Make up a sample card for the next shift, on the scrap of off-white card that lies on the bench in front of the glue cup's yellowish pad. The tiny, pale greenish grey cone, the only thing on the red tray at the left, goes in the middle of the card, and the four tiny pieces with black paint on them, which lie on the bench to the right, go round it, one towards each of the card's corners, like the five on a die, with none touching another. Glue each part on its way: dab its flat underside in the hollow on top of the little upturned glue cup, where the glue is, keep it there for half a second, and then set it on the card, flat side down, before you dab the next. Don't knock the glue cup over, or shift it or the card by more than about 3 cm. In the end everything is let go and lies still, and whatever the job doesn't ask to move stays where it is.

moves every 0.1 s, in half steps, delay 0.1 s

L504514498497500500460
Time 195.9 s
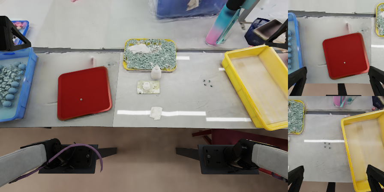C568 R593563313498588547600501502090 L417561311500588547600499502090

L507528493496500499460
L518562485488498499460
L525582478486498500476
L534608472477496501485
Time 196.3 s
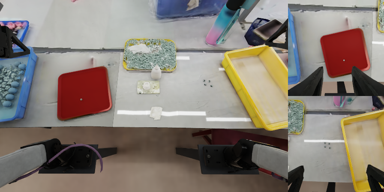C568 R593563313498588547600501502090 L418569309501591541600498501035

L534624472472492502500
L533638474469490503500
L532644476469486503500
L525650481479486502500
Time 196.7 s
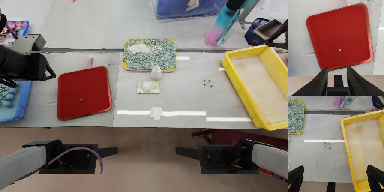C568 R593563313498588547600501502090 L425591303502597523600498500027

L522652489488486504500
L514638498499488502500
L508620513506488502500
L501590523512490501500
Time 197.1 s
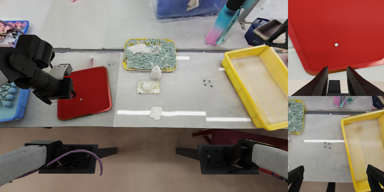C568 R593563313498588547600501502090 L429617297501599510600499504027

L501570527513492502500
L499544526513496502500
L500528522509496501500
L500514514506498502500
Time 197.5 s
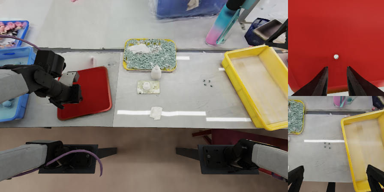C568 R593563313498588547600501502090 L429628298500599514600499507027

L498508506
L500506497
L499506492
L499506492
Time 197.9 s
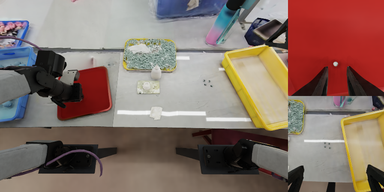C568 R593563313498588547600501502090 L430629301500598517600498507027

L500506490
L499504492
L499504492
L499502494
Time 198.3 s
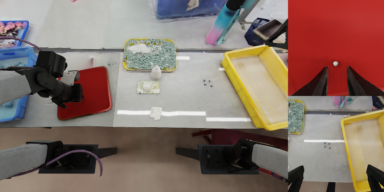C568 R593563313498588547600501502090 L430629300500599517600499507027

L499502494
L501502496
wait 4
L497504498502500501500
L495510497504500501500
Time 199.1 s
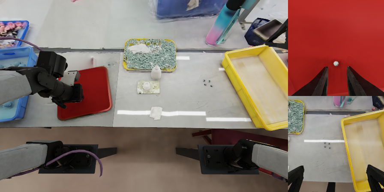C568 R593563313498588547600501502090 L429630300499599516600499508027

L497514498
L498512506507500500500
L497508518508500499500
L497508518508500499500
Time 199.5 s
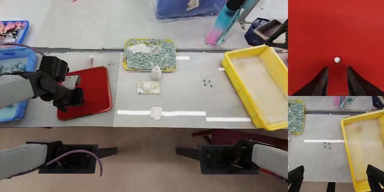C568 R593563313498588547600501502090 L429633297499599514600500508027

L499508516507500500500
L499504512506500499500
L498500513506500499500
L498498513
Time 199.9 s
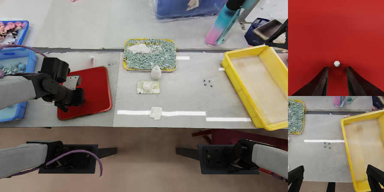C568 R593563313498588547600501502090 L429634298499599515600500508027

L499498512
L499498512
L499498509
L500498507
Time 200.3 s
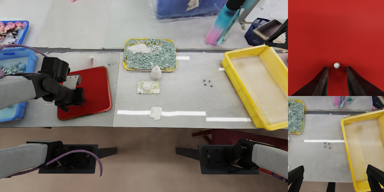C568 R593563313498588547600501502090 L429634298499599516600500508027

L499498504
hold
hold
L501504498497500500500
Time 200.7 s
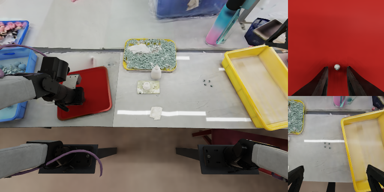C568 R593563313498588547600501502090 L429634299499598517600500508027

L501508496
L501508496
L502506497
L501506498
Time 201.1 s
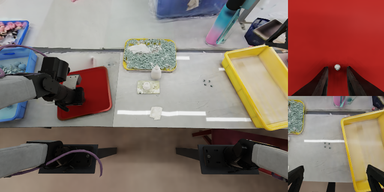C568 R593563313498588547600501502090 L429634299499599517600500508027

L501506498
L501506498
L501506498
L501506498
L501506498
L501504498497502500479
L501504498497502500479
L501504496497502500491
L502502494
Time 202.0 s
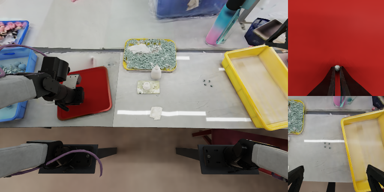C568 R593563313498588547600501502090 L429634299499599517600500508007

L503488500503502500500
L503476507508502499500
L503458517517502500500
L503444524526500498500
L510436521518500498500
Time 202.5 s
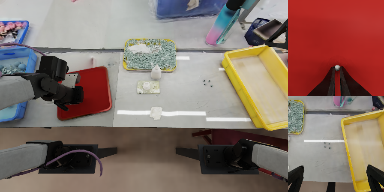C568 R593563313498588547600501502090 L429632301499598521600500508007

L515434513507500500500
L549440514496500499500
L579446516488500499500
L613462516478496500500
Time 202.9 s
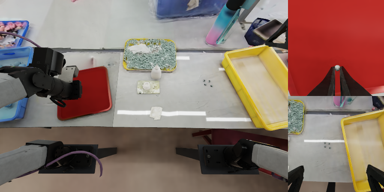C568 R593563313498588547600501502090 L434623304500597526600498505007

L630480513470492501500
L639490514466488503500
L641490515466484503500
L640492512471482504500
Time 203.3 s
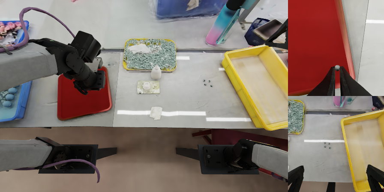C568 R593563313498588547600501502090 L457620310502599513600498500007

L644492507472484502500
L643494502479486502500
L640494502485486504500
L622496497489486505500
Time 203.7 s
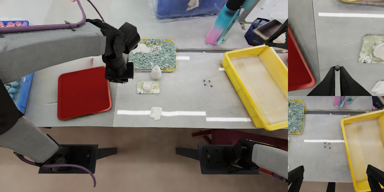C568 R593563313498588547600501502090 L483620315502600503600498502007

L607498497492488504500
L573502493491488506500
L552506492491490506500
L524512490493492507500
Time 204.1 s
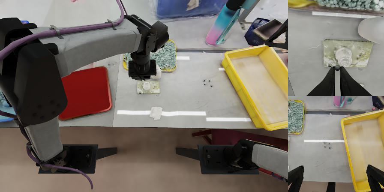C568 R593563313498588547600501502090 L502621318502600502600498505007

L509514487493494507500
L499508484494496505500
L499502487495496504500
L501498488
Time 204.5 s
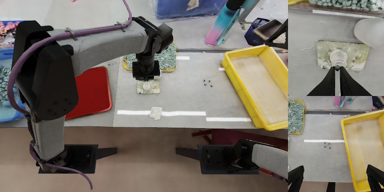C568 R593563313498588547600501502090 L504623318501600501600499507007

L501498488
L501498488
L501498488
L501498488
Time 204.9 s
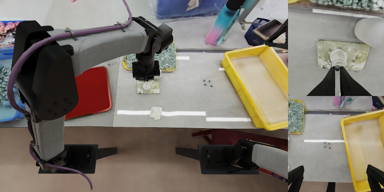C568 R593563313498588547600501502090 L504623318501600500600499508007

L501500491
L501500496
hold
hold
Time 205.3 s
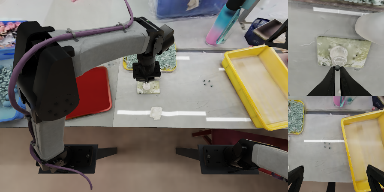C568 R593563313498588547600501502090 L504623316500600499600500508007

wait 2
L502502497
L505504493
L506510492
L504516491
L503522492
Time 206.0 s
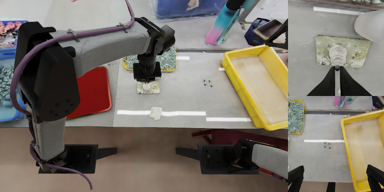C568 R593563313498588547600501502090 L505623316500600499600501508007

L501526496
L501528498
L500528500
L501528498
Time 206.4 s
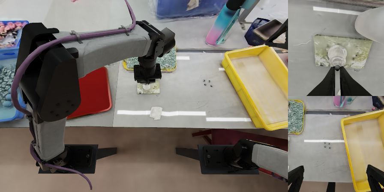C568 R593563313498588547600501502090 L505625315499600499600501508007

L500522497
L501516498
L500512497
L500512497
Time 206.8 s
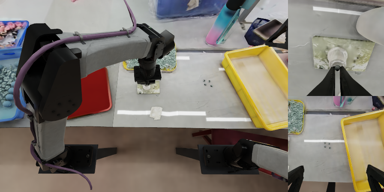C568 R593563313498588547600501502090 L505627315499600499600501508007

L500512497
L500510497
L500508497
L500504500
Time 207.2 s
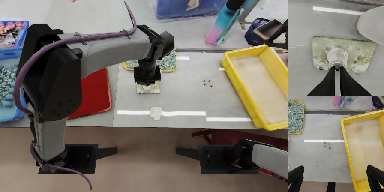C568 R593563313498588547600501502090 L505628315499600499600501508007

hold
hold
R496514502497500500460 L500500500
R493528503496502499460 L500498500
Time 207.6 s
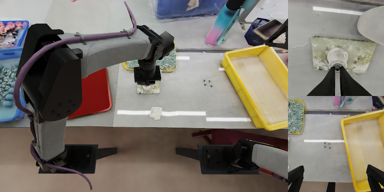C568 R593563313498588547600501502080 L505628315499600499600501508007

R485564507488504499460 L502486501504500498500
R478590511484508499476 L505474503505500496500
R473618518477514498485 L505458506509500491500
R471634524472520498500 L509442509512500489500
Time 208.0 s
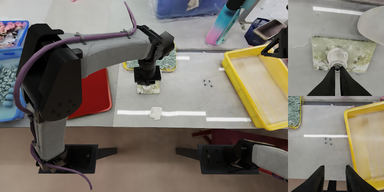C568 R590575312497592538600502502029 L505628315499600499600501508007

R472650529470524498500 L510430510515500486500
R474658531470528498500 L514418512516500484500
R478656528480528498500 L516422491515500489500
R481654528492528497500 L516432470515500493500
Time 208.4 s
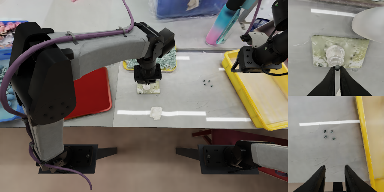C568 R585600313500598517600501494027 L506623315503600502600497508007

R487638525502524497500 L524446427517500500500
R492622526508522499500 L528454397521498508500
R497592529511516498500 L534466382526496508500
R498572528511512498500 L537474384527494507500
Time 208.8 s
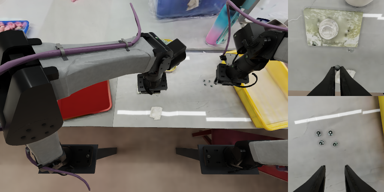C568 R583623313502599511599499484027 L510620301500600506600500504007

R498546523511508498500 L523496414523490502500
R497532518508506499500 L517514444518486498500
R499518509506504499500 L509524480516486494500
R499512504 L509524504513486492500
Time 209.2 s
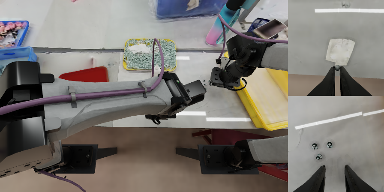C568 R582630316503599515598500480027 L514625281495599512600505502007

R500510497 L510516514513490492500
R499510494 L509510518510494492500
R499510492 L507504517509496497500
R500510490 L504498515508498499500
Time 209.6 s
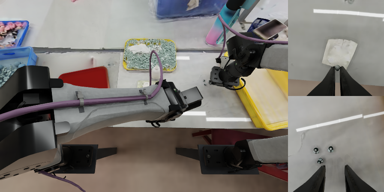C568 R582631318503598517598501480027 L515629281497599515600502507007

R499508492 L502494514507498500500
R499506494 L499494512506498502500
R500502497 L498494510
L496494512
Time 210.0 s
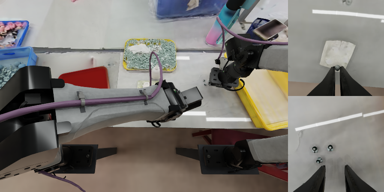C568 R582632317503599516598500479027 L515630282498599516600501508007

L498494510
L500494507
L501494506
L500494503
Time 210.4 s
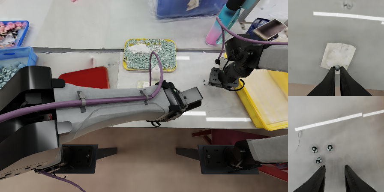C568 R582632317504599516598500479027 L515630283497598518600501508007

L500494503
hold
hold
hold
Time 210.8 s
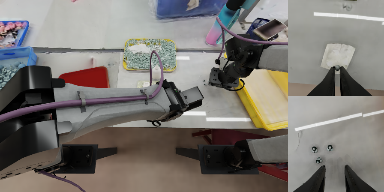C568 R582632317504599516598500479027 L515629283497598518600502508007

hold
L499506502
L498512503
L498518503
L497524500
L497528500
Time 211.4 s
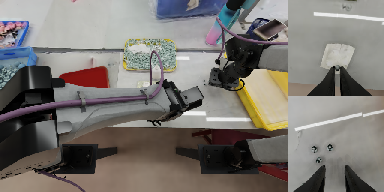C568 R582632317504599516598500479027 L516629283497598518600501508007

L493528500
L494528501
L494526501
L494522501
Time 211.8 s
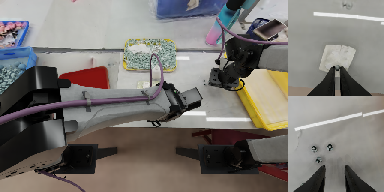C568 R582632316504599516598500479027 L516631283497598518600501508006

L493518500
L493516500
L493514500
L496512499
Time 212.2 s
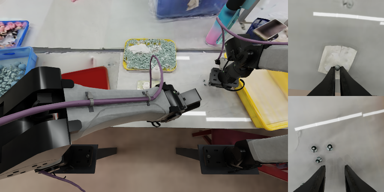C568 R582632316504599516598500479027 L515633283497598518600501508006

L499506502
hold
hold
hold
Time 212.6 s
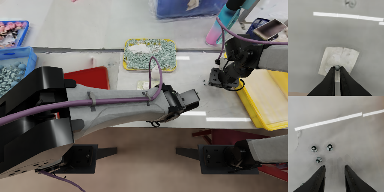C568 R582632316504599516598500479027 L515634283497598518600501509006

hold
hold
R486498492 L498500499500502500520
R473494486 L498500499498502499520
R441494469 L503488500501502496513
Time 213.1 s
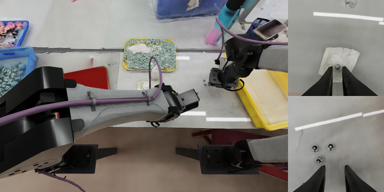C568 R581632316503599515598500480027 L515634283497598518600501508019

R423494453 L509474501503500492500
R423490453 L514462505504500488500
R434490461503508500500 L518448505506500485500
R463494476504512498500 L520436507507500483500
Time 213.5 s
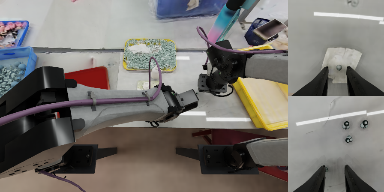C568 R568632309503599514599499485027 L514634283497598518600502508026

R481498485504512498500 L521428508509500480500
R497498493504512498500 L504422508507500483500
R503494500506508499500 L486418510504500488500
R505492503506506499500 L439418514502502494500
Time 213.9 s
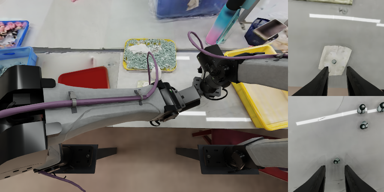C568 R564633306504599513598499482027 L516627284503598520600495507026

R505492503506504499500 L397420518497506500500
R504492505 L358428518494508505500
R504492505 L345434519494512505500
R502492504 L339444517491516506500
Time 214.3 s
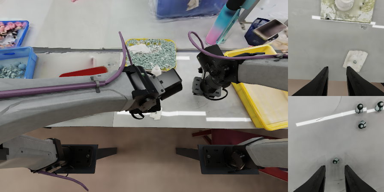C568 R564633306504599514598498480027 L499618289502598520600496509026

R500496503 L337450513491520506500
L339454514491524506500
L341458511494526505500
L342460509495526504500
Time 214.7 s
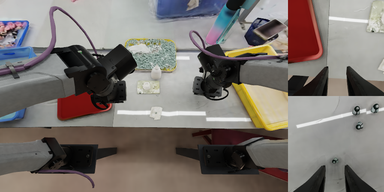C568 R564632307505599515598498479027 L471611294499599516600500507026

L345464509497528500500
L361468508497528498500
L378470507497528498500
L414476504500528497500
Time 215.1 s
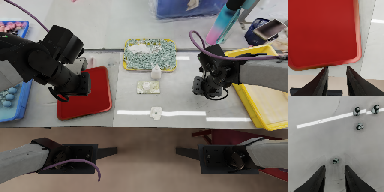C568 R564632307505599516598499479027 L444607298498599514600502505026

L439478504501524496500
L468476504503522495500
L484474506506518495500
L497474508509512494500
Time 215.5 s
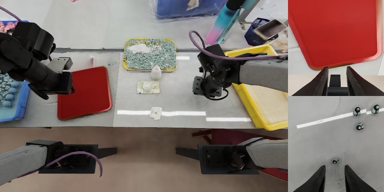C568 R564632307505599516598499479027 L431607298498599510600502498026

L505474511509508494500
L509474511511506495500
L510474510511504495500
L509474511511502495500
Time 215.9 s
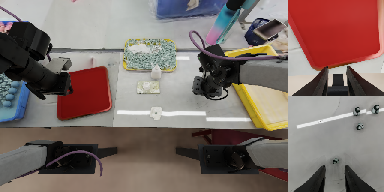C568 R564632307505599516598499479027 L430607298498600509600502495026

L509474511511502495500
L508476510511502495500
L507486505505502496500
L504494501
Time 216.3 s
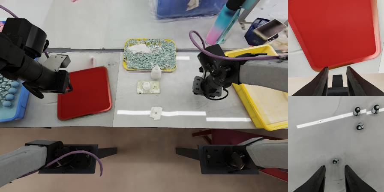C568 R564632307505599516598499479027 L431604299500599514600501494026

hold
hold
hold
hold
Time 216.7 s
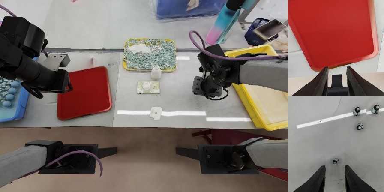C568 R564632307505599516598499479027 L431603299501599514600500494026

R502504501
R502508504503500502500
R500514503
R500518503
R500512507
R500510507
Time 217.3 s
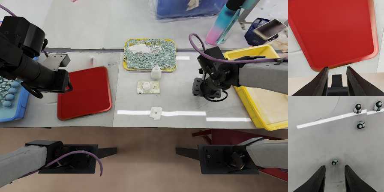C568 R564634306504598517598499479027 L431603299501599514600500494026

R501512506
R502512501
R502512501
R502510501
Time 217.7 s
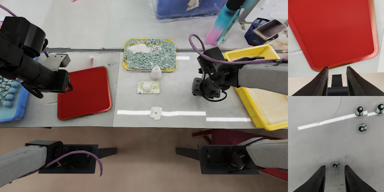C568 R564634307504598518598500479027 L431603299501599514600500494026

R502508501
R503508500
R503508500
R503506500
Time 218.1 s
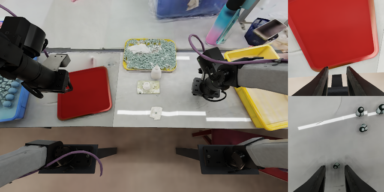C568 R564635307504598518598500479027 L431603299501599514600500494026

hold
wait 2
R500506497497500500500
R501510496496500499500
R501508496
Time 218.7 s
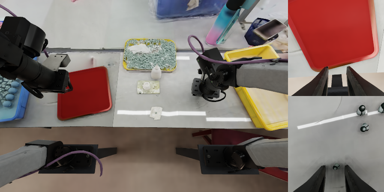C568 R564636307504598517598499480027 L431603299501599514600500494026

R500504497
R500504497
R500504497
R500504497
R501504498
R501504498
R500504497
R500504497498500499480
R500502497498500499480
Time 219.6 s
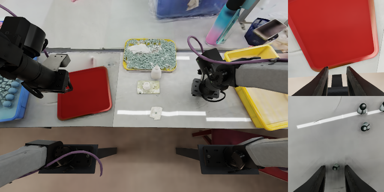C568 R564636307504599517598500480022 L431603299501599514600500494026

R502502497497500498490
R503502495
R503490500501500498500
R501478506507500500500
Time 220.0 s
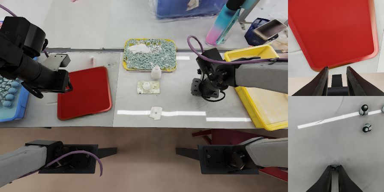C568 R564636307503598517598500480009 L431603299501599514600500494026

R499462512513500502500
R496446519519500504500
R492430519517498504500
R490424515508496503500
R468422514499494502500
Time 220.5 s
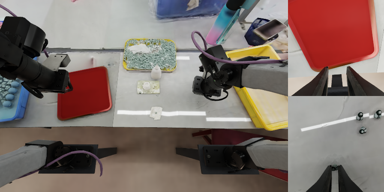C568 R563631309502598521598503480009 L431603299501599514600500494026

R444420514493490500500
R401436509483484500500
R374460502471482499500
R359482496463482496500
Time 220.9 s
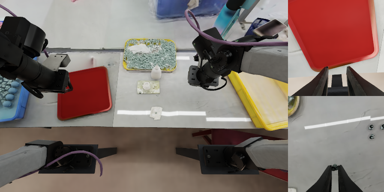C568 R552620313500598519599502488009 L431603299501599514600500494026

R354488493462482495500
R352488492471484497500
R355488491480486498500
R375492486487490498500
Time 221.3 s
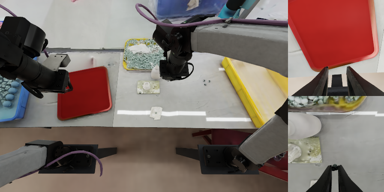C568 R526620317500600505600500502009 L431603299501599514600500494026

R392498488490494498500
R426508487492500497500
R450514492494504498500
R478514490496504499500
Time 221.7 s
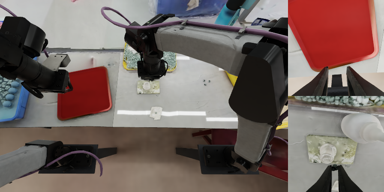C568 R509622317501600501600499508009 L431603299501599514600500494026

R487510494
R489500495
R491498496
R492498494
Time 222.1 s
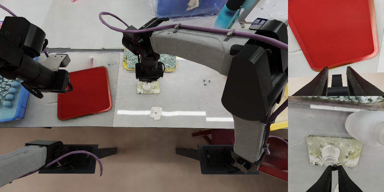C568 R507625317502600500600498507009 L431603299501599514600500494026

R492498494
R492498494
R492498494
R492498494
R493498495
R497498498
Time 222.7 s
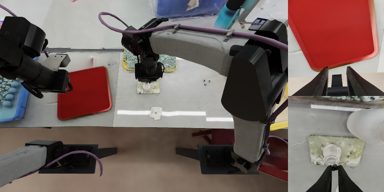C568 R507625316501600500600499506009 L431603299501599514600500494026

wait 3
R497504500
R496508499
R496514499
R496520499
R498524499
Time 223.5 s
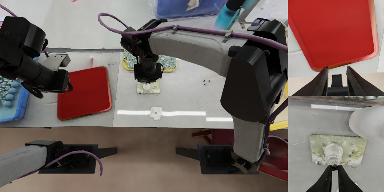C568 R506625316501600500600499506009 L431603299501599514600500494026

R501522496
R501520496
R501518496
R502516497
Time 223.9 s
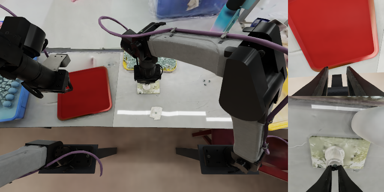C568 R506627316500600500600500506009 L431603299501599514600500494026

R502514497
R502510497
R502508497
R502508497
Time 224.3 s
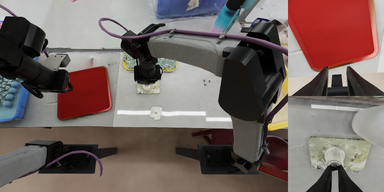C568 R506628316500600500600500506009 L431603299501599514600500494026

R502508497
R502508497
R502506497
hold
R501502498
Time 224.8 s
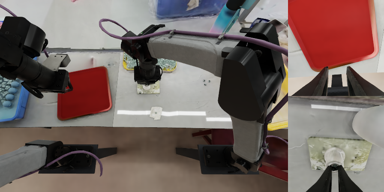C568 R506629316500600500600500506009 L431603299501599514600500494026

R502502497
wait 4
R501500498
R500488500502500501500
R498476503505500503500
R494460505507500507500
R493444507510500510500
R491432509514500512500
R489418512516500516500
R497418493517502514500
R507426473518502510500
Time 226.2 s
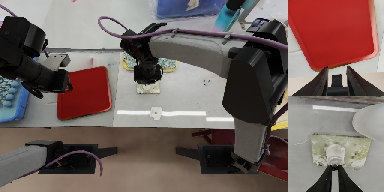C568 R505625315498600502600501506009 L431603299501599514600500494026

R523440426519502504500
R529448399524502500500
R537460380527502499500
R536466381530506502500
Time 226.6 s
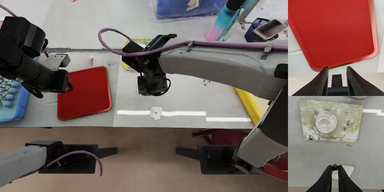C568 R511622298502600505600498509009 L431603299501599514600500494026

R530490409527508507500
R521510434522512510500
R507528473516512511500
R494534498515512513500
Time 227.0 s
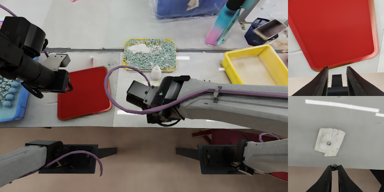C568 R519625278506599511599493511009 L431603299501599514600500494026

R480520515514508515500
R475510522514506515500
R477498523512504511500
R483494520511504508500
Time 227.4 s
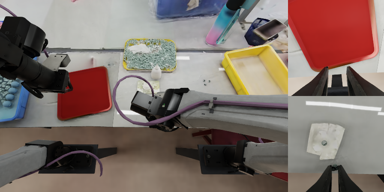C568 R520631276503599513600496507009 L431603299501599514600500494026

R487490518509502504500
R491488516509502504500
R491488516508502503500
R491486516508502503500
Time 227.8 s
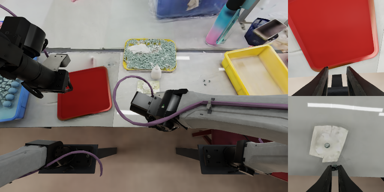C568 R519632277502599514600497506009 L431603299501599514600500494026

R492488514508502503500
R492488511505502503500
R491488509
R491488506
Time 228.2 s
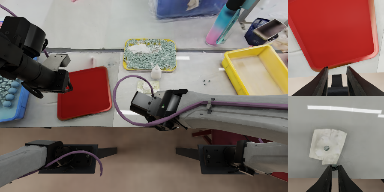C568 R519631278503599517600496506009 L431603299501599514600500494026

R492490504
R496492502
R499494502
R500496500
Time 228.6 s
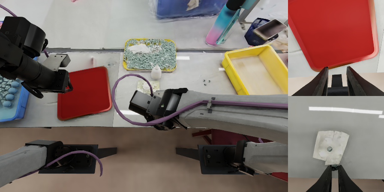C568 R518631278501598517600498506009 L431603299501599514600500494026

R499496502
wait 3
R500506500
R500512503
R500518503
R502524501
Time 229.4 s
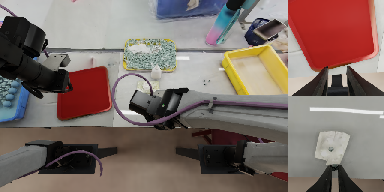C568 R517630279500598518600499506009 L431603299501599514600500494026

R503530500
R508530499
R513536495497498493500
R517540493496498492500
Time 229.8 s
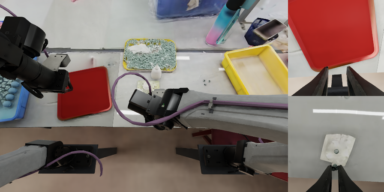C568 R515630280497598519600502506009 L431603299501599514600500494026

R519538494496498492500
R516534494496498492500
R516530494496498492500
R516528494496498492500
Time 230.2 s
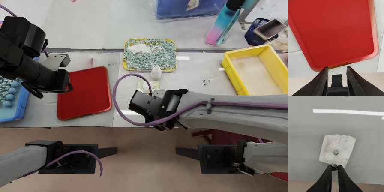C568 R515632280497598519600502505009 L431603299501599514600500494026

R517528493494498491500
R517528493495498489500
R516524491496498492500
R509514494
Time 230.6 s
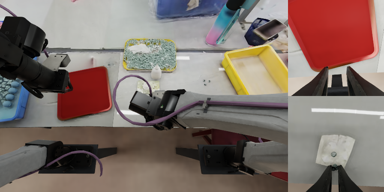C568 R517634279499598518600500506009 L431603299501599514600500494026

R504504498
R498500499
hold
hold
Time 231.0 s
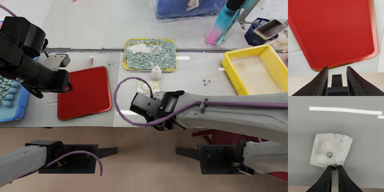C568 R518635279501598518600498506009 L431603299501599514600500494026

R498500499500500500507
R498500499500500500507
R500500500500500500506
hold
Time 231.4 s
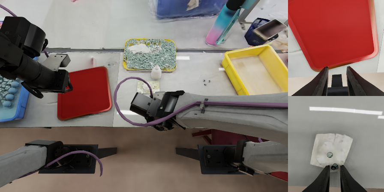C568 R517635279500598518600498506015 L431603299501599514600500494026

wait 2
R494490501500500503500
R492480504503500507500
R488466506506500512500
R483454507509500516500
R482444509509500518500
R483444510510502517500
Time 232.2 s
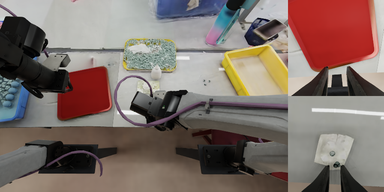C568 R516632279497598519600502506015 L431603299501599514600500494026

R503450517506494512511
R522454525504486508511
R560462544502466501506
R590474556500448497500
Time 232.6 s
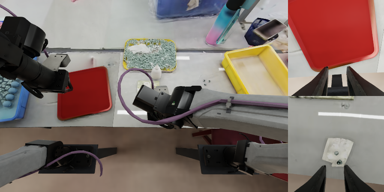C568 R517626283490597522599508509025 L431603299501599514600500494026

R610484562499424492500
R609488561497406491500
R598488556499392492500
R592490550500384493500
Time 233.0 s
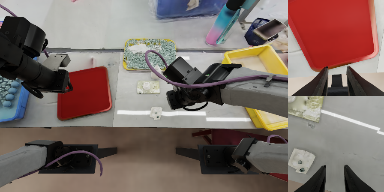C568 R536625295490598517594504534025 L431603299501599514600500494026

R587488546502380494500
R583488548502380494500
R580486556502378497500
R584490561503378500500
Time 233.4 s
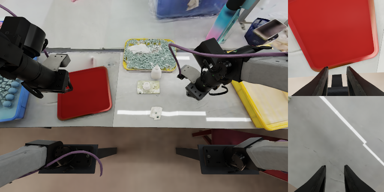C568 R554625305489599510568501574025 L431603299501599514600500494026

R595494564503380502500
R602496567501382506500
R593506560501400506500
R581516552500416507500
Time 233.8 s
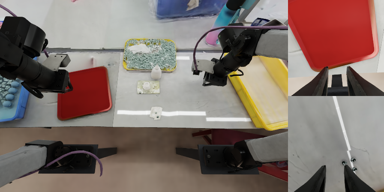C568 R572625319487599504525500597025 L431603299501599514600500494026

R548530526498440506500
R522538513497460508500
R500530503499476509500
R494520505501486508500
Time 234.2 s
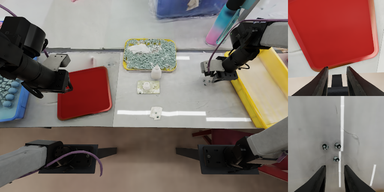C568 R582631324486599498499502600025 L431603299501599514600500494026

R492508504503492507500
R493504500500496507500
R492504494498498506500
R490504493495500507500
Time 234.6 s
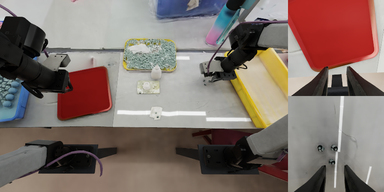C568 R582633325486599500494499600025 L431603299501599514600500494026

R491504491495500507500
R491504491495500507500
R493502493497500505500
R495500494
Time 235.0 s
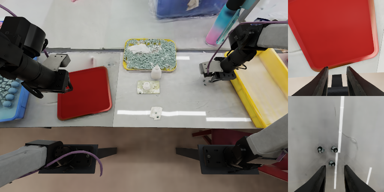C568 R582633325485599499494500600025 L431603299501599514600500494026

R497500493
R497500493
R499500494
R501500496
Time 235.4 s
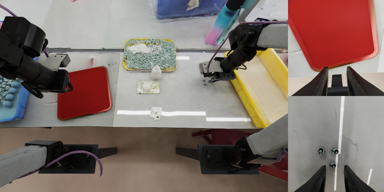C568 R581633325483599499494500600025 L431603299501599514600500494026

hold
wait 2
R504504498
R507508493
R508514496
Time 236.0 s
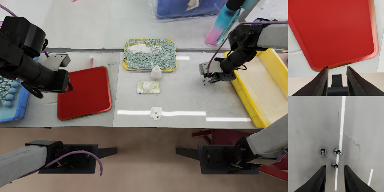C568 R581633324483599497494502600025 L431603299501599514600500494026

R506516502
R502510511
R501510513
R501508513
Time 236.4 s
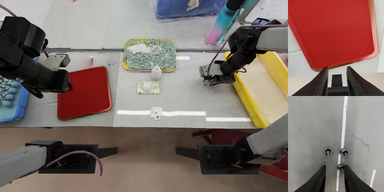C568 R582636322483598496494503600025 L431603299501599514600500494026

R502506511
R502504511
R500504510
R500504510
R502504511
R500504510
R501504508
R500504507
R501504506503500500481
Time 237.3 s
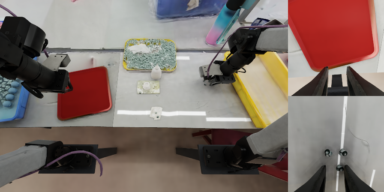C568 R582636322483598496494503600026 L431603299501599514600500494026

R500502507503500500481
R502502501500500500491
R501502496
R502490501503500500500
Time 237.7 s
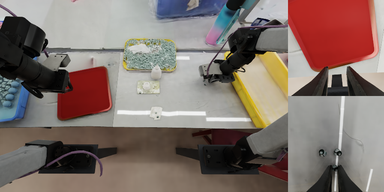C568 R582636324483599499494500600008 L431603299501599514600500494026

R501478506506500499500
R500462510513500499500
R501446516517500500500
R497424515516508499500
R491408513512516496500
R461408504506532495500
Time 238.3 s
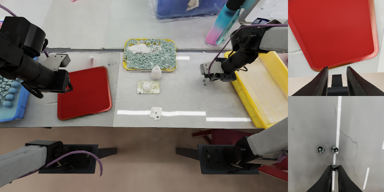C568 R582632325483598504495495600008 L431603299501599514600500494026

R433410497500546493500
R396428488495568489500
R381442483492588487500
R379456481490604486500
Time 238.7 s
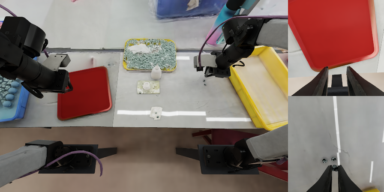C568 R569624325487599506512495599008 L431603299501599514600500494026

R387460484490612486500
R395466490489618488500
R398478490486620488500
R397486484487622491500
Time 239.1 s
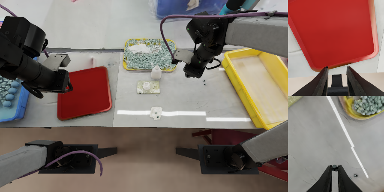C568 R547620322495600505554499584008 L431603299501599514600500494026

R392484481489620492500
R378482479493618493500
R367482481496616495500
R370486480499600494500
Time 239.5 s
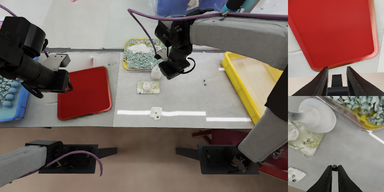C568 R527621319498600499588502547008 L431603299501599514600500494026

R381492478501586496500
R417502483501560496500
R445512491501540496500
R477512498501526496500
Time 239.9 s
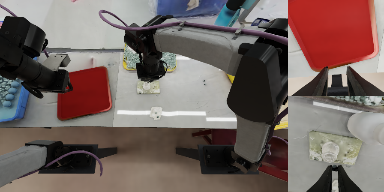C568 R507623316499600499599501515008 L431603299501599514600500494026

R491506503502516497500
R495494507504510498500
R493486507506506499500
R494486505506504499500
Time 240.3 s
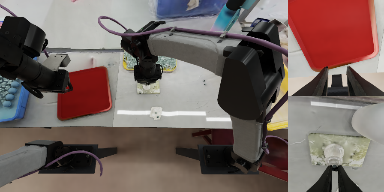C568 R506627315501600497600499508008 L431603299501599514600500494026

R495486507506504499500
R495484507506504499500
R495484507507502500500
R495486507506502499500
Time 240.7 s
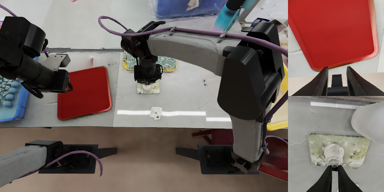C568 R506627315501600497600499506008 L431603299501599514600500494026

R497488505
R497488505
R502494501
R507498497
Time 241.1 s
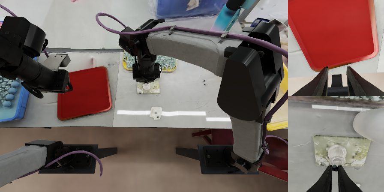C568 R504625316500600500600500505008 L431603299501599514600500494026

R505500496
hold
hold
hold
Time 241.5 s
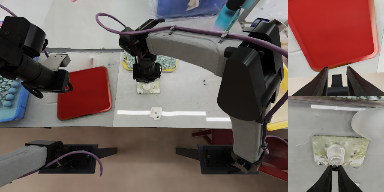C568 R505625316501600500600499505008 L431603299501599514600500494026

R503506500
R506510499
R506516499
R506520499
R500518503
R499516504
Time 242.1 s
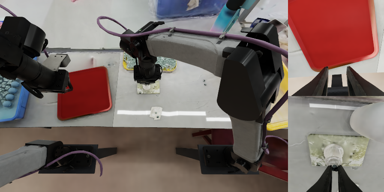C568 R506627315503600499600497505008 L431603299501599514600500494026

R498516506
R498514506
R499510504
R499508504
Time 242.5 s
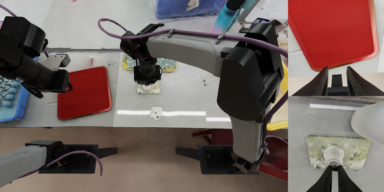C568 R506628315502600499600498505008 L431603299501599514600500494026

R500510503
R502508504
R502508504
R500508503
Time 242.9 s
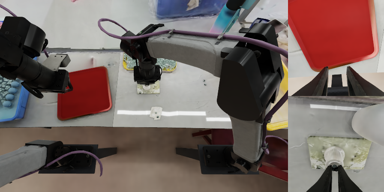C568 R506628315502600500600498505008 L431603299501599514600500494026

R500506503
R502504501
R502504501
R503504500
R501504498
R502504497
R502504497
R501504498
R502502497
R502502497
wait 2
R501500498
R499488502502500504500
R498476503504500505500
R495460504507500507500
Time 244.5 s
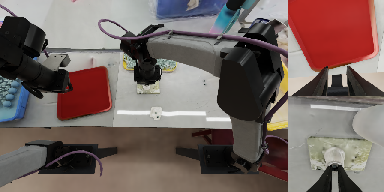C568 R505629315501600500600499506008 L431603299501599514600500494026

R491444506509500511500
R489432509512500514500
R486418512515500518500
R490420490515504513500
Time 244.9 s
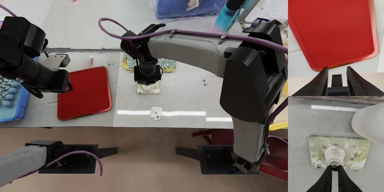C568 R505627315500600501600500506008 L431603299501599514600500494026

R496430468515508510500
R508444425518520503500
R507454393520530499500
R506464373524542497500
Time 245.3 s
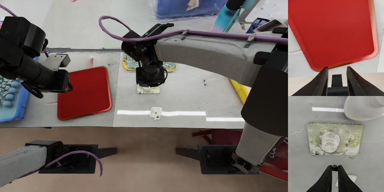C568 R508622307501600505600499503008 L431603299501599514600500494026

R506472373527552499500
R505496401525554503500
R503516429520550507500
R497530469515542510500
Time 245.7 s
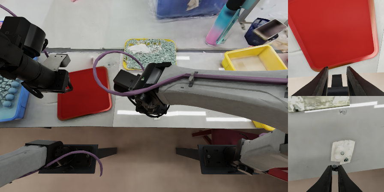C568 R511623283509599511599493488008 L431603299501599514600500494026

R490532493514532512500
R482518509512522514500
R479510512511514512500
R480502511509508509500
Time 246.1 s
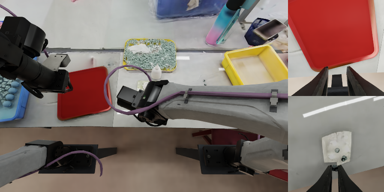C568 R513630280509599513596495474008 L431603299501599514600500494026

R486498510508506506500
R490494508507504505500
R491492506505504503500
R492490504506504502500
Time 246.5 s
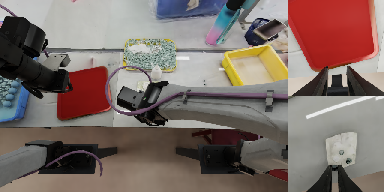C568 R512631280507599514596497472008 L431603299501599514600500494026

R492490504506504502500
R492490504
R492490504
R494490505
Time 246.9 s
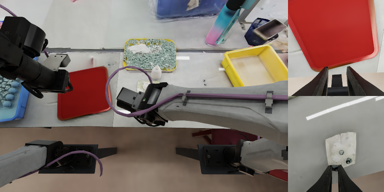C568 R512631281507599516596497471008 L431603299501599514600500494026

R492492504
R493492503
R497496500
hold
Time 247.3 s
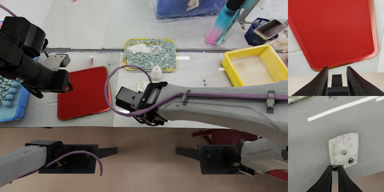C568 R511630281506598517596499470008 L431603299501599514600500494026

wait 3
R504504498
R504510498
R504516498
R504522498
R505528496
R505528496
R505528496
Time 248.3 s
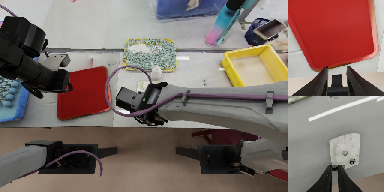C568 R510631281506598517596500470008 L431603299501599514600500494026

R505530496
R508528496
R508524496
R508520496
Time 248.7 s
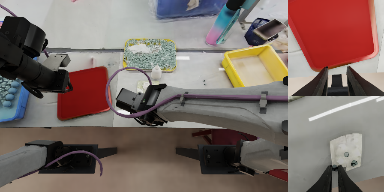C568 R510633281505598517596500471008 L431603299501599514600500494026

R508520496
R508520496
R509520497
R508516496
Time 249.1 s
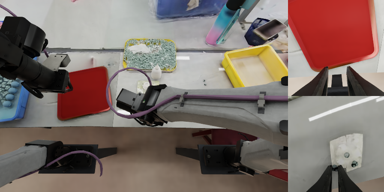C568 R510633281505598517596500471008 L431603299501599514600500494026

R504508498
hold
hold
hold
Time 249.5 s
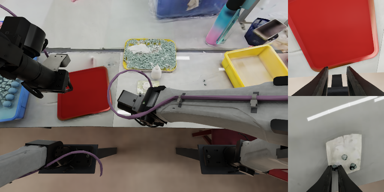C568 R511635281506598517596499471008 L431603299501599514600500494026

hold
R500500500500500500508
R500500500500500500508
R500500500500500500505
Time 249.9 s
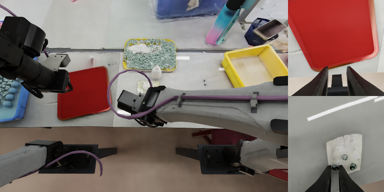C568 R511635281506598517596499471013 L431603299501599514600500494026

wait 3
R499490502500500503500
R495480504503500507500
R491466506505500511500
R487454508507498515500
R482442509509498518500
R480438511509500518500
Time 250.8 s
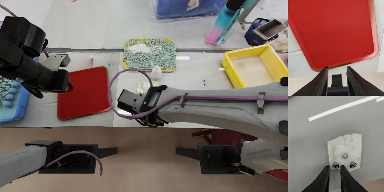C568 R510633281504598518596501471015 L431603299501599514600500494026

R501446516507498515511
R521450522504496508511
R560460540503492502506
R589468555501488498500
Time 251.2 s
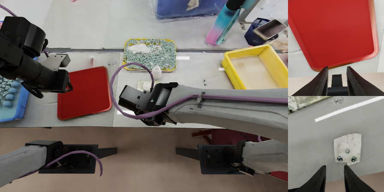C568 R510627283498598521596508472025 L431603299501599514600500494026

R621476567496480495500
R629480573495470494500
R632482573495462494500
R630484569495456494500
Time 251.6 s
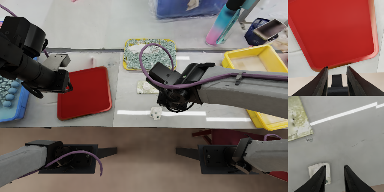C568 R531625295502598519596503473025 L431603299501599514600500494026

R628486568496452495500
R627486569497452498500
R624490570498452499500
R620494569500452503500
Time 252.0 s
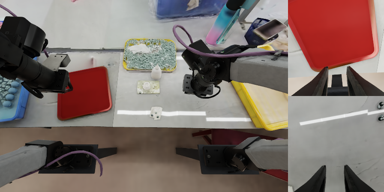C568 R556625307505599515599497485025 L431603299501599514600500494026

R599506564504458505500
R579518562504462508500
R543530550505470506500
R516534543509476509500
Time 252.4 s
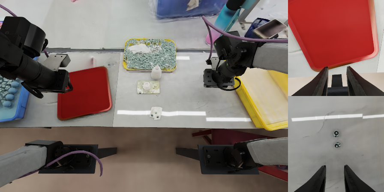C568 R575628314505599512600495496025 L431603299501599514600500494026

R499522536511482508500
R494518525510488510500
R493508520507492507500
R494502515507494507500
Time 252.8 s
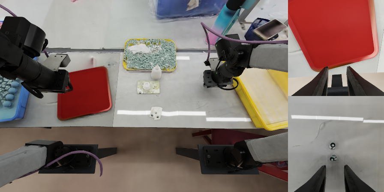C568 R577633317503599513600496504025 L431603299501599514600500494026

R494496515505496506500
R494494513505498506500
R495496511505498506500
R495496511505498506500
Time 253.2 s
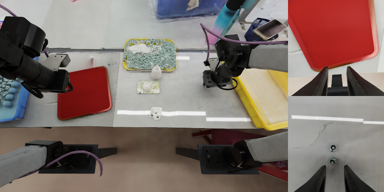C568 R577634317503599514600496505025 L431603299501599514600500494026

R496496509504498505500
R497496505
R498496503
R498496503
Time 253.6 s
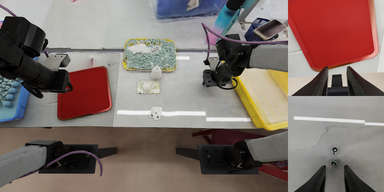C568 R576634318501599515600498506025 L431603299501599514600500494026

R500496503
R500496503
R500496503
R500496503
R500496503
R500496503
R500496503
R500496503
R500496503
R500496503
R500496503
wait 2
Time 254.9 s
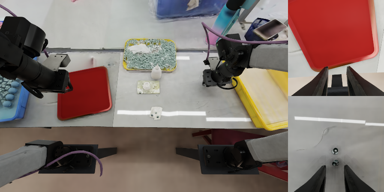C568 R576633318500599515600499506025 L431603299501599514600500494026

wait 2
R500502500
R501508498
R501514498
R501518498
R500518497
R499522494
R500526490
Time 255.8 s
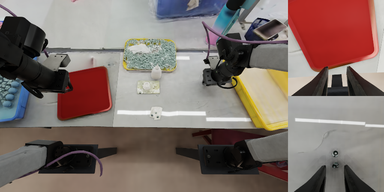C568 R576633320500598517600499506025 L431603299501599514600500494026

R501526488
R500526486
R500526486494500501500
R501526484494500501500
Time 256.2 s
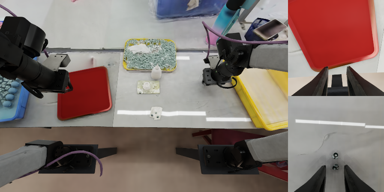C568 R576633320500598519600499506025 L431603299501599514600500494026

R501526484493500500500
R502520487493500500500
R500512493
R500504497
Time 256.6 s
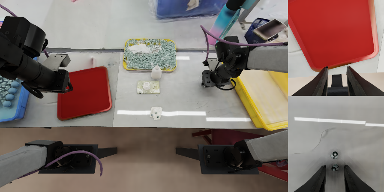C568 R576636319500599516600499506025 L431603299501599514600500494026

hold
hold
R500502497500500500481
R500502497500500500481
R502502497500500500491
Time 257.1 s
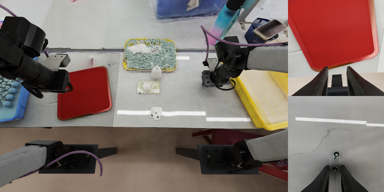C568 R576636319499599516600500506012 L431603299501599514600500494026

R502502497
R502490501503500500500
R501478506507500500500
R499462512514500500500
R500446517519500501500
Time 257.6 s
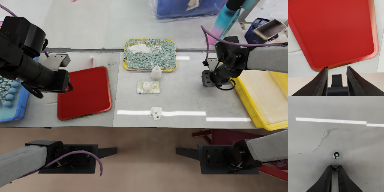C568 R576636319499599517600500506008 L431603299501599514600500494026

R493424520516500501500
R487416515507500500500
R454416507497500498500
R422420499491502499500
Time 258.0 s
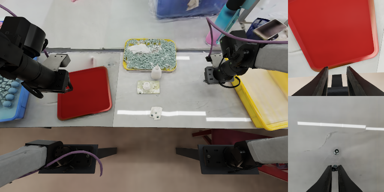C568 R575628321498598522600500506008 L431603299501599514600500494026

R374438485480502498500
R352460475471506497500
R338482470465510495500
R340494464462514491500
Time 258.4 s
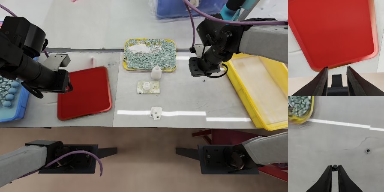C568 R553619322497599515599502512008 L431603299501599514600500494026

R341494462471516492500
R340490464477516494500
R351492465486516495500
R364496468489514495500
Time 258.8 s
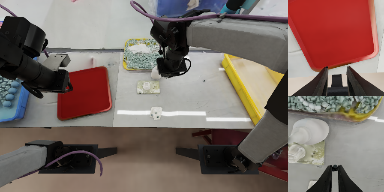C568 R523620320499600504599501512008 L431603299501599514600500494026

R403512471492514494500
R434522479493512495500
R473524483493512495500
R490518490495510497500
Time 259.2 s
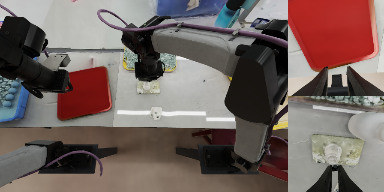C568 R506624316500600501600500509008 L431603299501599514600500494026

R494504498498506499500
R494498498
R494496498
R494496498
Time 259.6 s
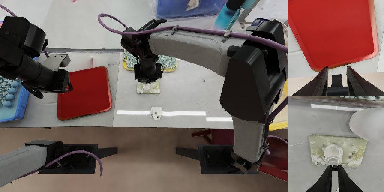C568 R506625316501600500600499507009 L431603299501599514600500494026

R495496497
R495496497
R495496497
R495496497
R497496498
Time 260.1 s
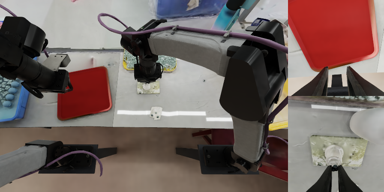C568 R506625316500600500600500506009 L431603299501599514600500494026

hold
hold
hold
hold
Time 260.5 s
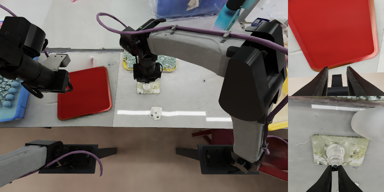C568 R505625316501600500600499506009 L431603299501599514600500494026

hold
R502506501
R503510500
R503516500
R503522500
R506526499
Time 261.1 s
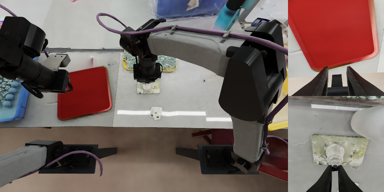C568 R505625316501600500600499506009 L431603299501599514600500494026

R504526498
R503524500
R502518501
R503514500
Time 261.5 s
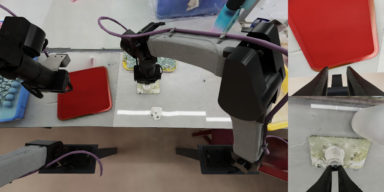C568 R505627316501600499600499506009 L431603299501599514600500494026

R504512501
R506512499
R506512499
R504508498
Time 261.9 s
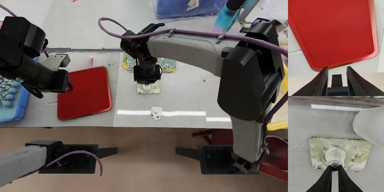C568 R505628316501600500600499506009 L431603299501599514600500494026

R502504501
R503504500
R503502500
R504502498
R504500498
R502488501502502501500
R500476503505502503500
R497460505507500507500
R495444507510500510500
R492432511514500512500
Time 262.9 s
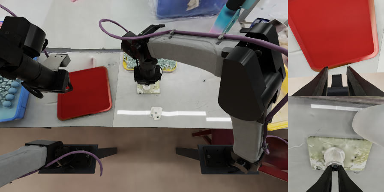C568 R506629315501600500600499506009 L431603299501599514600500494026

R489418512516500516500
R499422494515506513500
R511432474514510508500
R530448436517526500500
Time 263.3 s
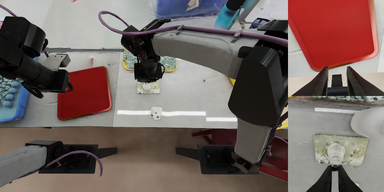C568 R506623315497600503600503505009 L431603299501599514600500494026

R541456409521538495500
R547468394525550493500
R548476399528560495500
R539502430524558500500
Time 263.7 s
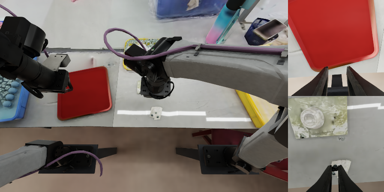C568 R514621296505600507600496491009 L431603299501599514600500494026

R530522453520554502500
R513534485518542505500
R500534503517530507500
R488518514516518509500
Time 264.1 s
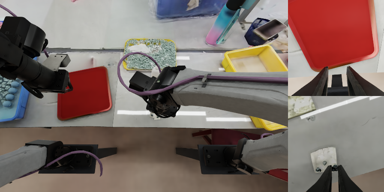C568 R521628285510599510595493469009 L431603299501599514600500494026

R485510519514512508500
R489502516511506505500
R494500513509504501500
R498496510507502500500
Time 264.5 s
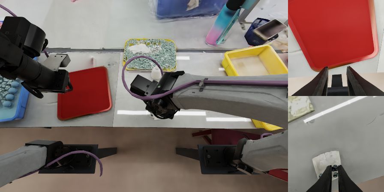C568 R520631286507599513593498464009 L431603299501599514600500494026

R499494509507502500500
R499492509507500497500
R500492507507500497500
R500492507
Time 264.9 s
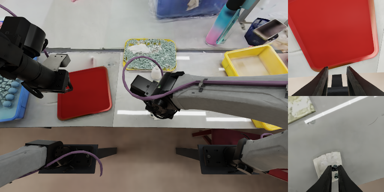C568 R519631287507599514593499463009 L431603299501599514600500494026

R499492504
R499494504
R498494503
R497494500
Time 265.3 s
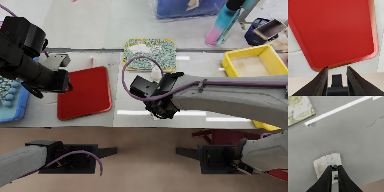C568 R520631287508598516593498463009 L431603299501599514600500494026

R497494500
R497496500
R497496500
hold
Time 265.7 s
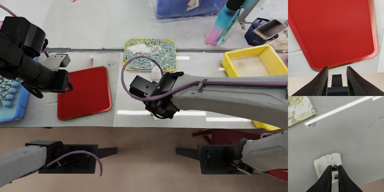C568 R520630287508598516593498463009 L431603299501599514600500494026

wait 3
R498506499
R498512499
R498518499
R498524499
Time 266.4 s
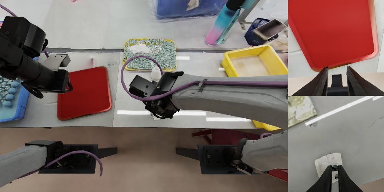C568 R519630287508598516593499463009 L431603299501599514600500494026

R501528498
R505530496
R507532493
R507532493
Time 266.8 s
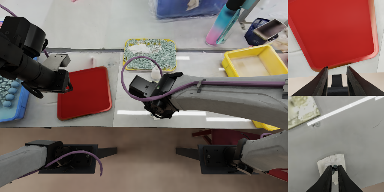C568 R518631288507598517593500463009 L431603299501599514600500494026

R506528495
R508524496
R508520496
R509520494
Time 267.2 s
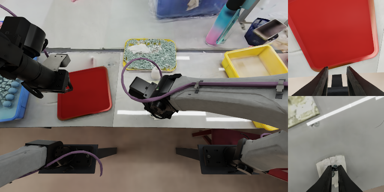C568 R518633288506598517593500463009 L431603299501599514600500494026

R509520494
R509520494
R508516496
R504508498
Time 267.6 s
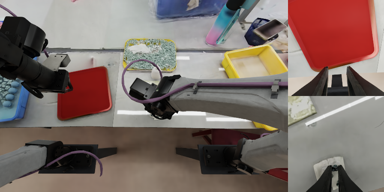C568 R519634287507598516593499463009 L431603299501599514600500494026

hold
hold
hold
hold
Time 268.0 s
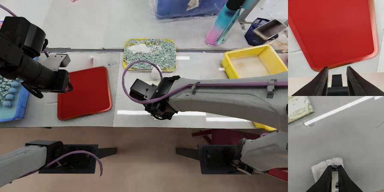C568 R519635287508598516593499463009 L431603299501599514600500494026

R501500498500500500507
R501500498500500500507
R501500498500500500505
hold
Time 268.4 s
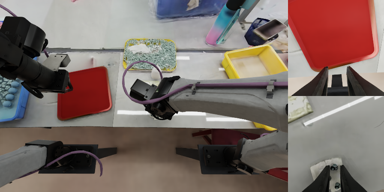C568 R519635287508598516593499463014 L431603299501599514600500494026

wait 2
R496488502502500504500
R492478504504500508500
R487464508506500512500
R485452511509500516500
R482444512510500517500
R484444513510500517500
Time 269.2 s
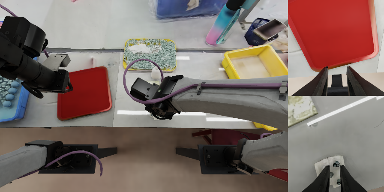C568 R518632288504598518593503463014 L431603299501599514600500494026

R505450518508498510512
R523454526505496506512
R564464545500488500506
R597474560498480496500
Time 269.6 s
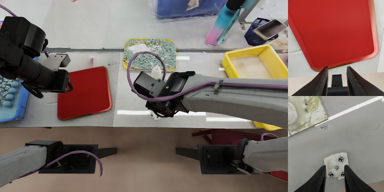C568 R519626290499598522593509464026 L431603299501599514600500494026

R626482571494468491500
R634486574492456490500
R634486577492446490500
R634488577492440490500
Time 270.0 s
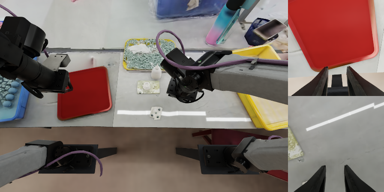C568 R540625303503598518595503469026 L431603299501599514600500494026

R632492577496438492500
R628494579500438497500
R608506576502444501500
R589516575502450504500
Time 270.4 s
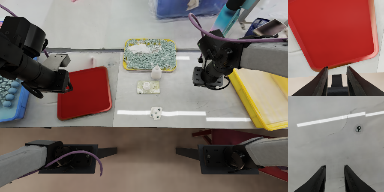C568 R566625314505599514599497487026 L431603299501599514600500494026

R550530562505460506500
R522536549508470506500
R501528537510478507500
R495522528508486506500
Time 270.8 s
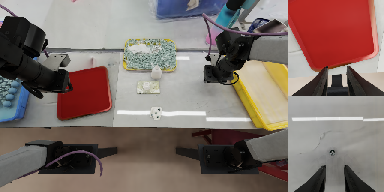C568 R577631321503599513600496501026 L431603299501599514600500494026

R493512520505492506500
R494506515505494506500
R495500511504496505500
R496500509504496505500
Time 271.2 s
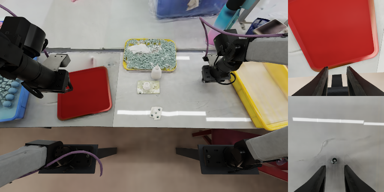C568 R576633323502599514600497505026 L431603299501599514600500494026

R497500508504498505500
R497500508504498505500
R498500506
R497498505
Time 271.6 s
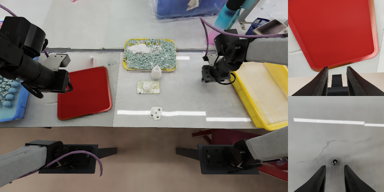C568 R576633323501599516600498505026 L431603299501599514600500494026

hold
hold
hold
hold
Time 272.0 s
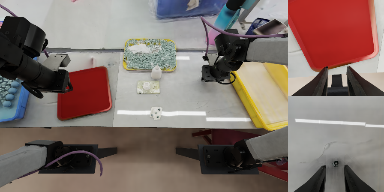C568 R575633324500599516600499506026 L431603299501599514600500494026

hold
R501504498
R501508496
R501512496
R501516498
R502512501
R502512501
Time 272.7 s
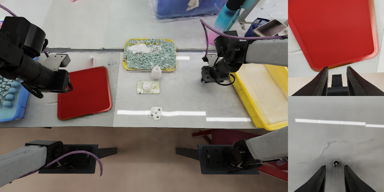C568 R575635323500599516600499506026 L432603299501599514600500494026

R500512500
R501510498
R501508498
R501506498
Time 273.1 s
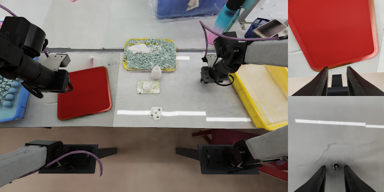C568 R575636324500599517600499506026 L432603299501599514600500494026

R501506498
R501506498
R501504498
R501504498
R501504498
R501502498498500499481
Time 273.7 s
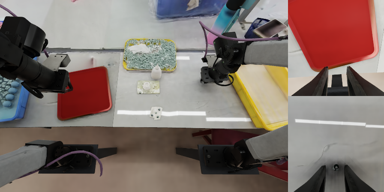C568 R575636324500599517600499506026 L432603299501599514600500494026

R501502498498500499481
R501502498498500499491
hold
R502490501503500500500
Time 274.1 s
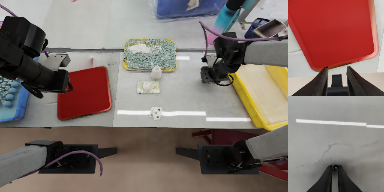C568 R575636324499599517600500506008 L432603299501599514600500494026

R501478506506500499500
R499462512512500501500
R500446517517500500500
R494424515514500500500
R489408512510500500500
R455410505500500500500
R422414497494500498500
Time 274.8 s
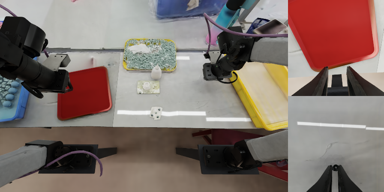C568 R575629325499598520600500506008 L432603299501599514600500494026

R373434480484500499500
R349454465472506498500
R339476458466510496500
R340490454465514495500
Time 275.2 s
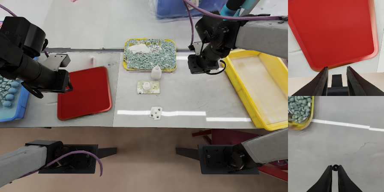C568 R552619325497599514599501512008 L432603299501599514600500494026

R342492451472516495500
R341488452479516495500
R351492455488516496500
R362496457491516499500
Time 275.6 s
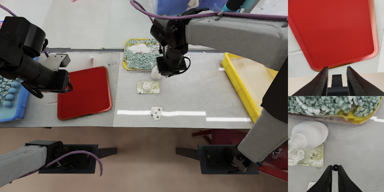C568 R524620321500600503599500512008 L432603299501599514600500494026

R402508466494516498500
R431518476494514498500
R468518487497512498500
R486514492498510499500
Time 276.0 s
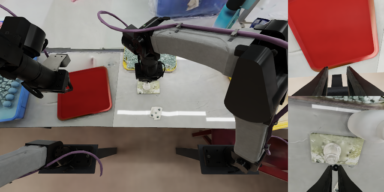C568 R507624316501600500600499510008 L432603299501599514600500494026

R494500498500508500500
R493494500
R494494498
R494494498
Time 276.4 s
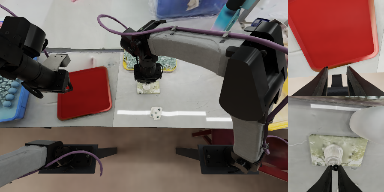C568 R506626316501600500600499507008 L432603299501599514600500494026

R494494498
R496494499
R496494499
R496494499
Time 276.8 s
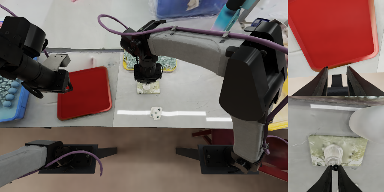C568 R506626316501600500600499506008 L432603299501599514600500494026

R496494499
R497496498
hold
hold
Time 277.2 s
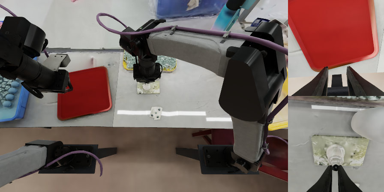C568 R505625316501600500600499505008 L432603299501599514600500494026

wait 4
R502504501
R503510502
R503516502
R503522502
R504524501
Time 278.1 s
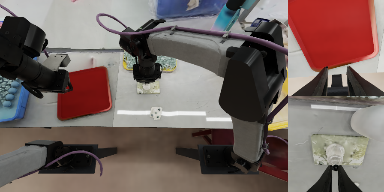C568 R505625316501600500600499505008 L432603299501599514600500494026

R506526499
R504524501
R504520501
R504516501
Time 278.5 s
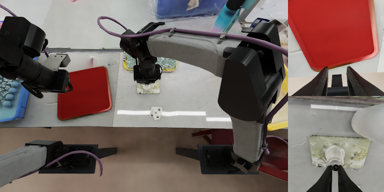C568 R505627315501600500600499505008 L432603299501599514600500494026

R504514501
R504512501
R506512499
R506512499
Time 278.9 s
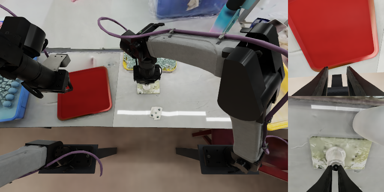C568 R505628316501600500600499505008 L432603299501599514600500494026

R504508501
R500502503
R503502500
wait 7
R501498498
R500488500502498501500
R498476503504498505500
R494460505507498507500
R491444509511500512500
R489430509512500514500
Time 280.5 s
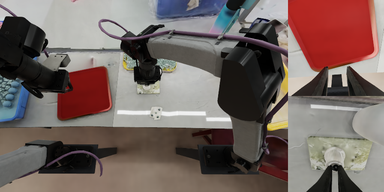C568 R506629315501600500600499506008 L432603299501599514600500494026

R486418512516500516500
R491418496517494514500
R498426474515490510500
R513440439518476505500
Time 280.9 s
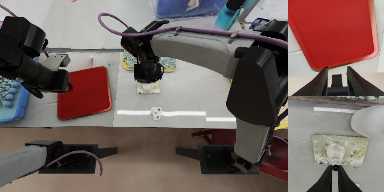C568 R506624315498600503600502506008 L432603299501599514600500494026

R517450409523460502500
R519464396528450502500
R514472403530444506500
R503496436526452511500
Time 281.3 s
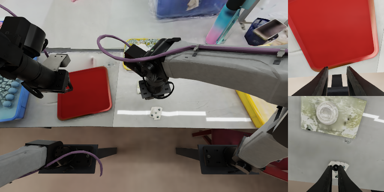C568 R513622296501600506597497525008 L432603299501599514600500494026

R495516462522460513500
R483526493518472513500
R478526507515480513500
R470508518516488516500
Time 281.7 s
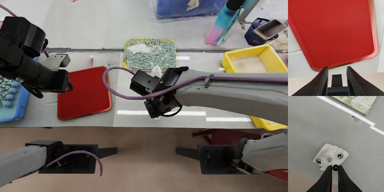C568 R517629286500600509590496543008 L432603299501599514600500494026

R470502518514492515500
R474494516512494511500
R477488516510496507500
R481486513508496506500
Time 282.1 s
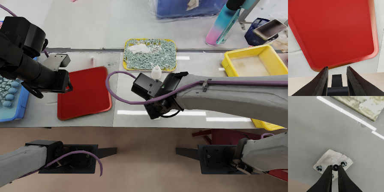C568 R516632287495599512589499546008 L432603299501599514600500494026

R483488510507498505500
R483486510508498506500
R483486510507498505500
R486486510507498505500
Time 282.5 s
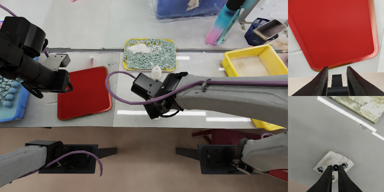C568 R515632287495599513589499546008 L432603299501599514600500494026

R489486509505498503500
R490488508505500503500
R491488506
R493492503
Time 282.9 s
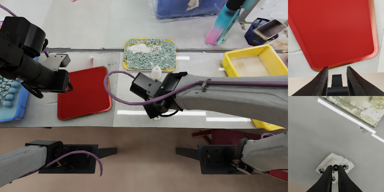C568 R514631288494599515588498547008 L432603299501599514600500494026

R496494502
R499494502
R500496500
hold
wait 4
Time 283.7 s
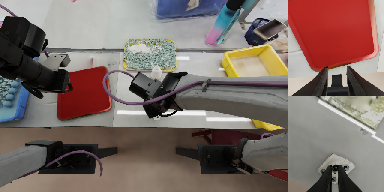C568 R513630289494599515588498547008 L432603299501599514600500494026

hold
R500506500
R500514500
R500518500
R501524498
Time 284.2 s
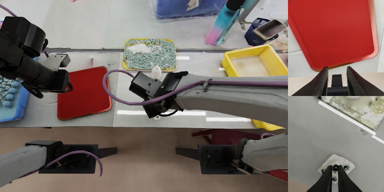C568 R513630289493598516588499547008 L432603299501599514600500494026

R505532496
R509532494
R510536492496500495500
R510536492496500495500
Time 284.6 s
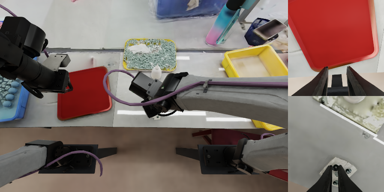C568 R512630289490598517588500547008 L432603299501599514600500494026

R510536492495500494500
R513534492496500492500
R513532492496500492500
R513530492495500494500
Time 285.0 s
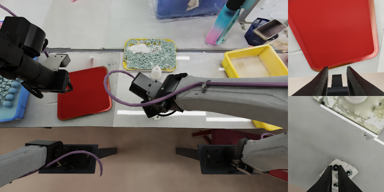C568 R511631290490598518588501547008 L432603299501599514600500494026

R514530490496500492500
R514530490494500491500
R513526492496500492500
R509516494
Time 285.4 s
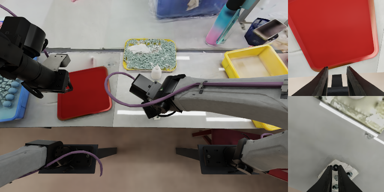C568 R512634289492598516588499547008 L432603299501599514600500494026

R505506496
hold
hold
hold
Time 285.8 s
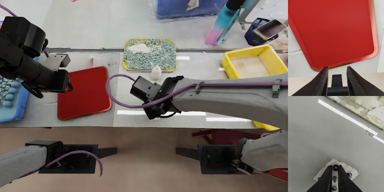C568 R513635288493599515588499547008 L432603299501599514600500494026

R499498502500500500508
R499498502500500500508
R499498502500500500506
hold
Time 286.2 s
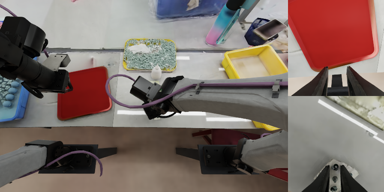C568 R513635288493599516588499547015 L432603299501599514600500494026

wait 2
R496488502502500504500
R492478504503500507500
R490466508506500509500
R486452510508500513500
R482442512510500517500
R482438512512500518500
R497430508506500509511
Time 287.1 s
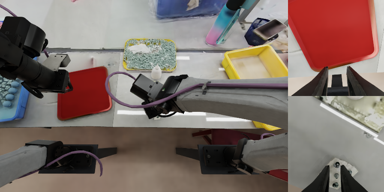C568 R512631289489598518588501547015 L432603299501599514600500494026

R509424504499500502511
R546414498491500491506
R577408491484500484500
R595422483486498485500
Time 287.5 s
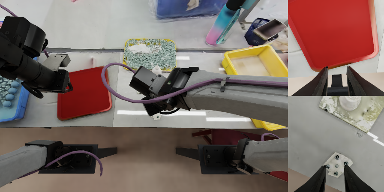C568 R513621290489598518588501547026 L432603299501599514600500494026

R591438478488496489500
R567460474492494494500
R549478475492494497500
R531492480492496497500
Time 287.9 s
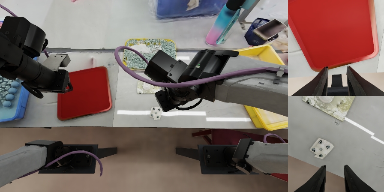C568 R525612289494598516589498546026 L432603299501599514600500494026

R519496487493496500500
R512496489494496501500
R509496491
R507496490
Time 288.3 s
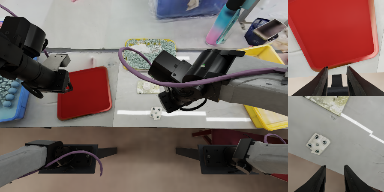C568 R527612288495599515588497547026 L432603299501599514600500494026

R507494490
R506494492
R503496495
hold
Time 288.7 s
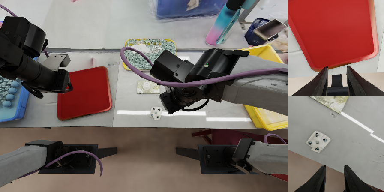C568 R528611287494599513588499548026 L432603299501599514600500494026

hold
hold
hold
hold
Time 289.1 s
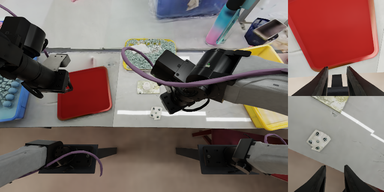C568 R528611287494599513588499548026 L432603299501599514600500494026

hold
hold
hold
hold
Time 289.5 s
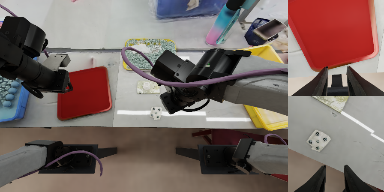C568 R528611287494599513588499548026 L432603299501599514600500494026

hold
hold
hold
hold
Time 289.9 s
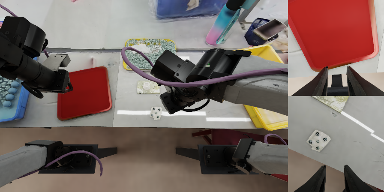C568 R528611287494599513588499548026 L432603299501599514600500494026

hold
hold
hold
hold
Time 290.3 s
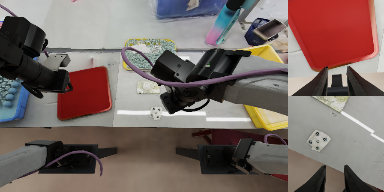C568 R528611287494599513588499548026 L432603299501599514600500494026

done
